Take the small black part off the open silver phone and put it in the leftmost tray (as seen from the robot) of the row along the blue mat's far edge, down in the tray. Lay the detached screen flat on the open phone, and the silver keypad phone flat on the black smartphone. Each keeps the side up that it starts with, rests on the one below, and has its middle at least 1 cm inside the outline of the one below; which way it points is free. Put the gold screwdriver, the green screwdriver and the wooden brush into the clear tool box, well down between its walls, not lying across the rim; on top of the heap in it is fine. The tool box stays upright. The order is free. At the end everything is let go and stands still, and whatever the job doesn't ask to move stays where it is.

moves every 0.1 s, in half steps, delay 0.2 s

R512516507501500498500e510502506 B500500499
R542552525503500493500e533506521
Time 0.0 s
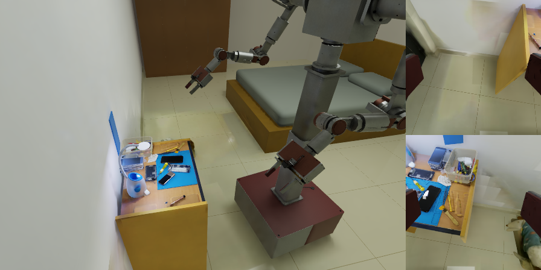C534 R475649594430566474463497593084e604613649 L567659400429564471462500593084e699616448 E500552

R591602546507498483500e566510541
R638640569511498476500e596508557
R681660588513498471500e619502570
R714664601513498466500e632490579
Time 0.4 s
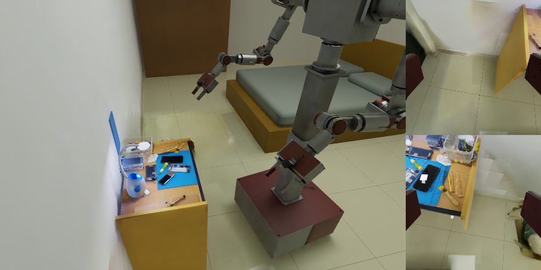C534 R495670602439576477462497592084e617614656 L567659400429564471462500593084e699616448 E500552

R734652610514498465500e635474583
R738626612514496465500e628462578
R726596603512496468500e616454571
R697566590510498474500e597452559
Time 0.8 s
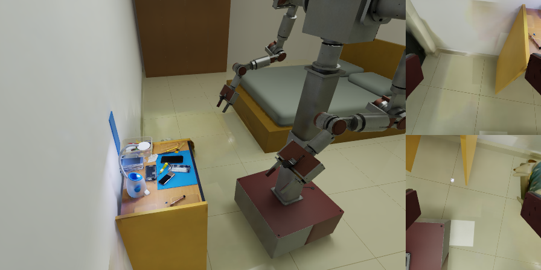C534 R544703625462591484459499591084e643610671 L567659400429564471462500593084e699616448 E500552

R652542572506498479500e572458545
R588520543505500487500e539474526
R528506515e513492510
R497498503
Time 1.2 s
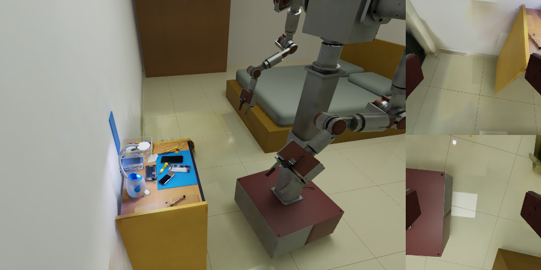C534 R580714640478597489458500591084e660602681 L566659401429564471462500593084e699616448 E500552

R489496500
R490498498
R492498499
R492496499
R494498500
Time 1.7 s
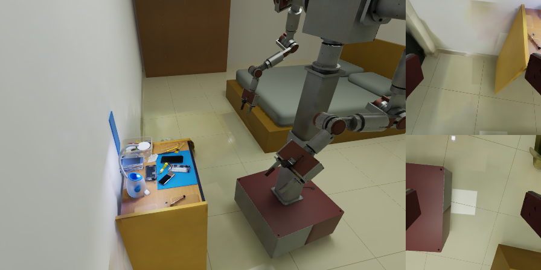C534 R580714640478597490458500591084e661601682 L566659401429564471463500593084e698616448 E500552

R496500500
hold
hold
hold
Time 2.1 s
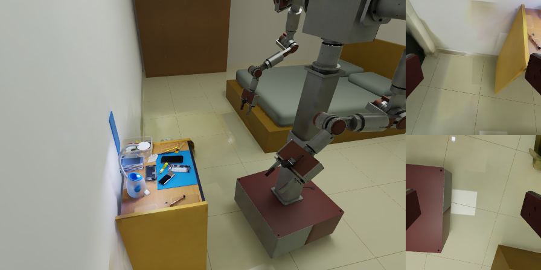C534 R580713640478597490458500591084e660601682 L566659401429564471463500593084e698616448 E500552

B505499505
B510497511
B514496515
B518495518
B519495519
B519495520
B519495520
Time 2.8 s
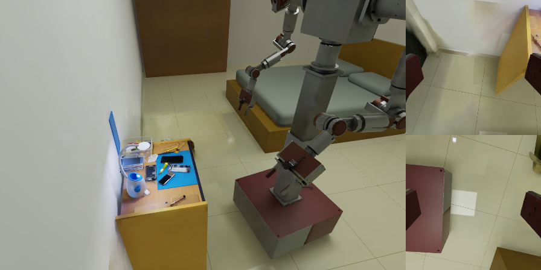C534 R574713637478597489455500589084e654601681 L567659397430564469460500592084e698616448 E500552

B519495520
B519494520
B519494520
B519494520
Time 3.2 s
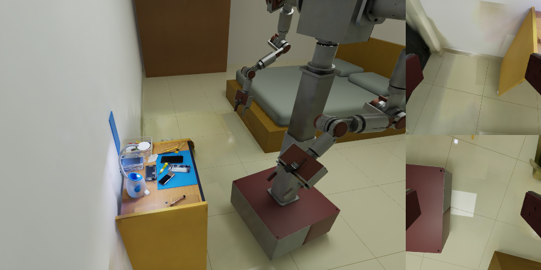C534 R566713633479597488452500588084e644601680 L568659393431564467457500590084e696616449 E500552

B519494520
B519494521
B519494521
B519495520
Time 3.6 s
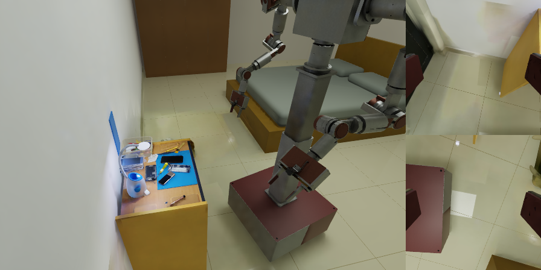C534 R558713629479597487449500586084e634601678 L568659389432564464453500588084e695616449 E500552

B519495520
B519495520
B519494520
B519494521
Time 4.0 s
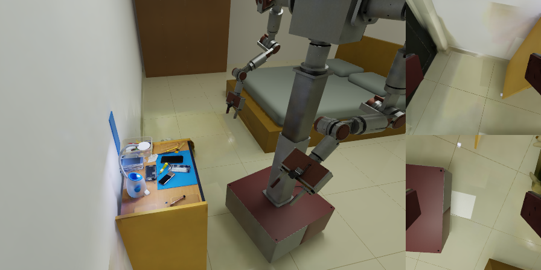C534 R550713624479597487446500584084e625601677 L569659385434564462450500587084e694616450 E500552

B519494520
B519494521
B519494520
B519494520
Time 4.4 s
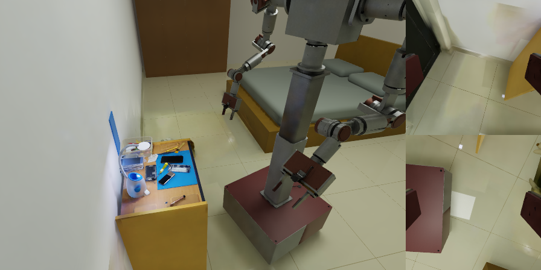C534 R542713619480597486443500582084e615601674 L571659381435564459447500585084e693616450 E500552

B519494520
B519494520
B519495520
B519495521
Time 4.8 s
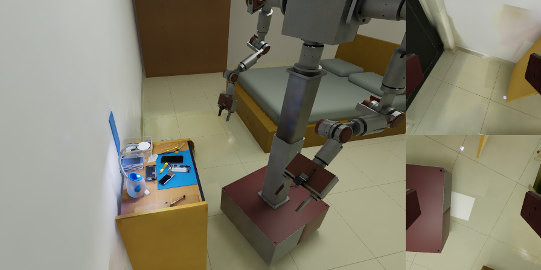C534 R535713614480597485440500580084e605601672 L572659377437564457444500583084e691616451 E500552

B519495521
B519494521
B519494520
B519494520
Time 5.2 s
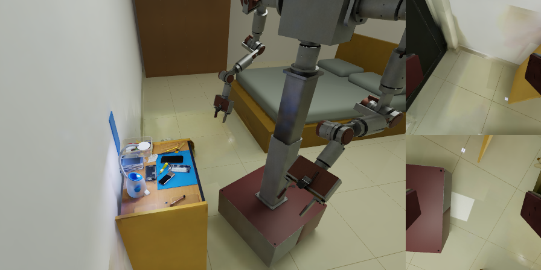C534 R528713608481597484437500577084e596601669 L574659373438564455441500581084e690616451 E500552

B519495520
B519495520
B519495520
B519495521
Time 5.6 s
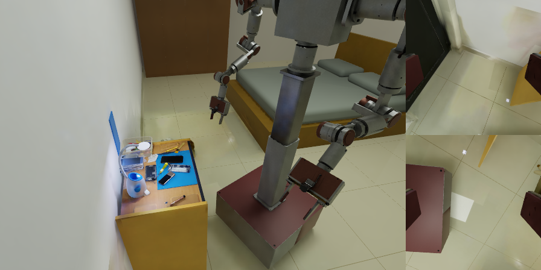C534 R520713603482597484434500575084e587601666 L575659369440564452438500578084e688616452 E500552

B519495521
B519495521
B519496520
B519496520
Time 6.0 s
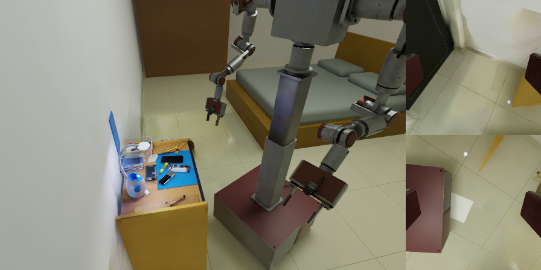C534 R514713597482597483431500572084e577601662 L577659366442564450435500576084e687616452 E500552

B519496520
B519497520
B519497520
B520497520
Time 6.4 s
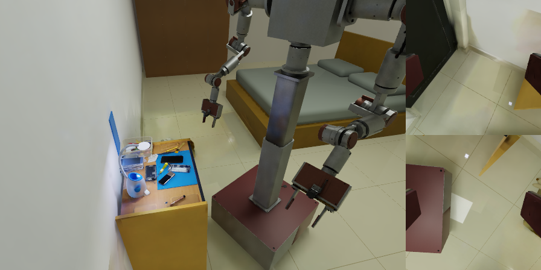C534 R507713591483597482429500570084e568601659 L579659362444564448432500574084e686616453 E500552

B520497521
B520496521
B520496521
B520496520
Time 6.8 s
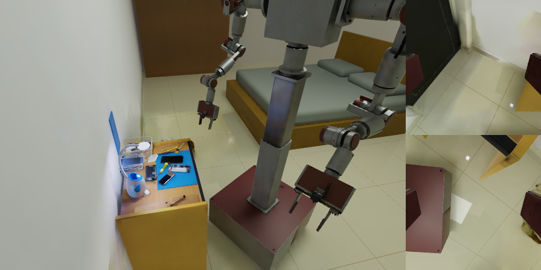C534 R501713584484597482426500567084e559601654 L581659358446564446430500571084e684616453 E500552

B520497520
B520497520
B519497520
B519497520
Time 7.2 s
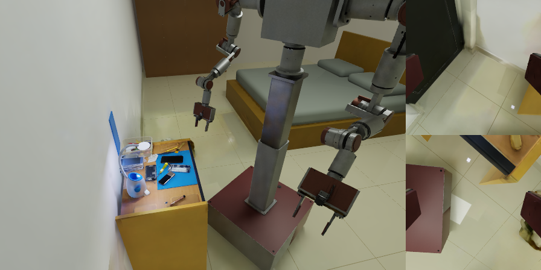C534 R494713578484597481424500564084e551601650 L583659355448564444427500568084e683616453 E500552

B519497521
B520497521
B520497520
B520496520
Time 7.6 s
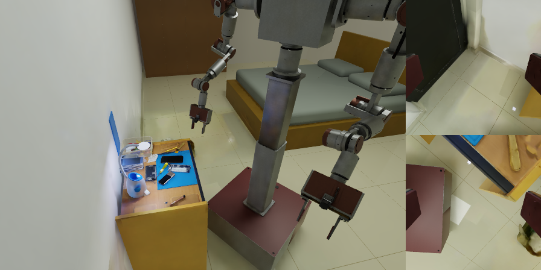C534 R489713571485597481421500562084e542601645 L585659351450564442425500566084e681616453 E500552

B520496520
B520496520
B520497520
B520497521
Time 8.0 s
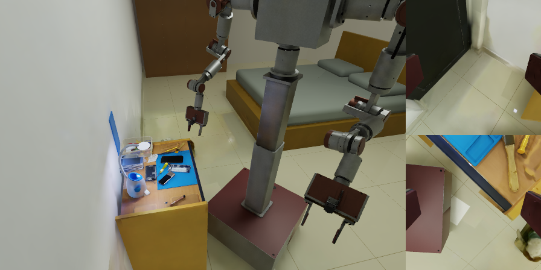C534 R483713564486597480419500559084e534601640 L587659348452564440422500563084e680616453 E500552

B520497521
B519496520
B519496520
B519496520
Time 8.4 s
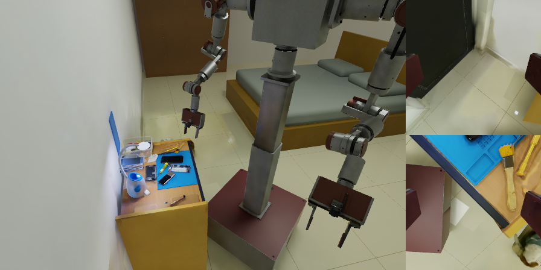C534 R478713556486597480417500556084e526601634 L590659345454564439420500560084e679616453 E500552

B520497520
B520497521
B520497520
B520496521
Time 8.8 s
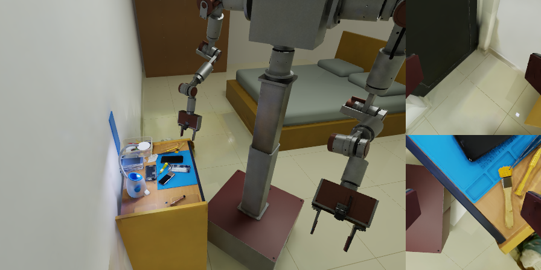C534 R473713549487597479415500553084e518601629 L593659342457564437418500557084e677616453 E500552

B520496520
B520496520
B520496520
B520496520
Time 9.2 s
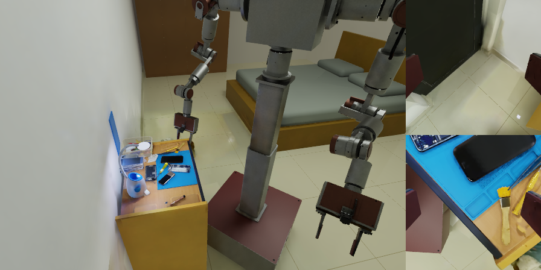C534 R468713541488597479413500549084e510601622 L595659338459564435416500554084e676616453 E500552

B520497521
B520497521
B520497521
B519496520
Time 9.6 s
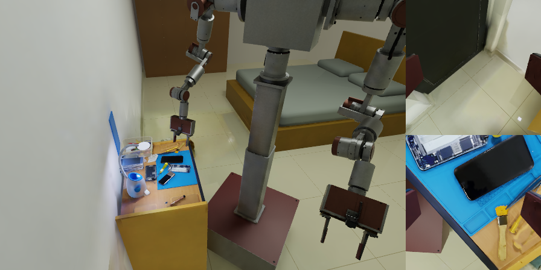C534 R463713533489597478411500546084e502601616 L598659335461564434414500551084e674616453 E500552

B519496520
B519496520
B520496520
B520496521
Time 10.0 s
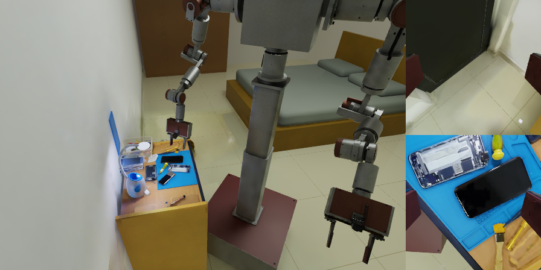C534 R459713526490597478410500543084e495601610 L601659333464564433412500548084e673616453 E500552

B520496521
B520496520
B520496520
B520496520
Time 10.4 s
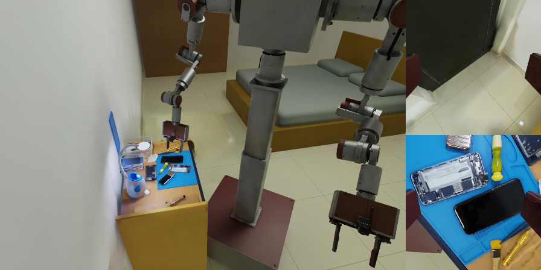C534 R455713517490597477408500539084e488601603 L605659330466564431410500544084e672616453 E500552

B520496520
B515498515
B510499510
B506500506
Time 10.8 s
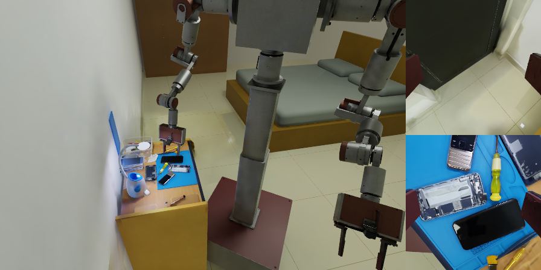C534 R452713509491597477407500536084e482601597 L607659327469564430409500541084e670616453 E500552

hold
hold
hold
hold
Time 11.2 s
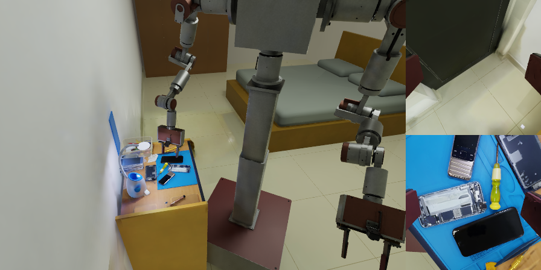C534 R451713507491597477406500535084e480602593 L608659327469564430408500540084e670616452 E500552

hold
R491510500e494504492
R470534496506500499500e487518466
R448558493514500498500e481534434
R441570487515502495500e474540415
R451564479513502494500e472536411
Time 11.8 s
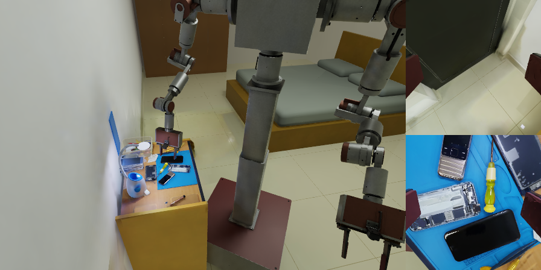C534 R444721508492598483406498535084e477605587 L608659327469564430408500540084e670616452 E500552

R463550477512502492500e477528420
R481528482506502495500e485516448
R493510490e493506481
hold
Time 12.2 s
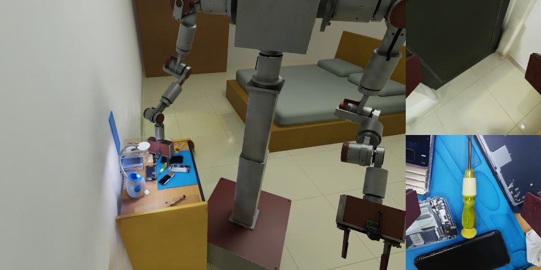C534 R436731503496599490407500536084e473611573 L609659327469564430408500540084e670616453 E500552

hold
hold
hold
R500506500500498500460
R500510500500498500460
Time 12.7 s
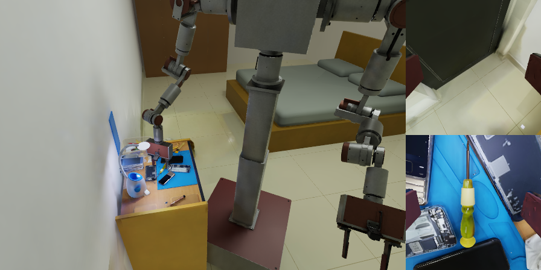C534 R436732503496599491407500536084e472611570 L609659327470564430408500540084e670616453 E500552

R502510499500500500463
R502510499500500500479
R500510500500500500492
R500508500
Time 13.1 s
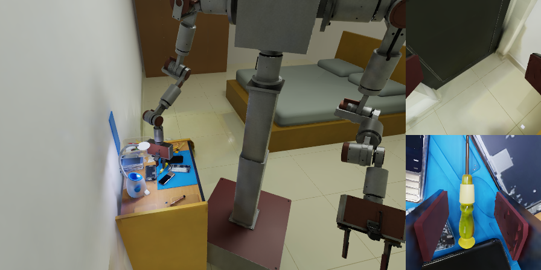C534 R436734504496600491407499535032e472611570 L609659327470564430408500540084e670616453 E500552

R502506499
R502506499
R500506500
R500506500
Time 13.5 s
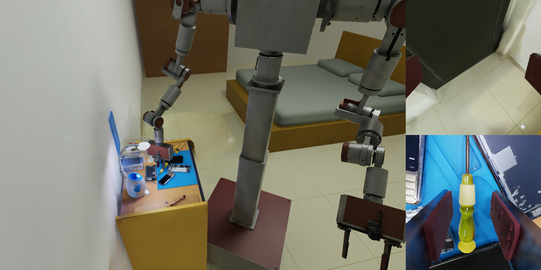C534 R436736504496600491407499536030e472612569 L609659327470564430408500540084e670616453 E500552

R502506499
R502504499
R500504500
R500506500
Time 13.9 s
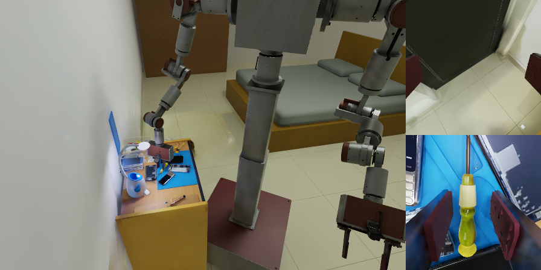C534 R436737504496600491407499536030e472612568 L609659327470564430408500540084e670616453 E500552

R502506499
R502504499
R500504500
R500504500
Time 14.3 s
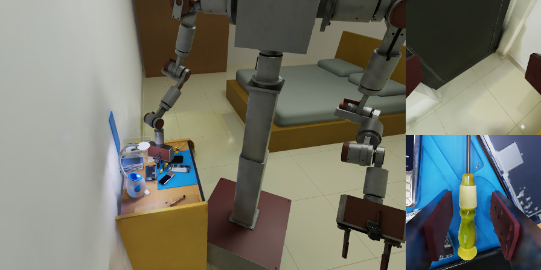C534 R436738504496600491407499536030e472612568 L609659327470564430408500540084e670616453 E500552

R502506499
R500504500
hold
hold
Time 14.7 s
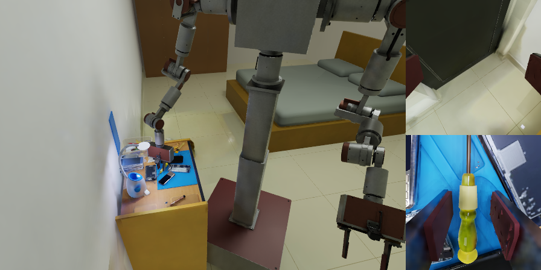C534 R436739504496600491407499536030e472612567 L609659327470564430408500540084e670616453 E500552

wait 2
R502502499
R502504499
R501504497
R501506497
R501506497
R501504497
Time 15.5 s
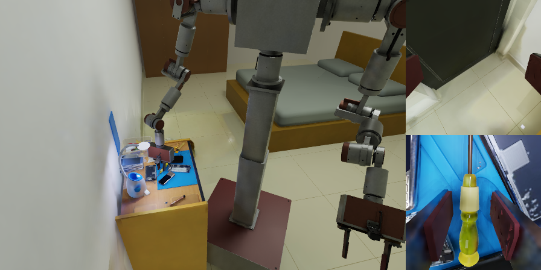C534 R437740504496600491407499536030e472612566 L609659327470564430408500540084e670616453 E500552

R502504499
R502506499
R500506500
R501504497
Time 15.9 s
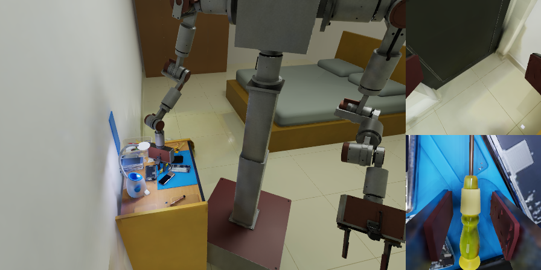C534 R437741504496600491407499536030e472613565 L609659327470564430408500540084e670616453 E500552

R501504497
R499504498
hold
hold
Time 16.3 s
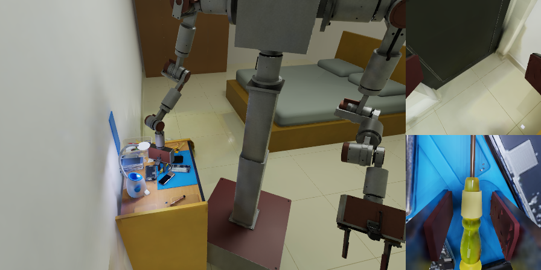C534 R437742503496600491407499536030e472613565 L609659327470564430408500540084e670616453 E500552

hold
hold
R500500500500500500478
R501500502500500500478
R500500500500500500493
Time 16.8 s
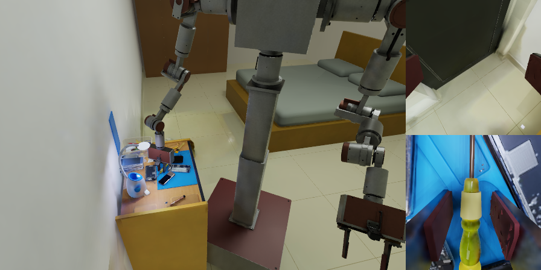C534 R437742503496600491407499536015e472613564 L609659327470564430408500540084e670616453 E500552

R502500499500500500495
R502500499500500500495
R500500500500500500495
R500488500
R500476500
R501474502
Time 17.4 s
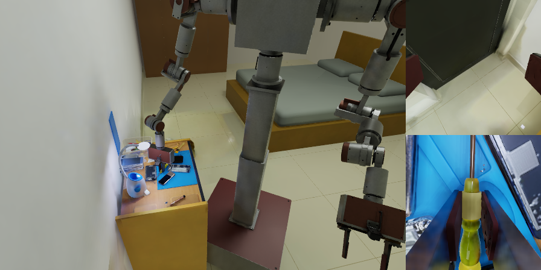C534 R437740502496599491406500535014e472613565 L609659327470564430408500540084e670616453 E500552

R499474503
R499472503
R500484500
hold
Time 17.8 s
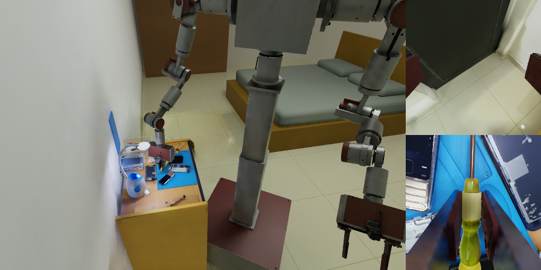C534 R438735502496599490406500535014e472612568 L609659327470564430408500540084e670616453 E500552

hold
hold
R490496511500508500490e496498506
R463482539501524497490e490490526
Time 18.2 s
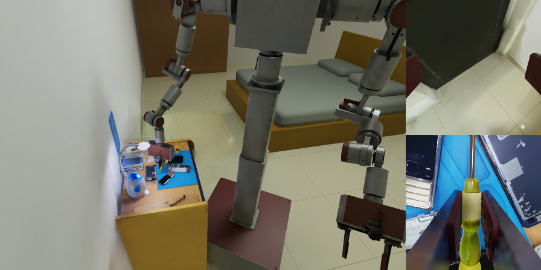C534 R438734501496599490406500535014e472611570 L609659327470564430408500540084e670616453 E500552

R430462574502542499490e483480550
R404442599501556502490e477468570
R392428611499560503490e472460579
R391418609499558503490e471456577
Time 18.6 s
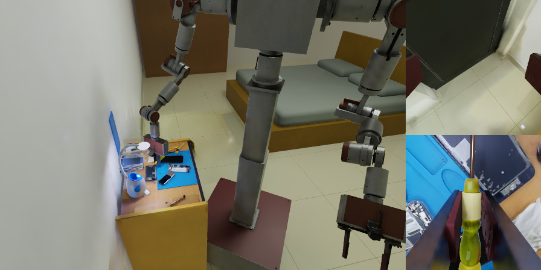C534 R424726515494600492421500561013e469608578 L609659327470564430408500540084e670616453 E500552

R399416592498552505490e473456565
R421428569498540505490e478464554
R453454541499522503490e485476531
R484484518501508502490e497490512
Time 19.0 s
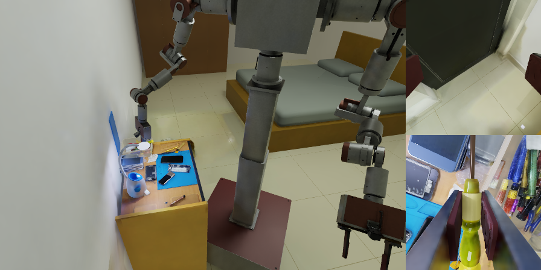C534 R403709535488599494451499587013e464600591 L609659327470564430408500540084e670616453 E500552

R497498503
hold
hold
hold
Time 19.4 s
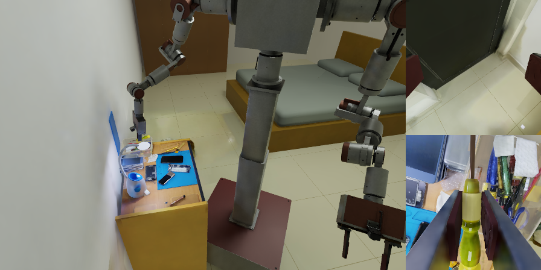C534 R400707537487599495455499589013e462598594 L609659327470564430408500540084e670616453 E500552

R496508500498502501490e498502496
R486532504497506499490e495510485
R477558508497514499490e491518467
R475578512498520501490e488524455
R477586513498520501490e487526447
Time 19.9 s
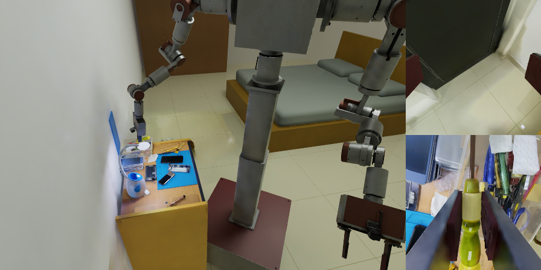C534 R398714539487599495460499592013e462600590 L609659327470564430408500540084e670616453 E500552

R484586518500520500490e488524444
R489576514501518502490e487520449
R498560510501514502490e490516458
R501534506500508500490e495508476
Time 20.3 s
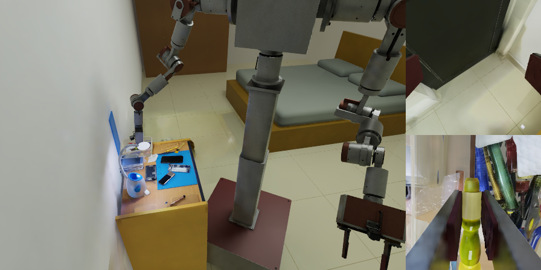C534 R394732543485599497474499597013e459604581 L609659327470564430408500540084e670616453 E500552

R500512500e498504490
hold
hold
hold
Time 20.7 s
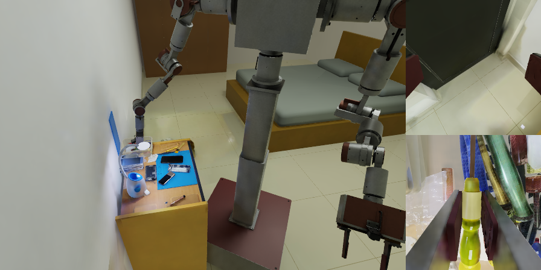C534 R394736544485599498477499597013e458606577 L609659327470564430408500540084e670616453 E500552

hold
R500500500500500500515
R502500499500500500515
R500500500500500500507
hold
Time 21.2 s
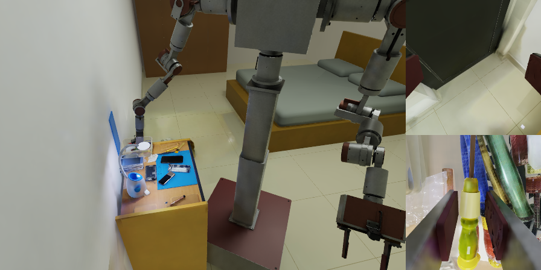C534 R394736544485599498477499597028e458606576 L609659327470564430408500540084e670616453 E500552

hold
hold
R500490500
R500480500
R501488502
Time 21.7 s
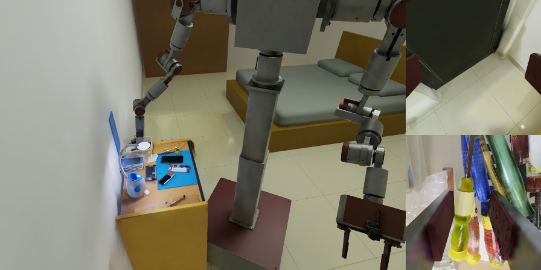C534 R394736543485599497477500597028e458606577 L609659327470564430408500540084e670616453 E500552

hold
hold
hold
R503496503e503498507
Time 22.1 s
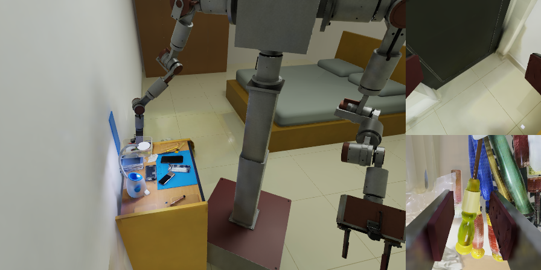C534 R394734543485599497477500597028e459605579 L609659327470564430408500540084e670616453 E500552

R515484509500496500500e514492526
R529468515501490502500e526484547
R545456521503486501500e534476566
R562448525502484499500e538468575
R573440524501484497500e543460579
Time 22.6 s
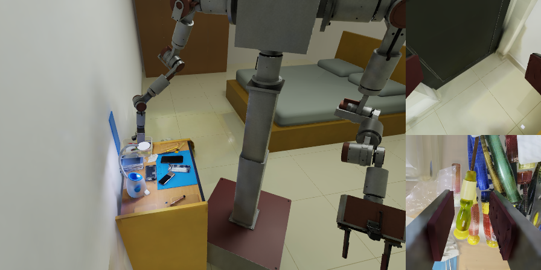C534 R399727545484599496471499596028e463602587 L609659327470564430408500540084e670616453 E500552

R579438523503486497500e540456574
R576442518501488497500e533458564
R563452513500488496500e528464551
R540472510501494497500e515478528
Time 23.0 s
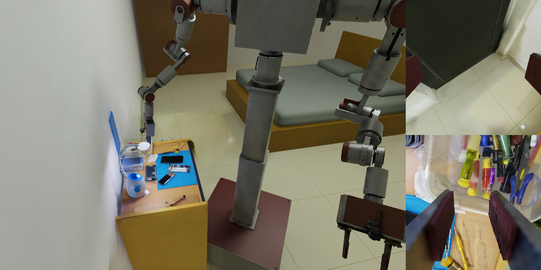C534 R415714548486599495461499592028e471595601 L609659327470564430408500540084e670616453 E500552

R516490506e508490512
R503500503
hold
hold
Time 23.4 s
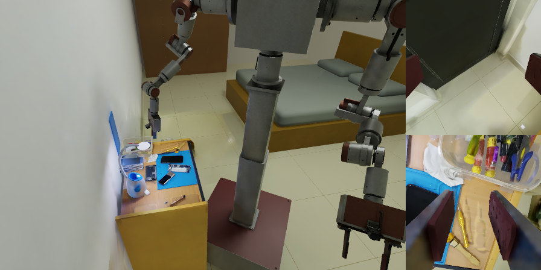C534 R420710550488599495459499591028e474591606 L609659327470564430408500540084e670616453 E500552

hold
R513516505499496498500e505502498
R548556513501488497500e523510492
R590594523501482497500e543520483
R617608530500476496500e554522480
R611592526501478497500e550520479
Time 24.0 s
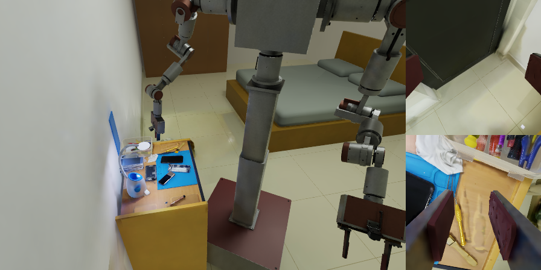C534 R430722553490599495451499587028e478592605 L609659327470564430408500540084e670616453 E500552

R577556515502486499500e533512485
R532522507502494499500e513504494
R507504501
hold
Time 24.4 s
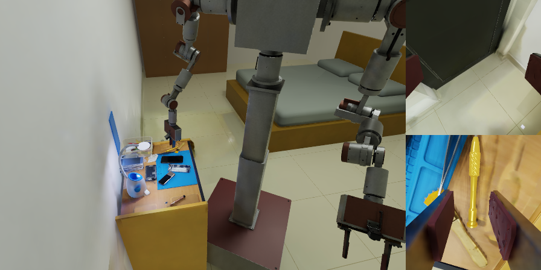C534 R448735558492600495441500581028e486595602 L609659327470564430408500540084e670616453 E500552

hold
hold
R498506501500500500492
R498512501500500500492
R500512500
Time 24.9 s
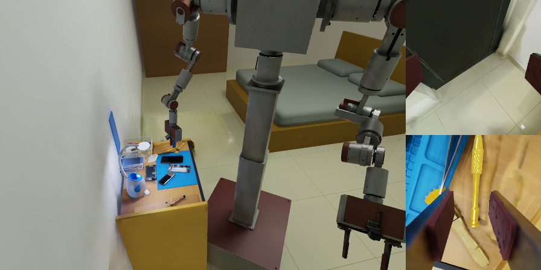C534 R448735558492600495441499581024e486596601 L609659327470564430408500540084e670616453 E500552

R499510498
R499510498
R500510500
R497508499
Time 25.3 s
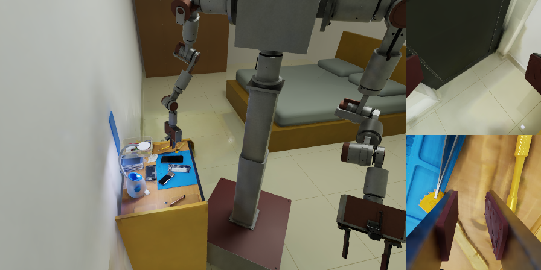C534 R447738558492600495441499581021e485597600 L609659327470564430408500540084e670616453 E500552

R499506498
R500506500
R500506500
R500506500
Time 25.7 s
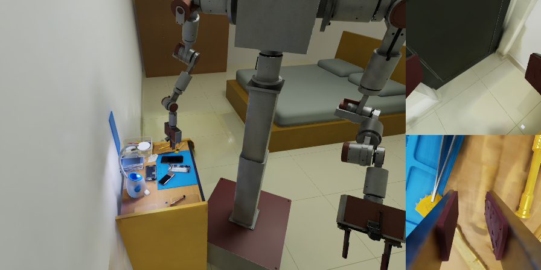C534 R447739558492600495441499581021e485598599 L609659327470564430408500540084e670616453 E500552

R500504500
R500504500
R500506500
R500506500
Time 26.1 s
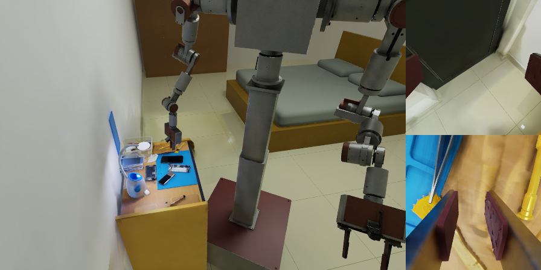C534 R447740558492600495441499581021e484598598 L609659327470564430408500540084e670616453 E500552

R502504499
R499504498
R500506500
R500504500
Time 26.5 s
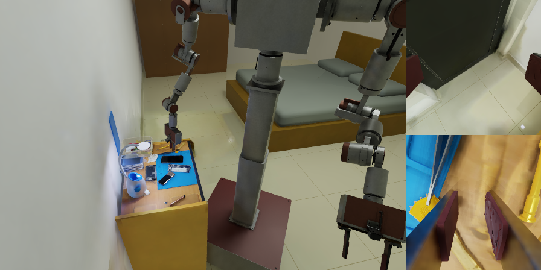C534 R447742558492600495441499581021e484599598 L609659327470564430408500540084e670616453 E500552

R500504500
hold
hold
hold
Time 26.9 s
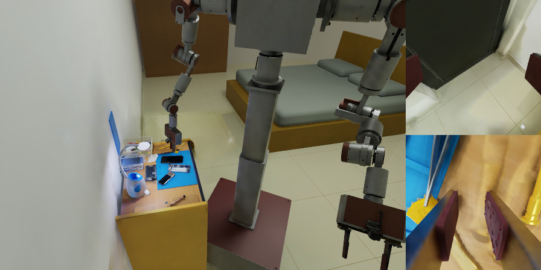C534 R447742558492600495441499581021e484599597 L609659327470564430408500540084e670616453 E500552

hold
R496490500500498500507
R489480501500498500507
R486476504
R488478503
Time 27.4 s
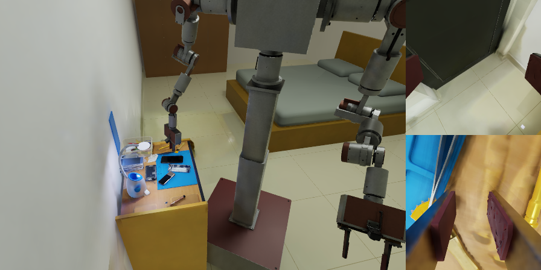C534 R446740556492599494440500580028e483598598 L609659327470564430408500540084e670616453 E500552

R483488506
R475498507500502500500
R471500504
R471500504
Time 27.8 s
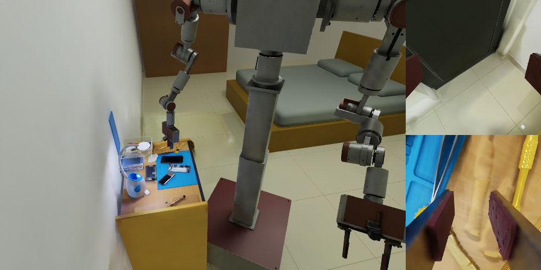C534 R442738558492600495441500581028e481597600 L609659327470564430408500540084e670616453 E500552

R474500505500502500500
R475500503
R477500504
R479500503500502500500
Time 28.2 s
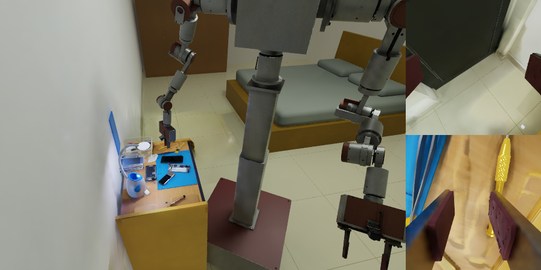C534 R437738559492600495442500581028e478597600 L609659327470564430408500540084e670616453 E500552

R482500504
R484500503
R484500503
R486500502500502500500
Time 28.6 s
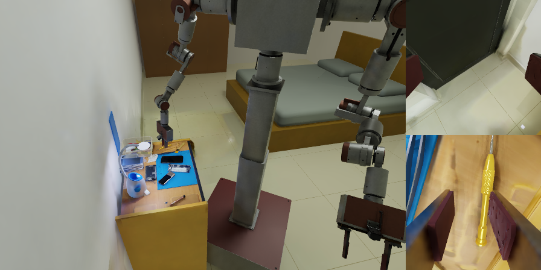C534 R433738560492600495442500582028e475597599 L609659327470564430408500540084e670616453 E500552

R487500501
R492500501
R496504500
R498508501
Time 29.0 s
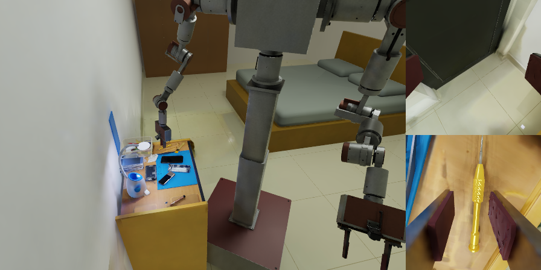C534 R430738561492600495443500582028e474597598 L609659327470564430408500540084e670616453 E500552

R498508501
R497506499
R497506499
R498506501
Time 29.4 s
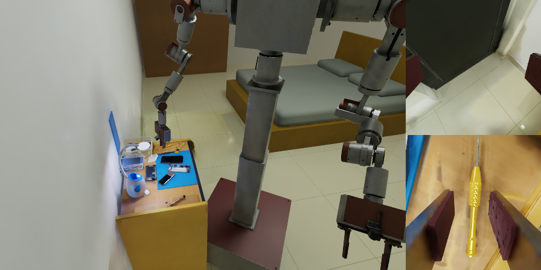C534 R430739561492600495443499582028e473598598 L609659327470564430408500540084e670616453 E500552

R500506500
R500506500
R500504500
R500504500
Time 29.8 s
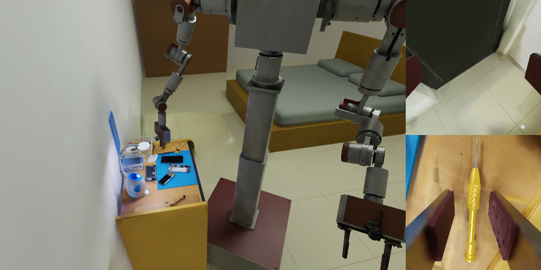C534 R429740561492600495443499582028e472598597 L609659327470564430408500540084e670616453 E500552

R499506498
R499506498
R500504500
R500504500
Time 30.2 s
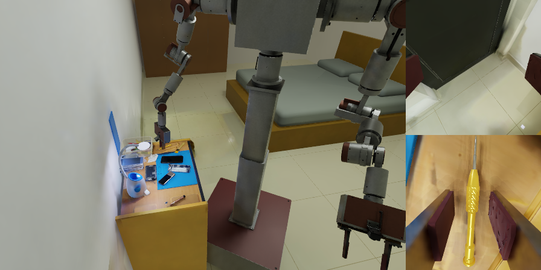C534 R429741561492600495443499582028e472599596 L609659327470564430408500540084e670616453 E500552

R500506500
R500506500
hold
hold
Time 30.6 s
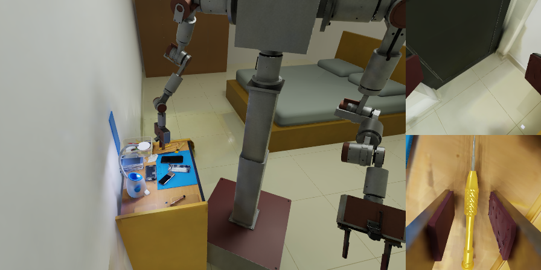C534 R428742561492600495443499582028e472599595 L609659327470564430408500540084e670616453 E500552

hold
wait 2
R500500500500500500478
R500500500500500500478
R500500500500500500494
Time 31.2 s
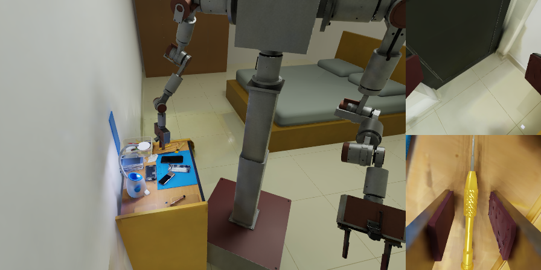C534 R428742561492600495443499582011e472600595 L609659327470564430408500540084e670616453 E500552

hold
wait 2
R502488499
R500476500
R499474498
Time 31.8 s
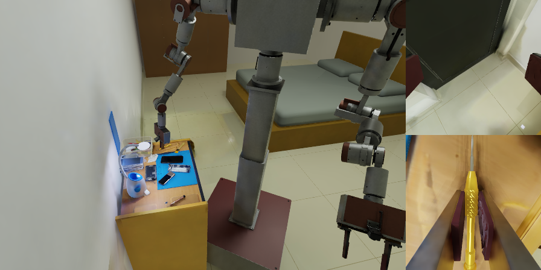C534 R428741560492600495443500582010e472599596 L609659327470564430408500540084e670616453 E500552

R501474502
R498472501
R499472503
R501474502
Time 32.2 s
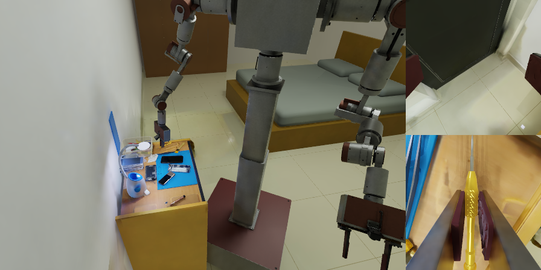C534 R429736559492600495443500582010e473596599 L609659327470564430408500540084e670616453 E500552

R501478502
R500478504
R499474503
R499474503
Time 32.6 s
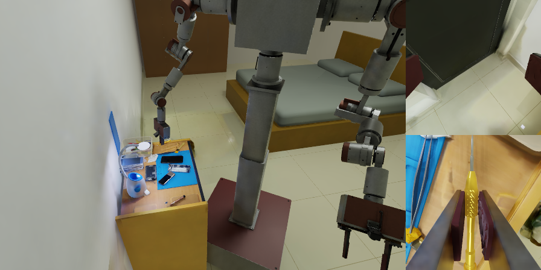C534 R429730559492600495443500582010e474594603 L609659327470564430408500540084e670616453 E500552

R501474502
R501472502
R499472503
R499474503
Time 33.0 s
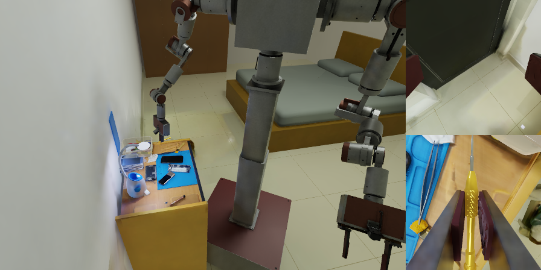C534 R429724559492600495443500582010e474591607 L609659327470564430408500540084e670616453 E500552

R501480502
R501490502
hold
hold
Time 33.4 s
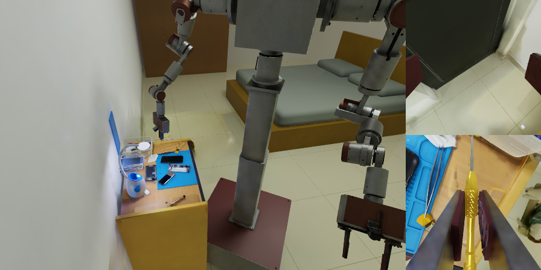C534 R429720559492600495443500582010e474589609 L609659327470564430408500540084e670616453 E500552

hold
R450504481499512503491e481518478
R348502435499540507491e435552424
R282488399495562509491e403568384
R327480412494550507491e419546401
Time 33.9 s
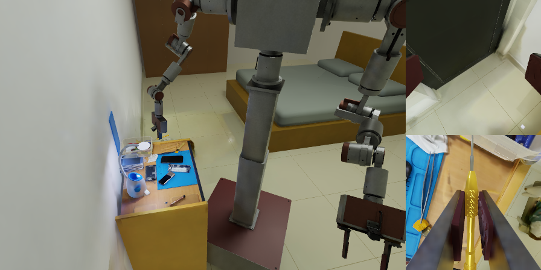C534 R416721557490599497456498590010e469592603 L608659326469564430409500540084e670616453 E500552

R424486454495520504491e461518454
R482494489
hold
hold
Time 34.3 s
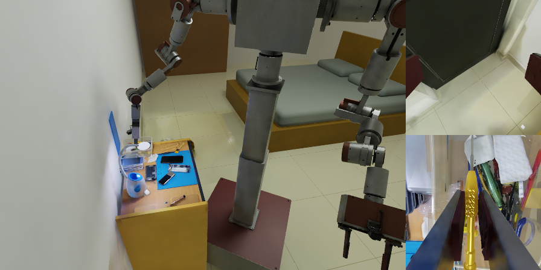C534 R391718543485599496476500597010e457599589 L610659327470564430408500540084e670616453 E500552

hold
R498510501e499504492
R495538502e497514475
R497564503e497524455
R498572496e497528444
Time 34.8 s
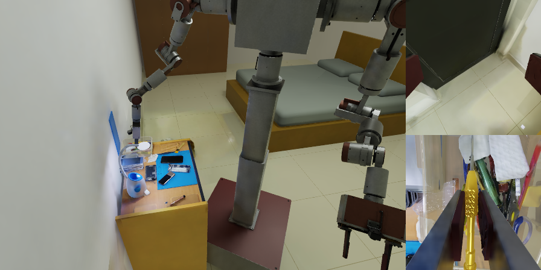C534 R391722545485599497476499597010e457600587 L609659327470564430408500540084e670616453 E500552

R504564494e496524447
R506542495e497516464
R505518498e498506486
R501502497
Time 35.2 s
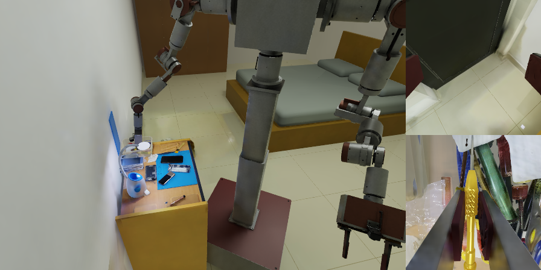C534 R392735545485599497476499597010e457604579 L609659327470564430408500540084e670616453 E500552

hold
hold
hold
R500500500500500500514
R500500500500500500513
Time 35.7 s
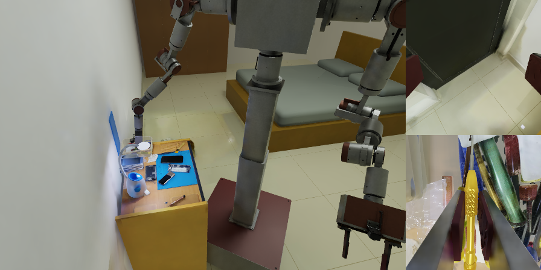C534 R392735544485599497476499597010e457605577 L609659327470564430408500540084e670616453 E500552

R500500500500500500505
hold
hold
hold
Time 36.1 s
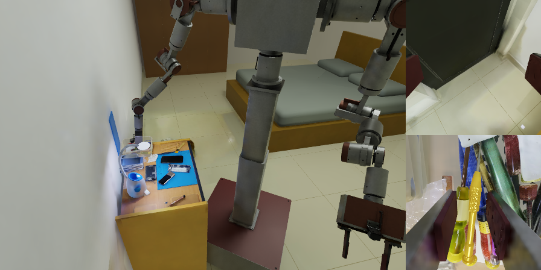C534 R392735544485599497476499597023e457605578 L609659327470564430408500540084e670616453 E500552

R500488500
R500476500
R497474499
R501482502
R500492500
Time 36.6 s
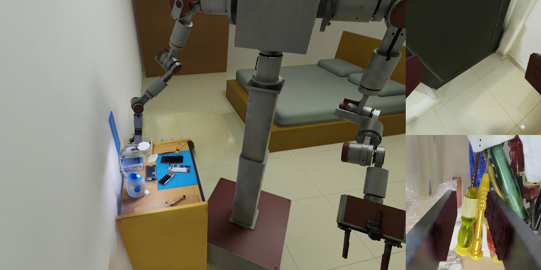C534 R393731543485599496476500597023e458604579 L609659327470564430408500540084e670616453 E500552

hold
hold
hold
R506496504502496499500e503498507
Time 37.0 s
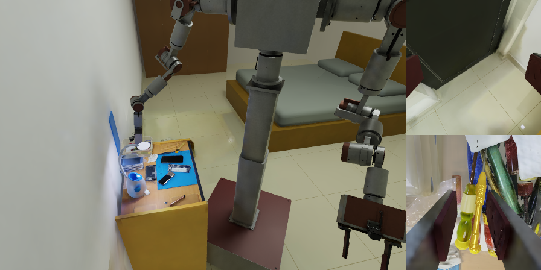C534 R393731543485599496476500597023e459603582 L609659327470564430408500540084e670616453 E500552

R522484510502488499500e512492527
R547468516504476498500e526482552
R572456522505466498500e536472569
R589448521506462495500e541464576
R598444523506462493500e539458577
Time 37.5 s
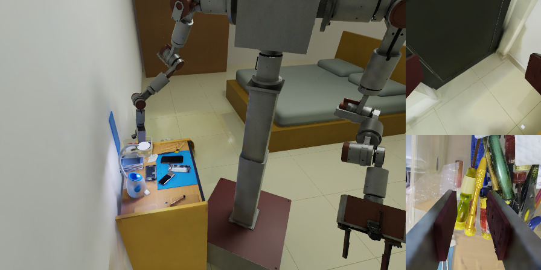C534 R401723545486599496460498592023e462600590 L609659327470564430408500540084e670616453 E500552

R599446521504464494500e536456569
R585454518504472494500e529462555
R554472513502484495500e517476532
R522490505501494497500e506490513
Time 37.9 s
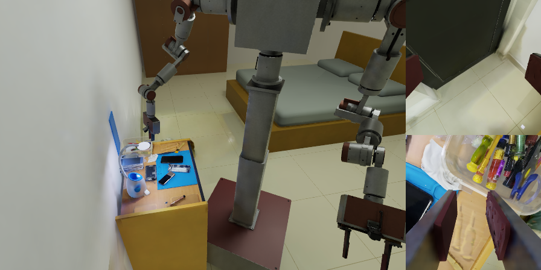C534 R421712548492600496438498578023e469592603 L609659327470564430408500540084e670616453 E500552

R503500503
hold
hold
hold
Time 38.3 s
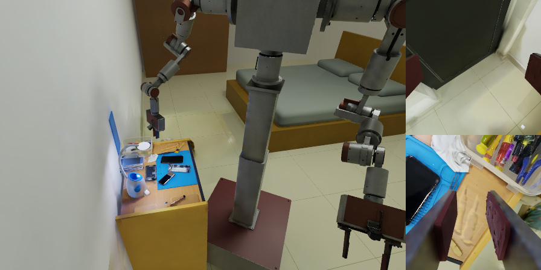C534 R424711550493600497436498577023e472590606 L609659327470564430408500540084e670616453 E500552

R512512503500494500500e508504499
R544544511504480498500e525512491
R584576521506466495500e541522484
R614592523506456493500e552524479
R624590523506452493500e553524476
R612572515504458494500e547520479
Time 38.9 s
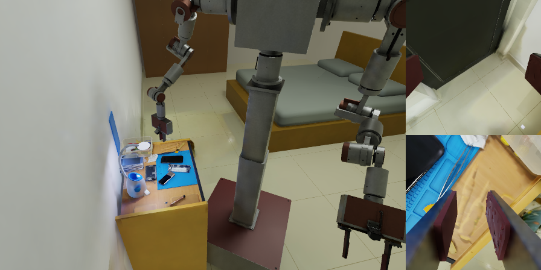C534 R440725554497600500419498558023e478593604 L609659327470564430408500540084e670616453 E500552

R573544506502474495500e530512484
R532518503501492497500e513506494
R506504499
hold
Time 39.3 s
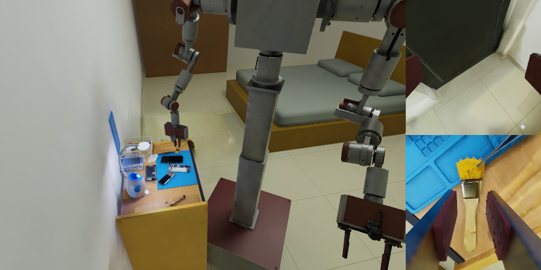C534 R457735556501600501408500540023e485596600 L609659327470564430408500540084e670616453 E500552

hold
hold
R500506500500500500519
R498510501500500500519
R500510500500500500505
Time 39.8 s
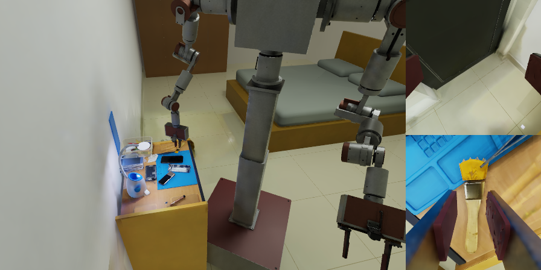C534 R457735556500600501408500540036e485597600 L609659327470564430408500540084e670616453 E500552

R500510500
R500510500
R500510500
R500506500
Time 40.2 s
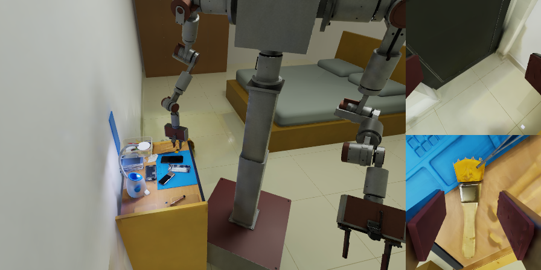C534 R456738556500600501408500540042e485598599 L609659327470564430408500540084e670616453 E500552

R502506499
R500506500
R500506500
R500506500
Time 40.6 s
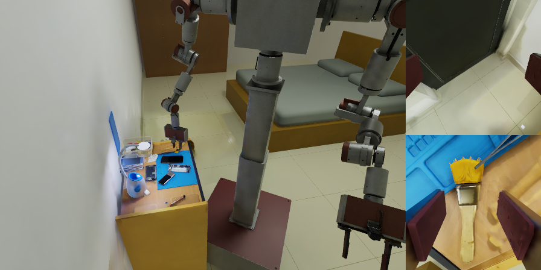C534 R456739557500600501408499540042e484598598 L609659327470564430408500540084e670616453 E500552

R500504500
R502504499
R502506499
R500506500
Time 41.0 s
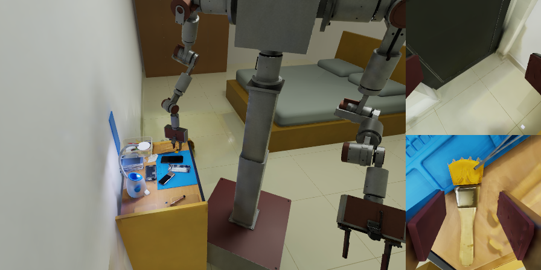C534 R456740557500600501408499540042e484599597 L609659327470564430408500540084e670616453 E500552

R500504500
R502504499
R500506500
R500506500
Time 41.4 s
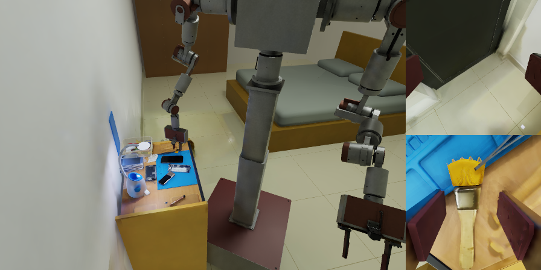C534 R456741557500600501408499540042e484599596 L609659327470564430408500540084e670616453 E500552

R502504499
hold
hold
hold
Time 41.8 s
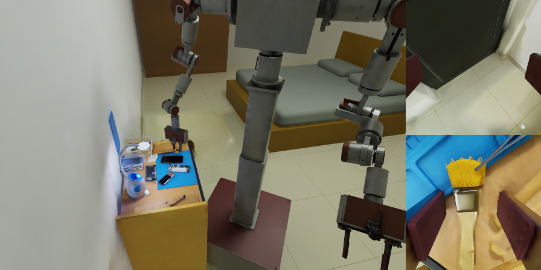C534 R456742557500600501408499540042e484600596 L609659327470564430408500540084e670616453 E500552

hold
R500500500500500500460
R500500500500500500460
R500500500500500500478
R498500501500500500489
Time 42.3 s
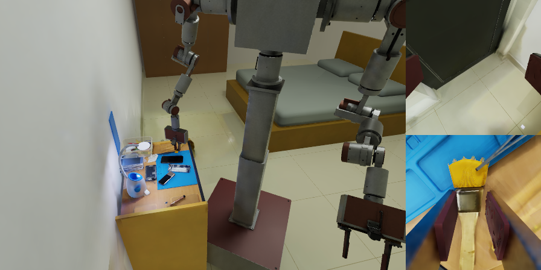C534 R456742557500600501408500540012e484600596 L609659327470564430408500540084e670616453 E500552

R500502500500500500489
R500502500500500500489
R508492503
R518484505
R515488504500500500494
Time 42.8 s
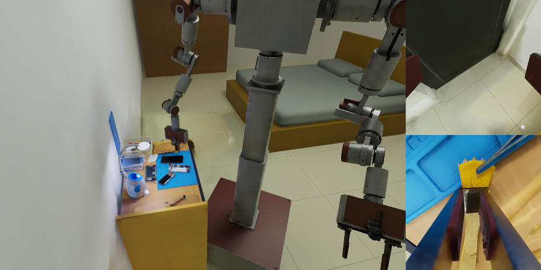C534 R456741556500600501408500540007e484599596 L609659327470564430408500540084e670616453 E500552

R506484504
R501476502
R500474500
R499474503
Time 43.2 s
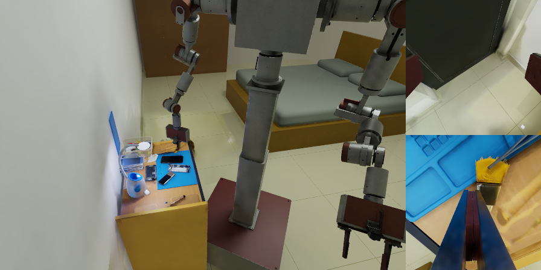C534 R458737556500600500408500539000e486597599 L609659327470564430408500540084e670616453 E500552

R499472503
R501482502
R501494502
hold
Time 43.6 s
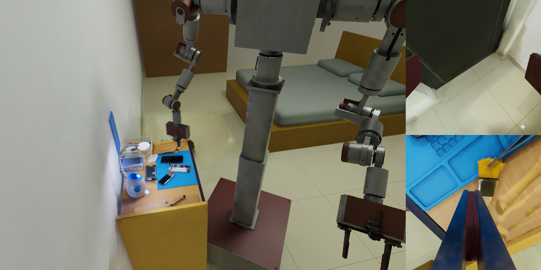C534 R459732555500600500408500539000e487595602 L609659327470564430408500540084e670616453 E500552

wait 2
R495506504500504500529
R494512507500508500529
R494512507500508500515
R495510504500508500500
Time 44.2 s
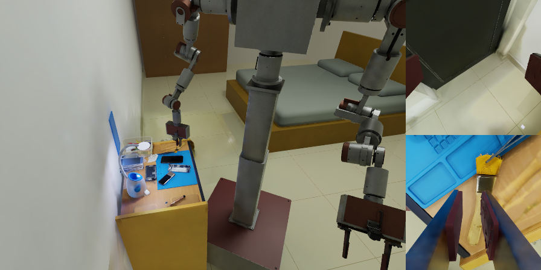C534 R458733558500600501409500542029e487595602 L609659327470564430408500540084e670616453 E500552

R495510504500506500500
R495510504500506500500
R495508504
R497506503500504500500
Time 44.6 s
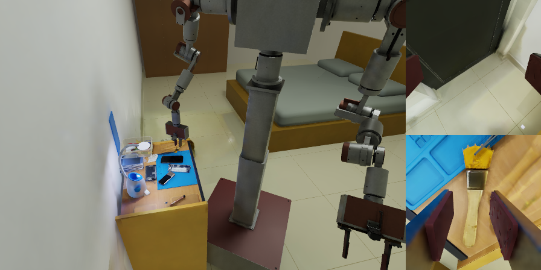C534 R457735559500600502411499546029e487596601 L609659327470564430408500540084e670616453 E500552

R497506503500506500500
R496506502
R498506501
R500506500
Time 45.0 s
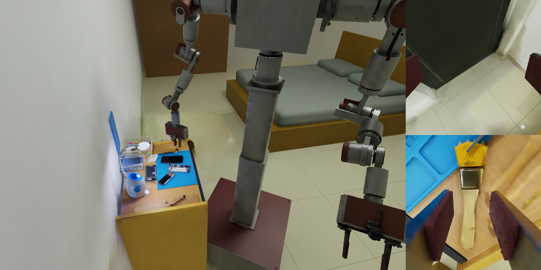C534 R456737560500600502413499549029e487596600 L609659327470564430408500540084e670616453 E500552

R500506500
R500504500
R500504500
R500506500
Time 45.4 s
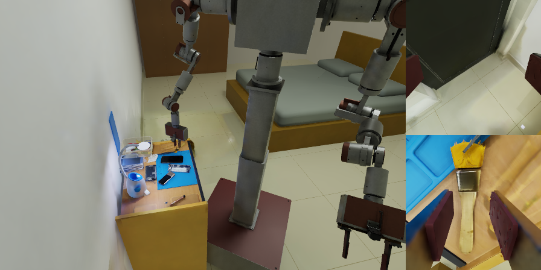C534 R456738560500600502413499549029e486597599 L609659327470564430408500540084e670616453 E500552

R501506497
R501504497
R500504500
R501506502
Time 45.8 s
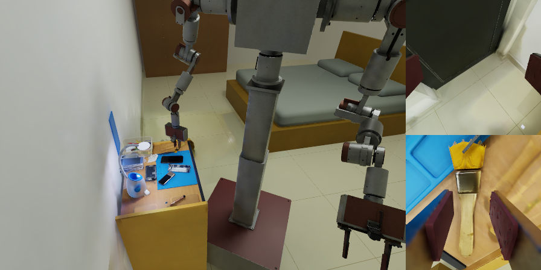C534 R456739560500600501413499550029e486598599 L609659327470564430408500540084e670616453 E500552

R500506500
R499504498
hold
hold
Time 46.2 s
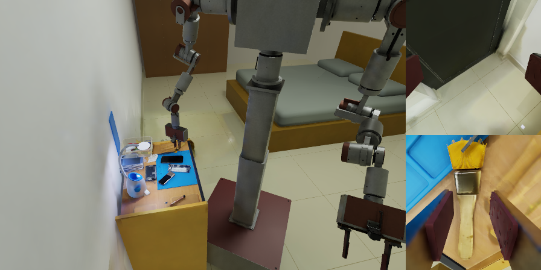C534 R455740560500600502413499549029e486598598 L609659327470564430408500540084e670616453 E500552

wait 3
R502504499
R502506499
R502504499
R500504500
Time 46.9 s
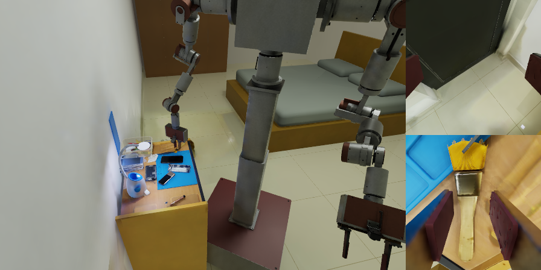C534 R456740560500600502413499549029e486598598 L609659327470564430408500540084e670616453 E500552

R500506500
R502506499
R502504499
R502504499
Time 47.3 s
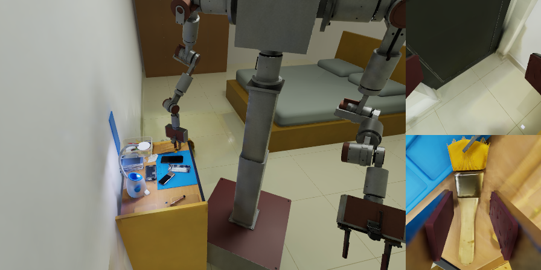C534 R456741560500600502413499549029e486599597 L609659327470564430408500540084e670616453 E500552

R503506501
R503506501
R500504500
R500502500
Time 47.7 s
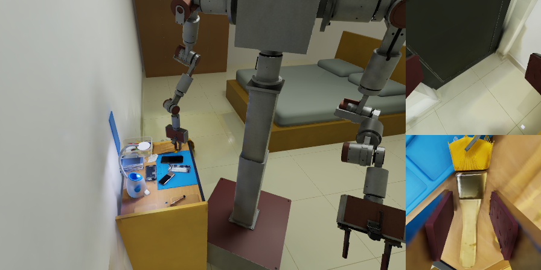C534 R456743560500600502413499549029e486599596 L609659327470564430408500540084e670616453 E500552

hold
hold
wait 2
R500502500500500500479
R500502500500500500479
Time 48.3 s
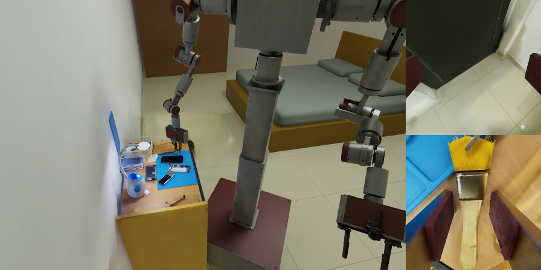C534 R456743560500600501413499549029e486600596 L609659327470564430408500540084e670616453 E500552

R500500500500500500492
R500500500500500500492
R500500500500500500492
R510492502
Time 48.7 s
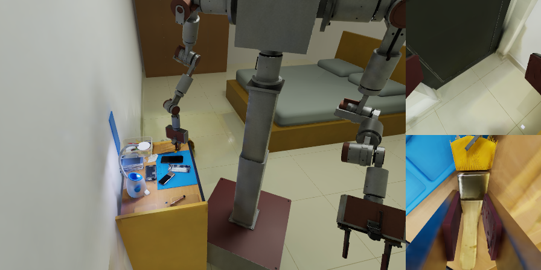C534 R456743560500600502413499549016e486599596 L609659327470564430408500540084e670616453 E500552

R518484505
R515488504
R505484502
R500476500
R499474503
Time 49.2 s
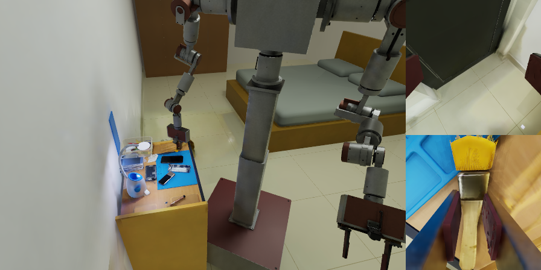C534 R459740558500600501413500549016e488598598 L609659327470564430408500540084e670616453 E500552

R501474502
R501472502
R498482501
R500494500
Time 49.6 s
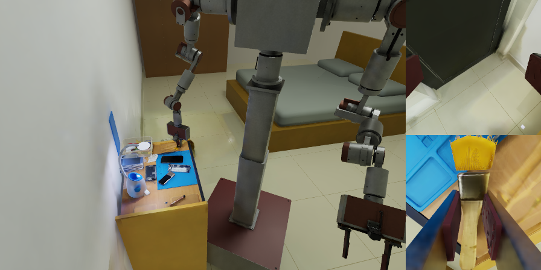C534 R460734558500600500413500549016e489596601 L609659327470564430408500540084e670616453 E500552

hold
hold
hold
R470492501500510500490e486500502
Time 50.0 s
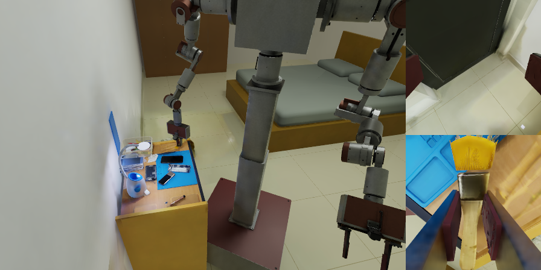C534 R459733558500600501413500549016e487595602 L609659327470564430408500540084e670616453 E500552

R395464495501530502490e452502500
R314426483502552505490e415500497
R272390472501562506490e389496493
R278366463495560504490e388488492
R321370461493550503490e405484491
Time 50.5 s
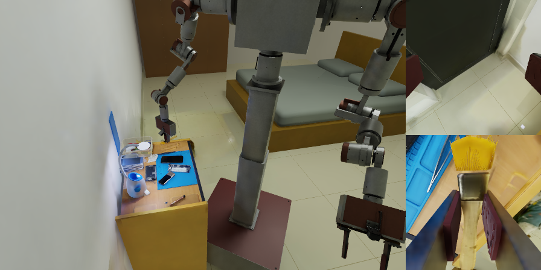C534 R426719557499600503436497577016e475594602 L608659326469564430408500540084e670616452 E500552

R386410473495532504490e438486495
R457464489498510501490e475494498
R494494496
R500500500
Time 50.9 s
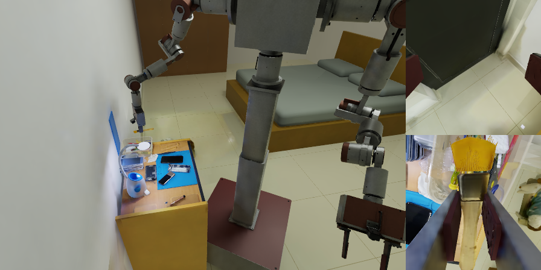C534 R399699550496600499457499590016e460592601 L609659326470564430408500540084e670616453 E500552

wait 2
R496506500498502501490e501502497
R485522500499506503490e498510486
R473542499499508503490e493520470
R464558499498510501490e486528456
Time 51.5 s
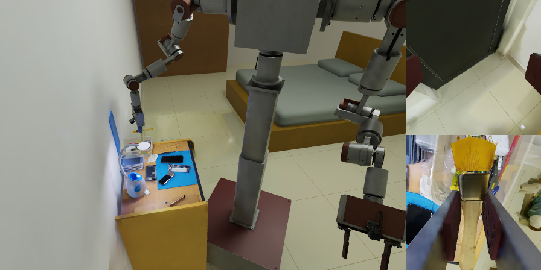C534 R399702551496600499459499591016e459594598 L609659326470564430408500540084e670616453 E500552

R462570498498514501490e482530447
R464578494499514503490e481532440
R473580493499514503490e482530436
R485576491498512501490e479526435
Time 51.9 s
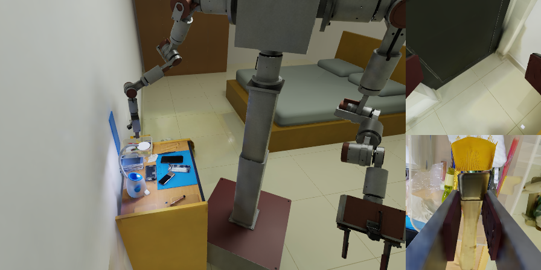C534 R391716552495600499468499595016e456599589 L609659326470564430408500540084e670616452 E500552

R493568490499510498490e481522440
R500560491501508497490e481518445
R503542488500506500490e485512458
R501522488e494506477
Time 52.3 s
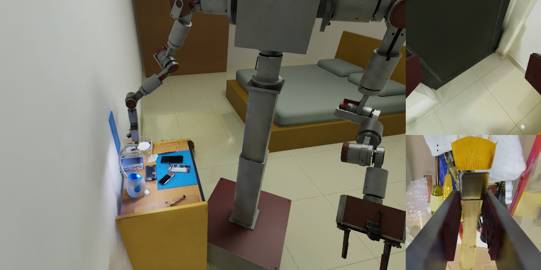C534 R389732551495600499475500597016e452604577 L609659326469564430408500540084e670616452 E500552

R500508496e495502489
hold
hold
hold
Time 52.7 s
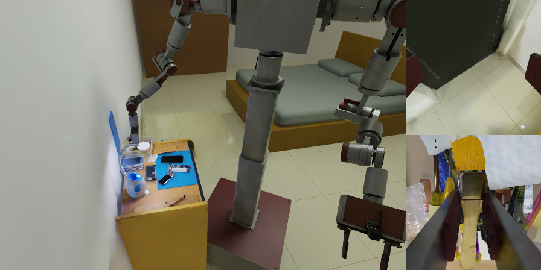C534 R390735550495600499477500597016e451605573 L609659326470564430408500540084e670616452 E500552

hold
R500500500500500500514
R500500500500500500513
hold
hold
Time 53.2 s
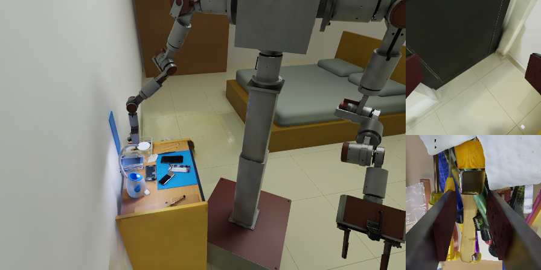C534 R390735550495600499477500597029e451605573 L609659326470564430408500540084e670616452 E500552

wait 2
R500490500
R500480500
R499488498
hold
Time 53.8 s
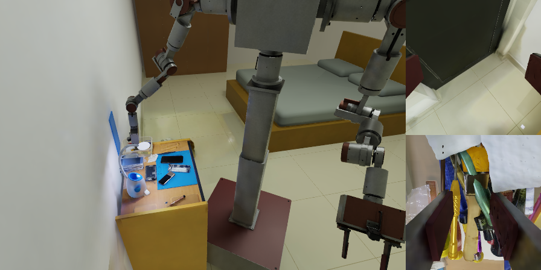C534 R389732548495600498477500597029e451605574 L609659326470564430408500540084e670616452 E500552

hold
hold
R499494498e499500503
R498478495e505496515
R497458488498496501500e511492528
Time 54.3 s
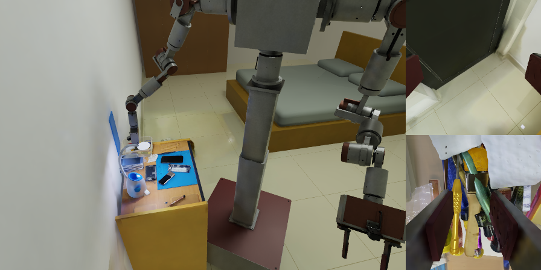C534 R389732548495600499477500597029e452604576 L609659326470564430408500540084e670616453 E500552

R500440485499492503500e515488542
R509428485499492503500e519482551
R516422482498490501500e519480551
R528424485500490500500e518480549
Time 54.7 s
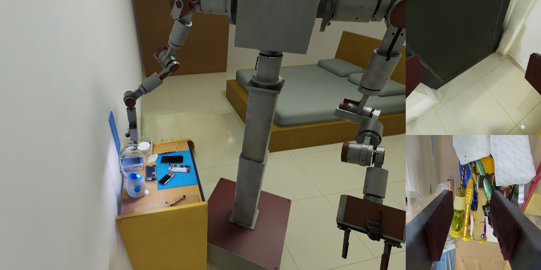C534 R390719544494600497472501596029e455602583 L609659326470564430408500540084e670616453 E500552

R531432486501492502500e515480544
R529448491502494499500e511484534
R518468496500494500500e506490519
R506490499e504496509
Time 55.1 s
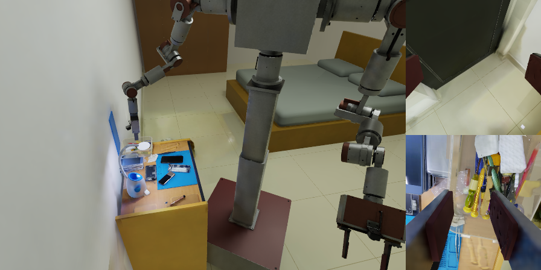C534 R396705541494600497467501594029e458598591 L609659326470564430408500540084e670616453 E500552

hold
hold
hold
hold
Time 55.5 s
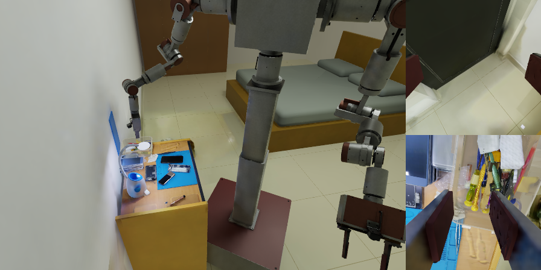C534 R396703541494600497465501594029e461599591 L609659326470564430408500540084e670616453 E500552

R518522485500494500500e509512487
R568576442501478502500e538540454
R631626378500456504500e571564415
R683638315494438507500e593572385
R697612273489430509500e593562372
R676568285487434510500e577542385
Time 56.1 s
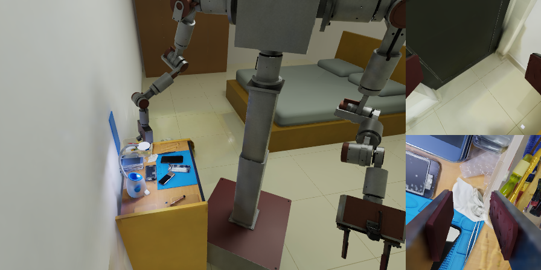C534 R421726519491599494438499579029e471607579 L608659326469564430408500540084e670616452 E500552

R616530350489456509500e552522426
R549508438495484503500e522508470
R510500489
hold
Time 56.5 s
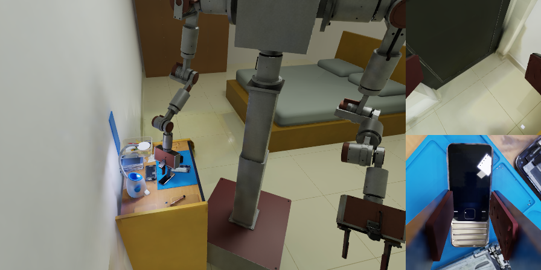C534 R447735485489598483416500554029e483614561 L609659327470564430408500540084e670616453 E500552

hold
hold
R500506500500500500536
R500510500498500501536
R500510500500500500517
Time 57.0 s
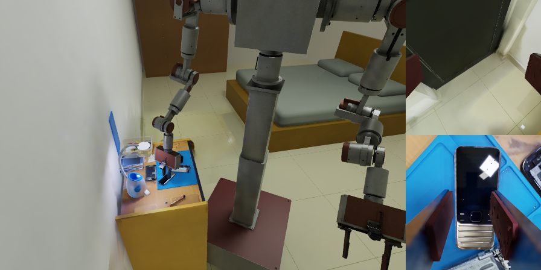C534 R447736486490598483416500554048e484614560 L609659327470564430408500540084e670616453 E500552

R500508500
R500508500
R499504498
R500504500
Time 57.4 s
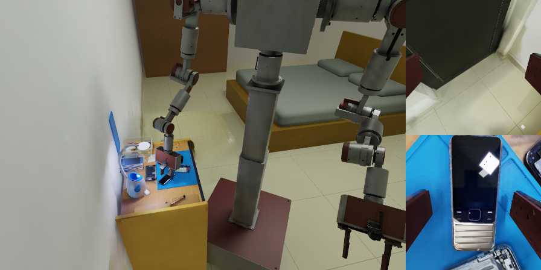C534 R447738487490598484416500554065e483614560 L609659327470564430408500540084e670616453 E500552

R500506500
R500506500
R499506498
R499504498
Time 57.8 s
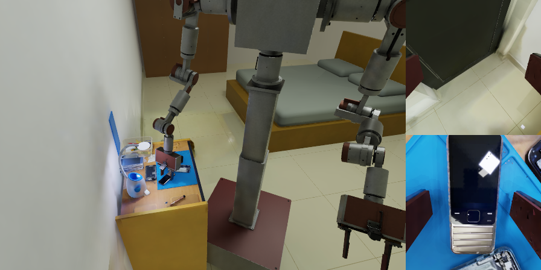C534 R447739487490598484416500554065e483615559 L609659327470564430408500540084e670616453 E500552

R500504500
R500504500
R500504500
R500506500
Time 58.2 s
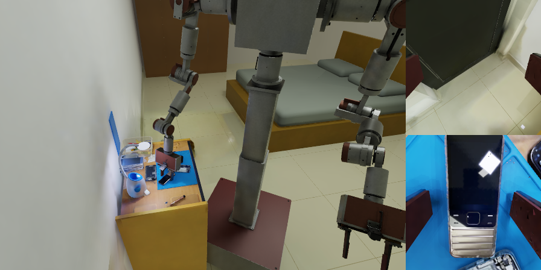C534 R447740487490598484416500554065e483615558 L609659327470564430408500540084e670616453 E500552

R500506500
R499504498
R501504497
R500504500
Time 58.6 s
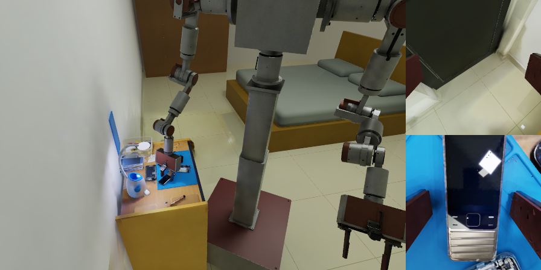C534 R447741487490598484416500554065e482615558 L609659327470564430408500540084e670616453 E500552

hold
hold
hold
hold
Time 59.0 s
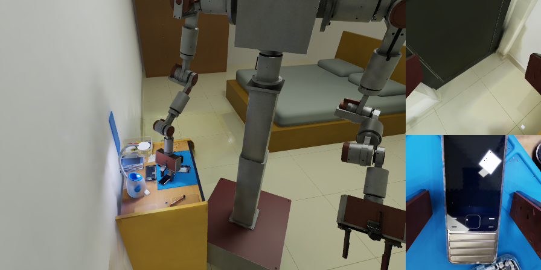C534 R447741487490598484416500554065e482615557 L609659327470564430408500540084e670616453 E500552

R500500500500500500469
R499500498498500501469
R500502500500500500487
R501502502500500500490
R500500500500500500490
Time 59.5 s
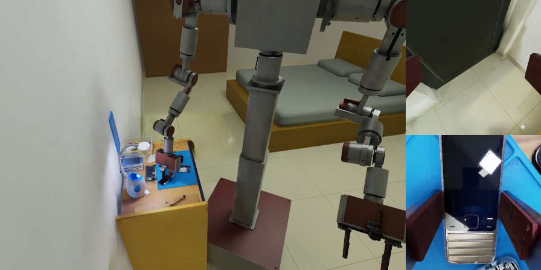C534 R447741487489598483416500554045e482615558 L609659327470564430408500540084e670616453 E500552

R500500500500500500490
R499488498
R502476499
R501474502
R499474503
R501474502
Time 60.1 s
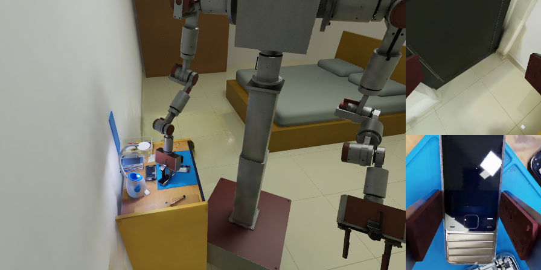C534 R447737486490598483416501554045e483615559 L609659327470564430408500540084e670616453 E500552

R501474502
R500478500
R498490501
hold
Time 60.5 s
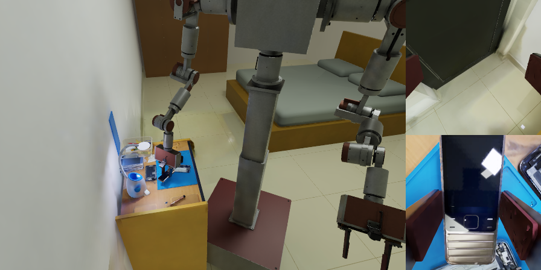C534 R447732486490598483416501554045e484614562 L609659327470564430408500540084e670616453 E500552

hold
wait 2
R502500504e501500502
R501502513500508500490e503498507
R500506524502516499490e503498512
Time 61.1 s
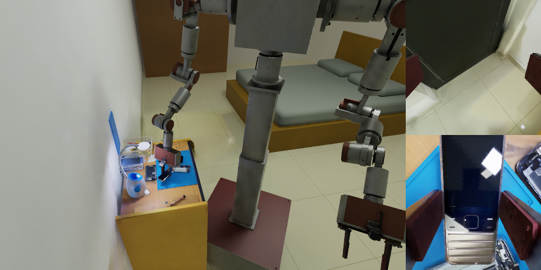C534 R447731486490598483416501554045e485614563 L609659327470564430408500540084e670616453 E500552

R502508534502522499490e506496517
R503508545502528499490e508494523
R504508553502532499490e508492527
R505510559502534499490e509492529
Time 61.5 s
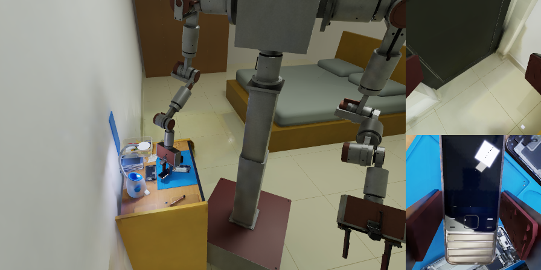C534 R448733493488598486426501568045e486613567 L609659327470564430408500540084e670616453 E500552

R504510562502536499490e510490531
R506508566502540499490e509490533
R504506566503540501490e509488533
R504506566501538502490e510488533
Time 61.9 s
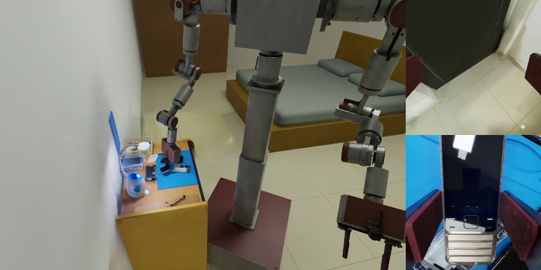C534 R448735506485598491450500587045e488611573 L609659327470564430408500540084e670616453 E500552

R505506564499536503490e510486533
R506504561501536502490e508488532
R504502553501532502490e507488525
R505502546498526501490e506488524
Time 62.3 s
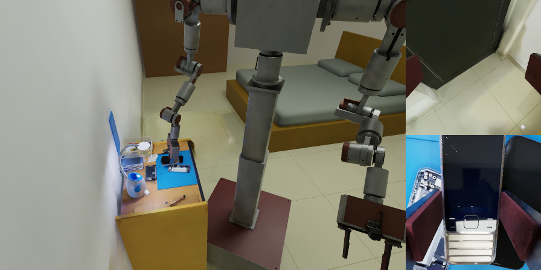C534 R449736520481598496478499598045e490608580 L609659327470564430408500540084e670616453 E500552

R504500538498522501490e505490522
R502500528501516502490e504494514
R501500517501508502490e503496507
R501500506e502498504
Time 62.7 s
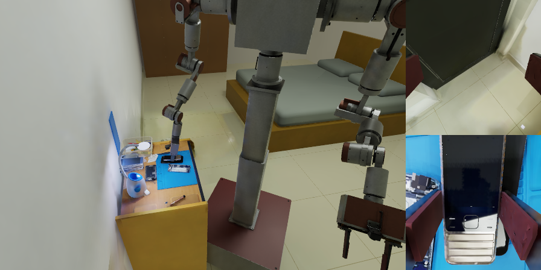C534 R450736528480598499495500600045e491606584 L609659327470564430408500540084e670616453 E500552

hold
hold
hold
hold
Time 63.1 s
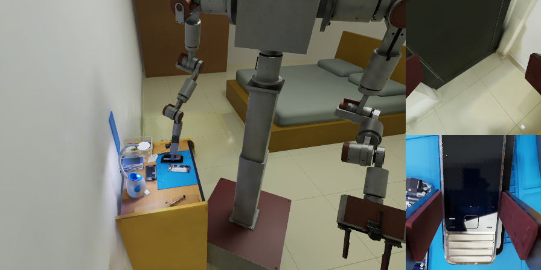C534 R450736529480598500496499600045e491606585 L609659327470564430408500540084e670616453 E500552

R500504500
R500506500
R500506500
R500506500
R500506500
R501504497
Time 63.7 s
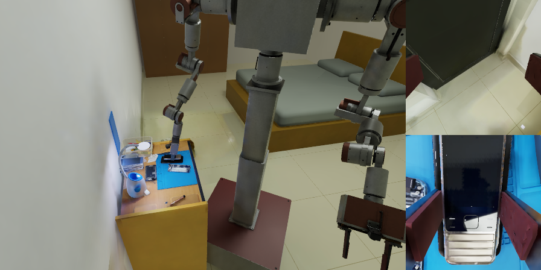C534 R450737530480598500496499600045e491606584 L609659327470564430408500540084e670616453 E500552

R499504498
R500506500
R500506500
R500504500
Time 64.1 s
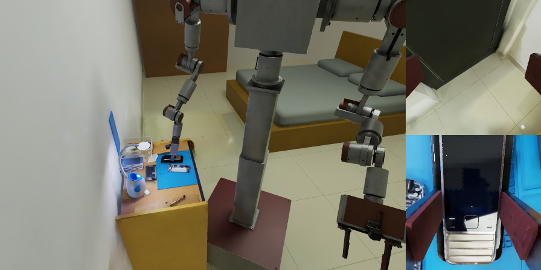C534 R450738530480598500496499600045e491606584 L609659327470564430408500540084e670616453 E500552

R500504500
R500506500
R500506500
R499504498
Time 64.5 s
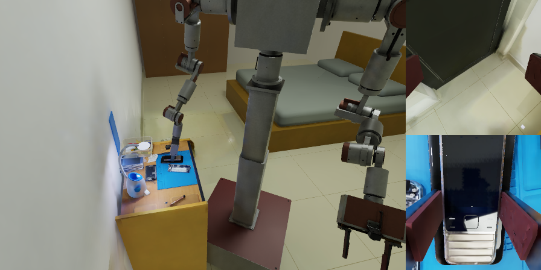C534 R450739530480598500496499600045e490607583 L609659327470564430408500540084e670616453 E500552

hold
hold
hold
hold
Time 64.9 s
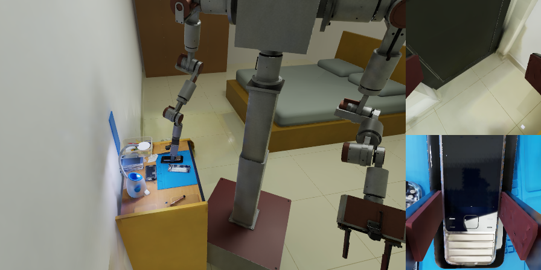C534 R450740530480598500496499600045e490607583 L609659327470564430408500540084e670616453 E500552

hold
R501500502500500500514
R500500500500500500512
hold
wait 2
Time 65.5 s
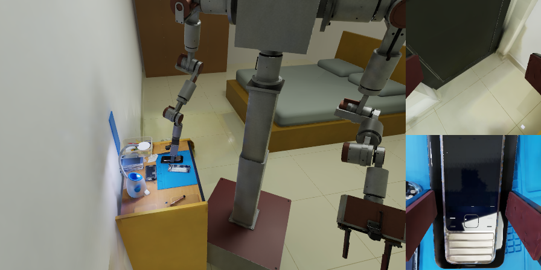C534 R450740530480598500496499600057e490607583 L609659327470564430408500540084e670616453 E500552

hold
R500488500
R500476500
R501474502
R501474502
R501474502
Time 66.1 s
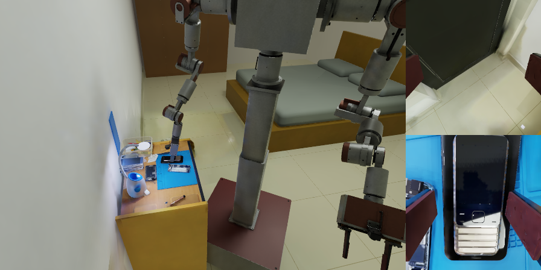C534 R450736529479598500496500600057e491606584 L609659327470564430408500540084e670616453 E500552

R501484502
hold
hold
hold
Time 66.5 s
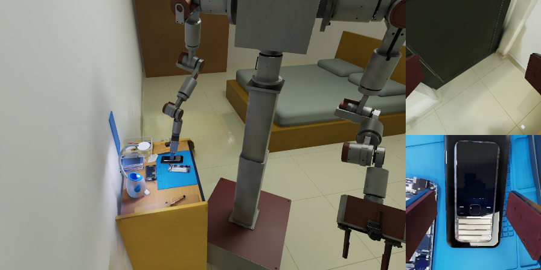C534 R450732529479598500496499600057e492605587 L609659327470564430408500540084e670616453 E500552

hold
R499500498e497500499
R501502497499496498500e497502499
R500502496501488497500e497502499
R499502494503484497500e495502498
R501504493501480497500e494502496
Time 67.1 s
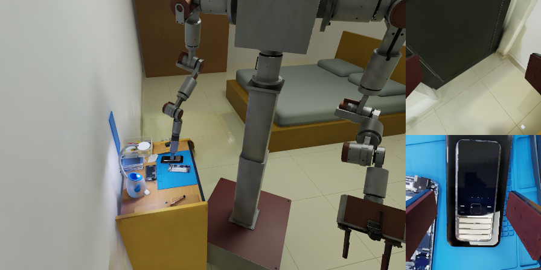C534 R450732529481598499491499600057e491605587 L609659327470564430408500540084e670616453 E500552

R500504491501474497500e493502499
R500504489503470497500e491502495
R499504487503468497500e491504495
R501504487503466497500e489504496
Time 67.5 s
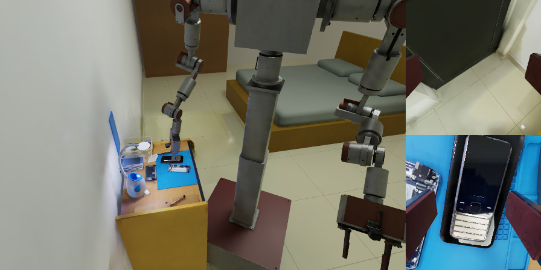C534 R451733528484599498472498596057e490605586 L609659327470564430408500540084e670616453 E500552

R500504485500464496500e489502496
R497502484500462496500e489502496
R498502486501462497500e489502496
R496502482499460498500e488502497
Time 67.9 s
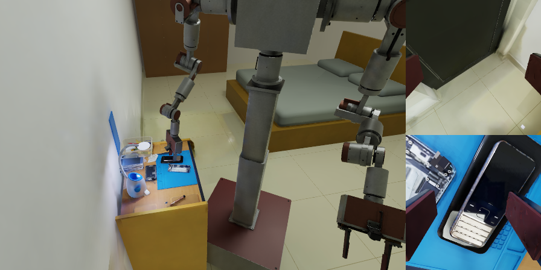C534 R451734524488599494445498584057e488606585 L609659327470564430408500540084e670616453 E500552

R496502482499460498500e487502495
R494502483497462499500e489502494
R494500483497462499500e489502496
R495500485497464499500e489502496
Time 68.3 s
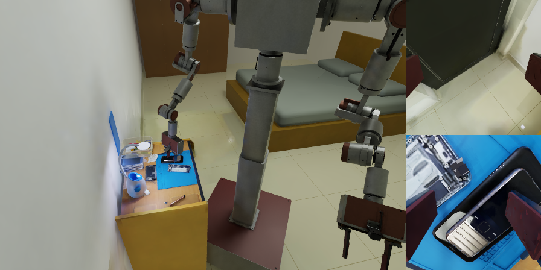C534 R450734521492599490422500563057e485606584 L609659327470564430408500540084e670616453 E500552

R495500485498466501500e489502496
R495500485498468501500e489502496
R493500485496470502500e491502495
R494500487496474502500e492502497
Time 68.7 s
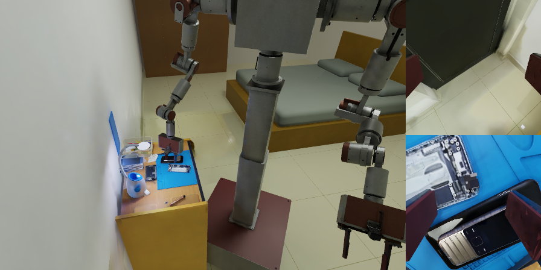C534 R449734518495599487408501539057e483607584 L609659327470564430408500540084e670616453 E500552

R495500489498480501500e492502497
R495498494498484501500e494502496
R498498495498488501500e497500499
R498500496500494500500e497500499
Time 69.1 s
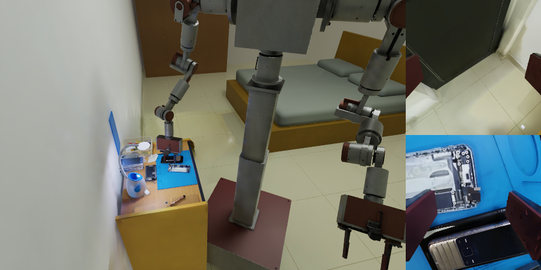C534 R448734515497599484403501522057e482607583 L609659327470564430408500540084e670616453 E500552

R499500498e497502499
hold
hold
hold
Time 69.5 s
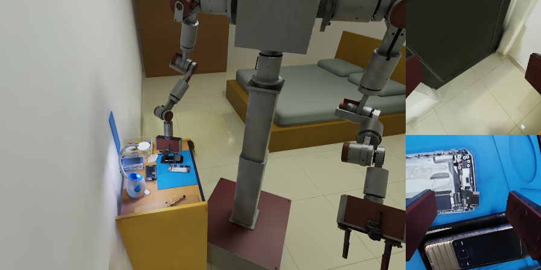C534 R448734515497599484402500520057e481607583 L609659327470564430408500540084e670616453 E500552

hold
R500506500500500500469
R500510500500502500469
R500510500500502500486
R500508500
R499508498
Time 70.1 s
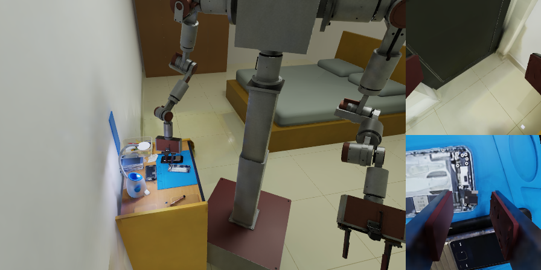C534 R447736515497599484402500521028e481607582 L609659327470564430408500540084e670616453 E500552

R500508500
R500506500
R500504500
R499504498
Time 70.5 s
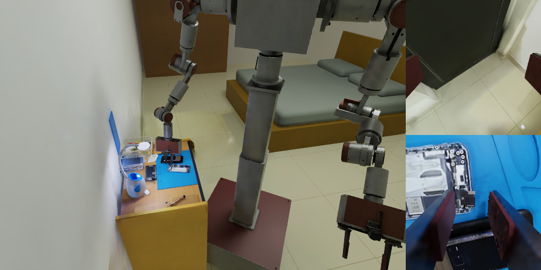C534 R447737515497599484402500521026e481608581 L609659327470564430408500540084e670616453 E500552

R500506500
R502506499
R502504499
R499504498
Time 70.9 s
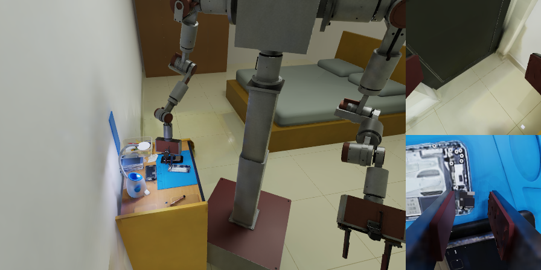C534 R447738516496599484402500521026e480608580 L609659327470564430408500540084e670616453 E500552

R499506498
R500506500
R500504500
R502504499
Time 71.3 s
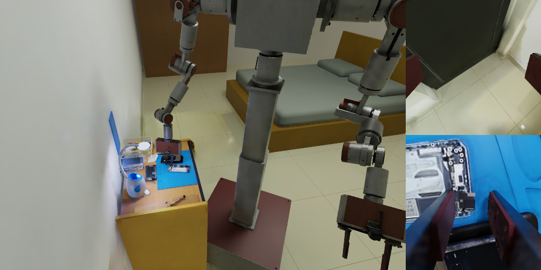C534 R447739515497599484402500521026e480608580 L609659327470564430408500540084e670616453 E500552

R502504499
hold
hold
hold
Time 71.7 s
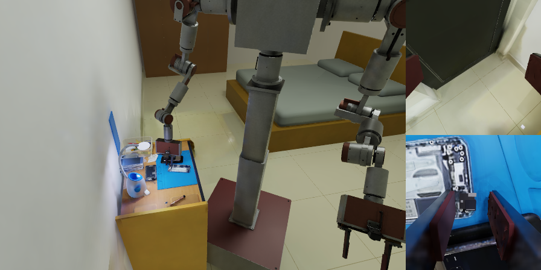C534 R447740515497599484402500521026e480609579 L609659327470564430408500540084e670616453 E500552

hold
R500502500500500500480
R500502500500500500480
R499500498500500500495
hold
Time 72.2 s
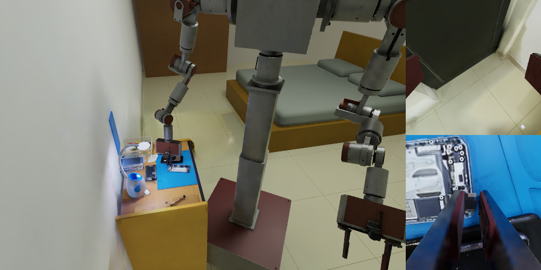C534 R447740515497599484402500521008e480609579 L609659327470564430408500540084e670616453 E500552

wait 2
R500488500
R500476500
R501474502
R499482503
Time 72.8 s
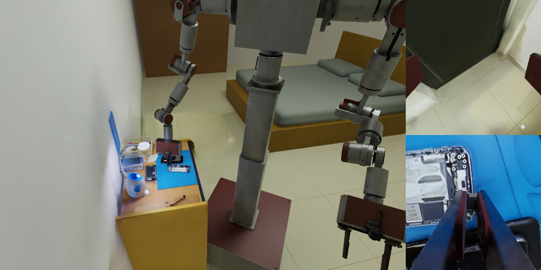C534 R447737513497599483402500521007e480608580 L609659327470564430408500540084e670616453 E500552

R498492501
hold
hold
hold
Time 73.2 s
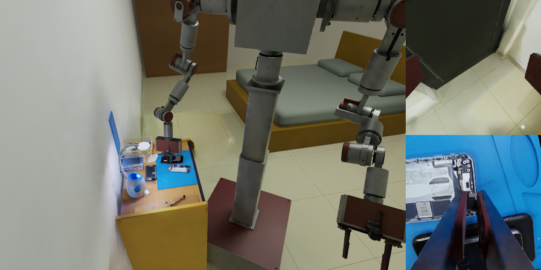C534 R448735514497599483402501521007e481608580 L609659327470564430408500540084e670616453 E500552

R495504478e497508484
R482514421496502502500e490524439
R469516358492502501500e480536393
R464510325490500502500e472536368
R466498326490500502500e472526372
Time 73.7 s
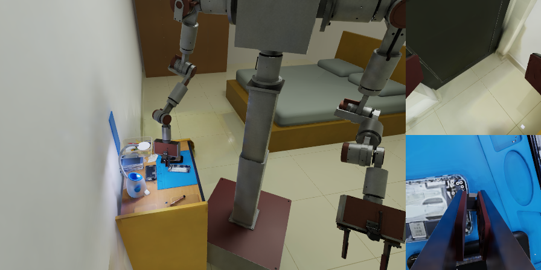C534 R443738500496598482403500523008e479611570 L608659326469564430408500540084e670616452 E500552

R481492381494498501500e482512414
R493494451e492504464
R500500491
hold
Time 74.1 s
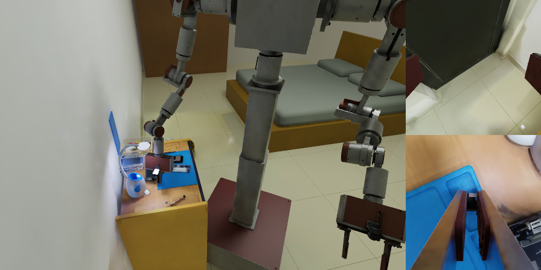C534 R438737474495597476402500521008e475615551 L609659327470564430408500540084e670616453 E500552

hold
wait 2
R500504500
R500506500
R500506500
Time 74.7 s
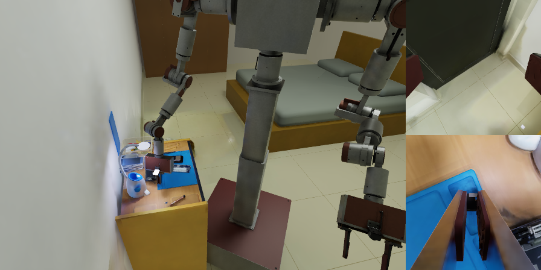C534 R439738475495597477402500521008e474615550 L609659327470564430408500540084e670616453 E500552

R500506500
R500504500
R500504500
R500506500
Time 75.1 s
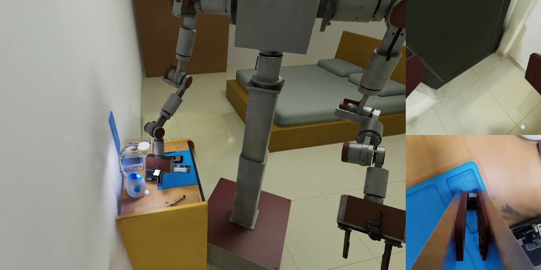C534 R439739475495597478402500521008e474615550 L609659327470564430408500540084e670616453 E500552

R502506499
R500504500
R500504500
R499504498
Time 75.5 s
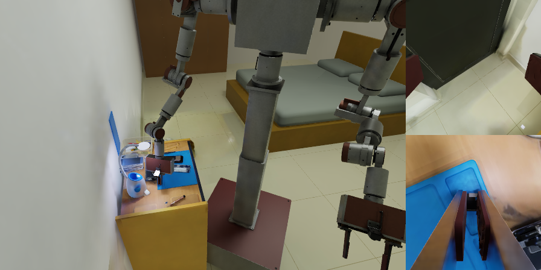C534 R439740475495597478402500521008e474615549 L609659327470564430408500540084e670616453 E500552

R499504498
R500504500
R502506499
R502504499
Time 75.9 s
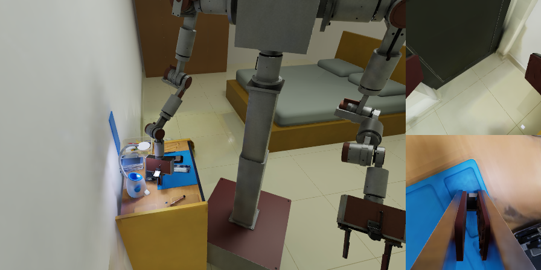C534 R439741475495597478402500521008e474616549 L609659327470564430408500540084e670616453 E500552

hold
hold
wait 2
R500500500500500500515
R500500500500500500515
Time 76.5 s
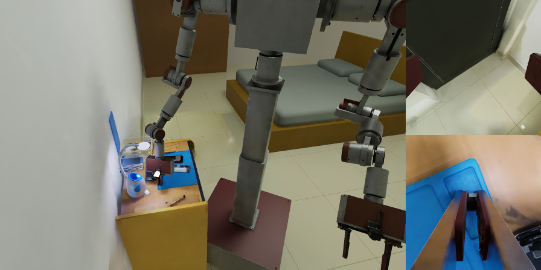C534 R439741475495597477402500521008e474616548 L609659327470564430408500540084e670616453 E500552

R500500500500500500506
hold
hold
hold
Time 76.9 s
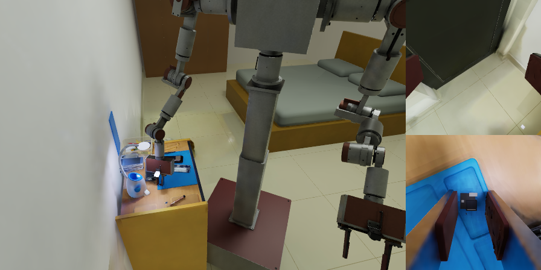C534 R439741475495597477402500521022e474615549 L609659327470564430408500540084e670616453 E500552

R502488504496492502500
R502476505494482501500
R504486505497488499500
R503486507496488502500
R504476505494480501500
R502484505497488499500
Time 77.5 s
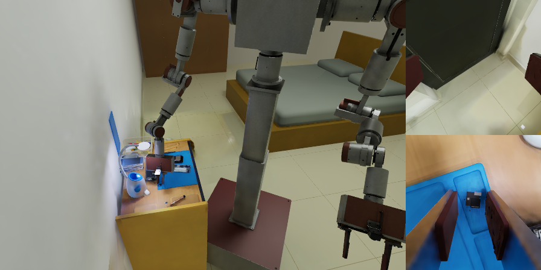C534 R440737474497596472400500509022e473615553 L609659327470564430408500540084e670616453 E500552

R500498504
hold
hold
hold
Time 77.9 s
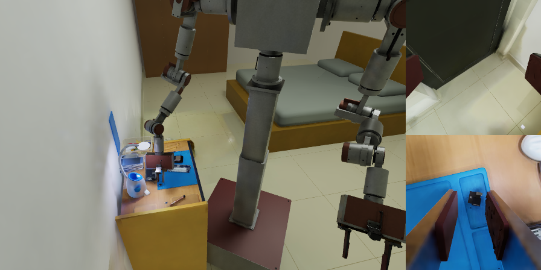C534 R440735475499596471400500504022e471614558 L609659327470564430408500540084e670616453 E500552

R478502530e495496513
R430504593506502499500e482490539
R398500638511502500500e471484553
R417496612507502501500e476486544
R465498549e489492520
R494500511
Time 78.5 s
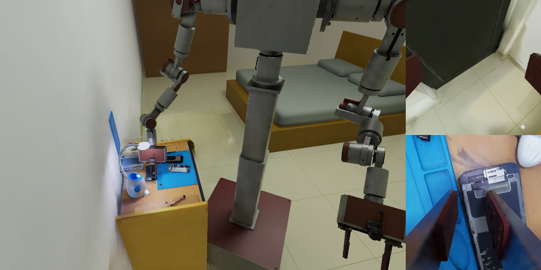C534 R423735498498597476400499505022e469612564 L609659327470564430408500540084e670616453 E500552

hold
hold
hold
R496506502506490499540
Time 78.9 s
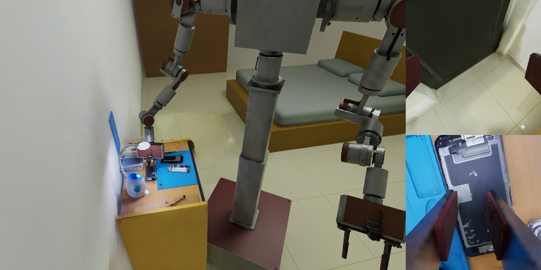C534 R423735500499597477400500505022e467612566 L609659326470564430408500540084e670616452 E500552

R495510502511480499540
R494508501512478501540
R491508500512480501522
R494506501509486500507
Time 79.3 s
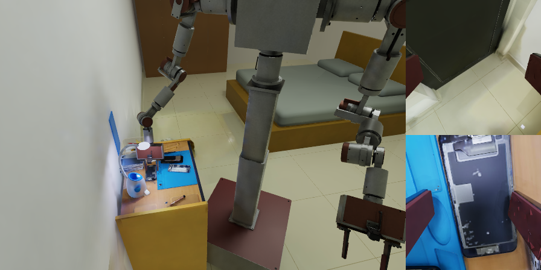C534 R423737500501598483400500494076e465612563 L609659326469564430408500540084e670616452 E500552

R496504500507488501500
R496506500510486502500
R494506501509486500500
R497504499504492500500
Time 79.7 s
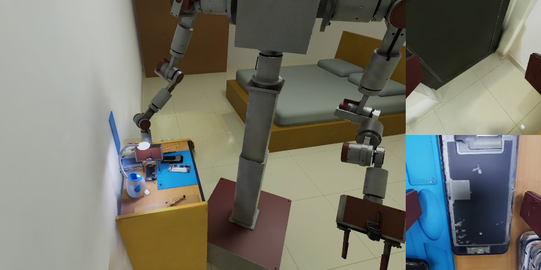C534 R422738500502599490402500483083e461612559 L609659326469564430408500540084e670616452 E500552

R497504499
R500506500
R500506500
R500504500
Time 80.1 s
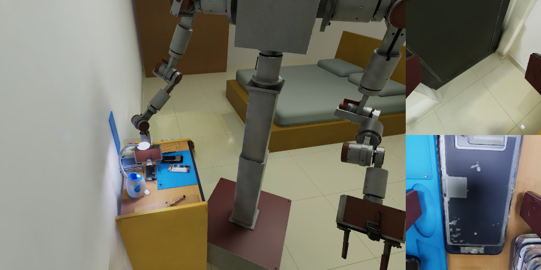C534 R421739501502600493402501479083e460612557 L609659326469564430408500540084e670616452 E500552

R500504500
R500506500
R500506500
R500504500
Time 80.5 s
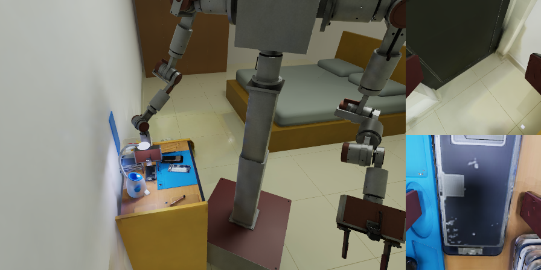C534 R421740501502600493402500479083e459612556 L609659326469564430408500540084e670616452 E500552

R500504500
R500506500
R502506499
R502504499
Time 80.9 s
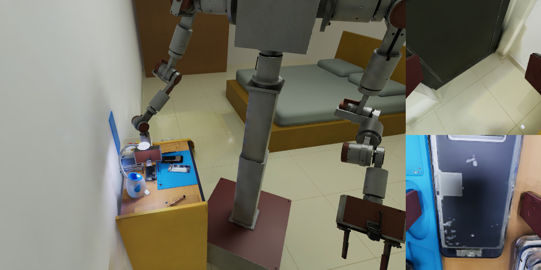C534 R421741501502600493402500479083e459612555 L609659326469564430408500540084e670616452 E500552

R500504500
hold
hold
hold
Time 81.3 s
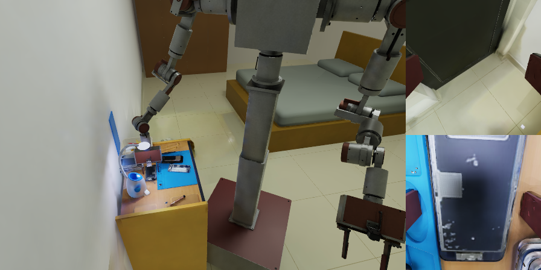C534 R421742501502600493402500479083e459612554 L609659326469564430408500540084e670616452 E500552

hold
R500500500500500500479
R500500500500500500479
R502502499500500500492
hold
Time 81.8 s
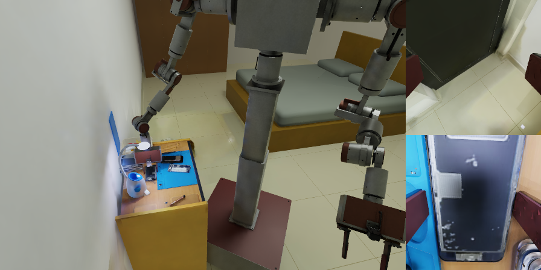C534 R421742501502600493402500479065e459612554 L609659326469564430408500540084e670616452 E500552

hold
hold
R503488501
R505476502
R507474506
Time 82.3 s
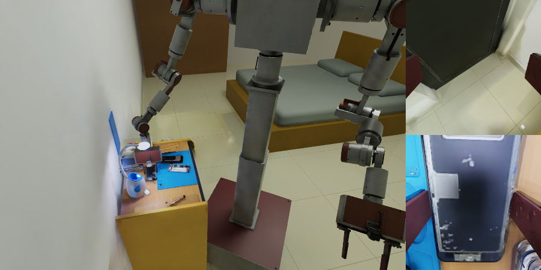C534 R421741500502600492402500479065e460612555 L609659326469564430408500540084e670616452 E500552

R506474504
R503486503
hold
hold
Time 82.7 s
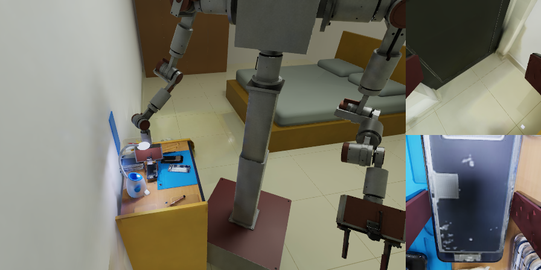C534 R423736500502600492402500479065e461612559 L609659326470564430408500540084e670616452 E500552

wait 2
R504500500500496500500e502500504
R514502502500486500500e507500506
R529502506500472500500e513502509
R543504511503460501500e520502515
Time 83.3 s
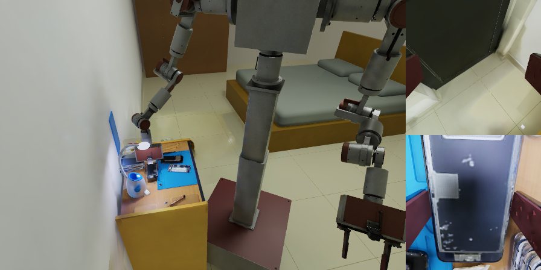C534 R424736500502600492403500474065e462612560 L609659326470564430408500540084e670616452 E500552

R555506514503452501500e525502517
R564504515502444499500e529502520
R569502517502438499500e531500521
R572500518500436500500e533500524
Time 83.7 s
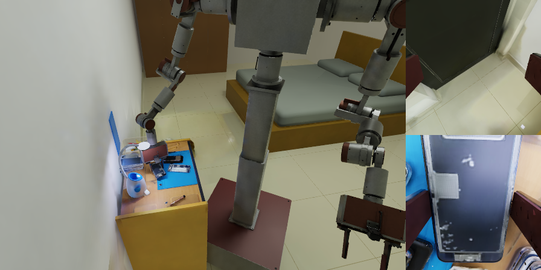C534 R434737503504600495419500441065e466612563 L609659326470564430408500540084e670616452 E500552

R573500520500438500500e533500524
R571498516501440497500e531498521
R567498516501442497500e528498518
R559496513499450498500e526498519
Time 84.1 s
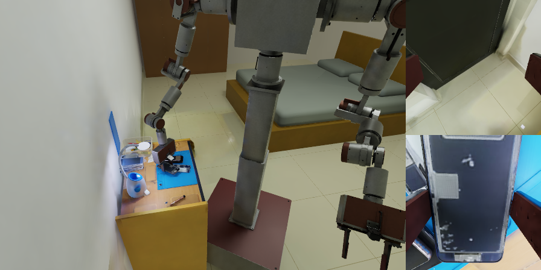C534 R450736507507600498457501410065e473612568 L609659326470564430408500540084e670616452 E500552

R549496511499460498500e523498516
R536496508499470498500e517498512
R522498505499482498500e510498508
R508500503500494500500e504500505
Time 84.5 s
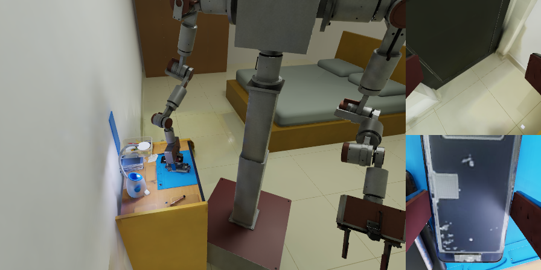C534 R460736509509600500488501401065e477612571 L609659326470564430408500540084e670616452 E500552

hold
hold
hold
hold
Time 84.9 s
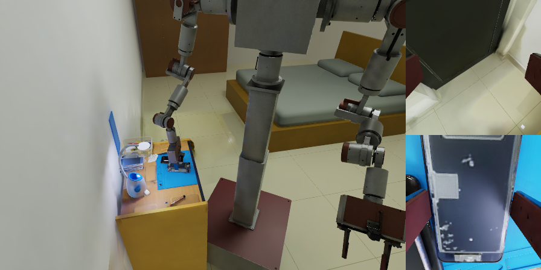C534 R461736509509600500491501400065e478612571 L609659326470564430408500540084e670616452 E500552

R500502500
R502506499
R499508498
R500506500
R500506500
R500506500
R499504498
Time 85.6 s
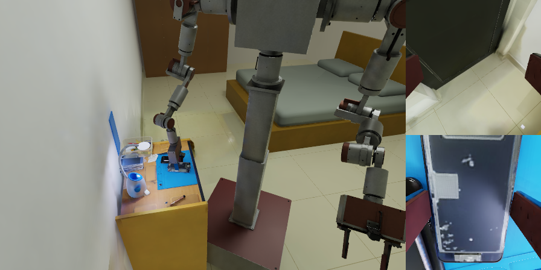C534 R462737510509600501491501400065e478612571 L609659326470564430408500540084e670616452 E500552

R500504500
R500506500
R502506499
R500504500
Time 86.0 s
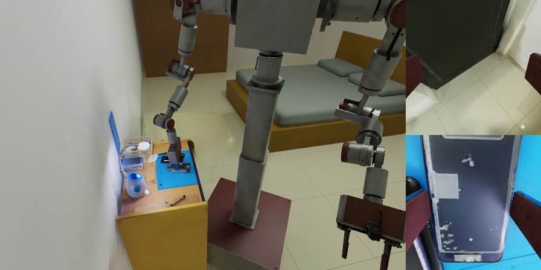C534 R461738511509600501491502400065e478612570 L609659326470564430408500540084e670616452 E500552

R499506498
R499506498
R502504499
hold
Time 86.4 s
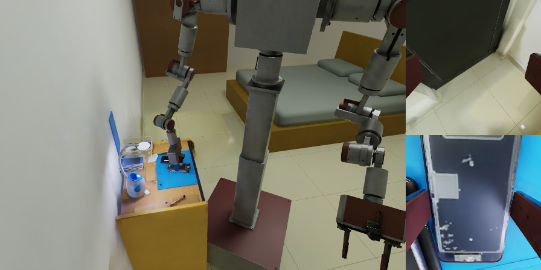C534 R461739510509600501491502400065e478612570 L609659326470564430408500540084e670616452 E500552

hold
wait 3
R500502500498500501513
R500502500498500501513
R500500500500500500505
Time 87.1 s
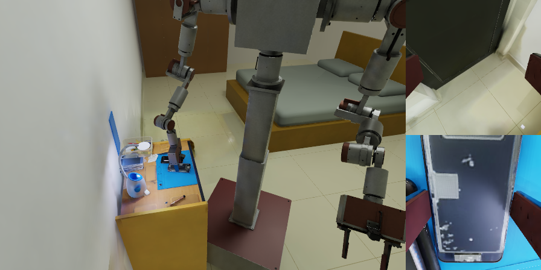C534 R461740510508600500491501400073e478612570 L609659326470564430408500540084e670616452 E500552

hold
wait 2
R500488500
R500476500
R500472500
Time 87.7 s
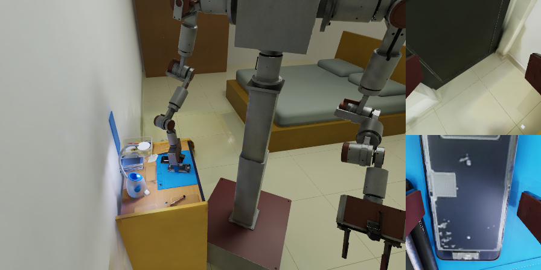C534 R462738509508600499492500400077e478612570 L609659326470564430408500540084e670616452 E500552

R501474502
R498474501
R498474501
R498472501
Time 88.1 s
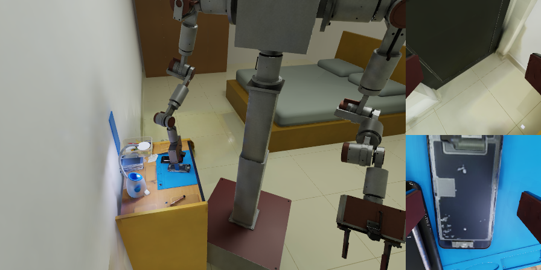C534 R463733508509600499492500400077e479611573 L609659326470564430408500540084e670616452 E500552

R498476501
R499490503
hold
hold
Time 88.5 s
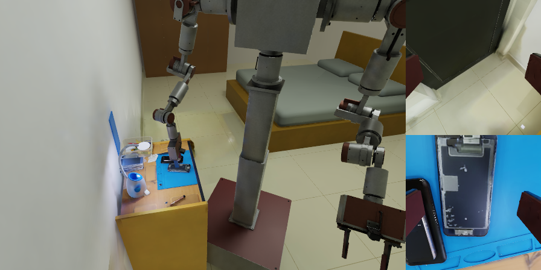C534 R462728509509600499492500400077e479610576 L609659326470564430408500540084e670616452 E500552

hold
hold
hold
hold
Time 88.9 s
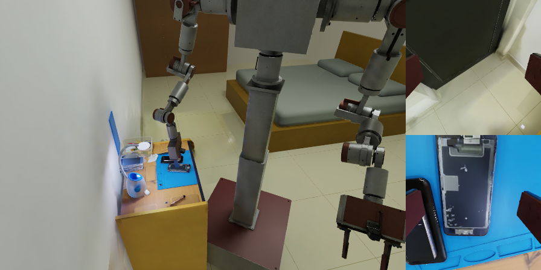C534 R462728509509600499492500400077e479610576 L609659326470564430408500540084e670616452 E500552

hold
hold
hold
hold
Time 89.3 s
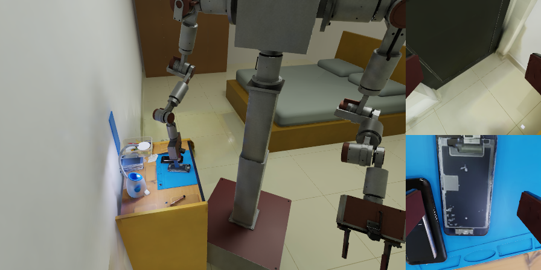C534 R462728509509600499492500400077e479610576 L609659326470564430408500540084e670616452 E500552

hold
hold
hold
hold
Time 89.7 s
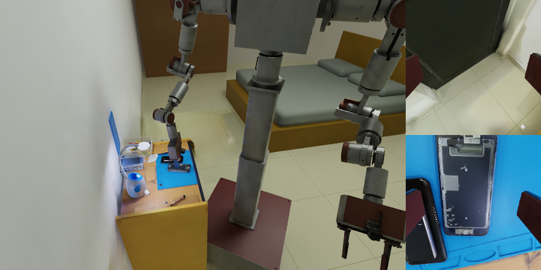C534 R462728509509600499492500400077e479610576 L609659326470564430408500540084e670616452 E500552

done
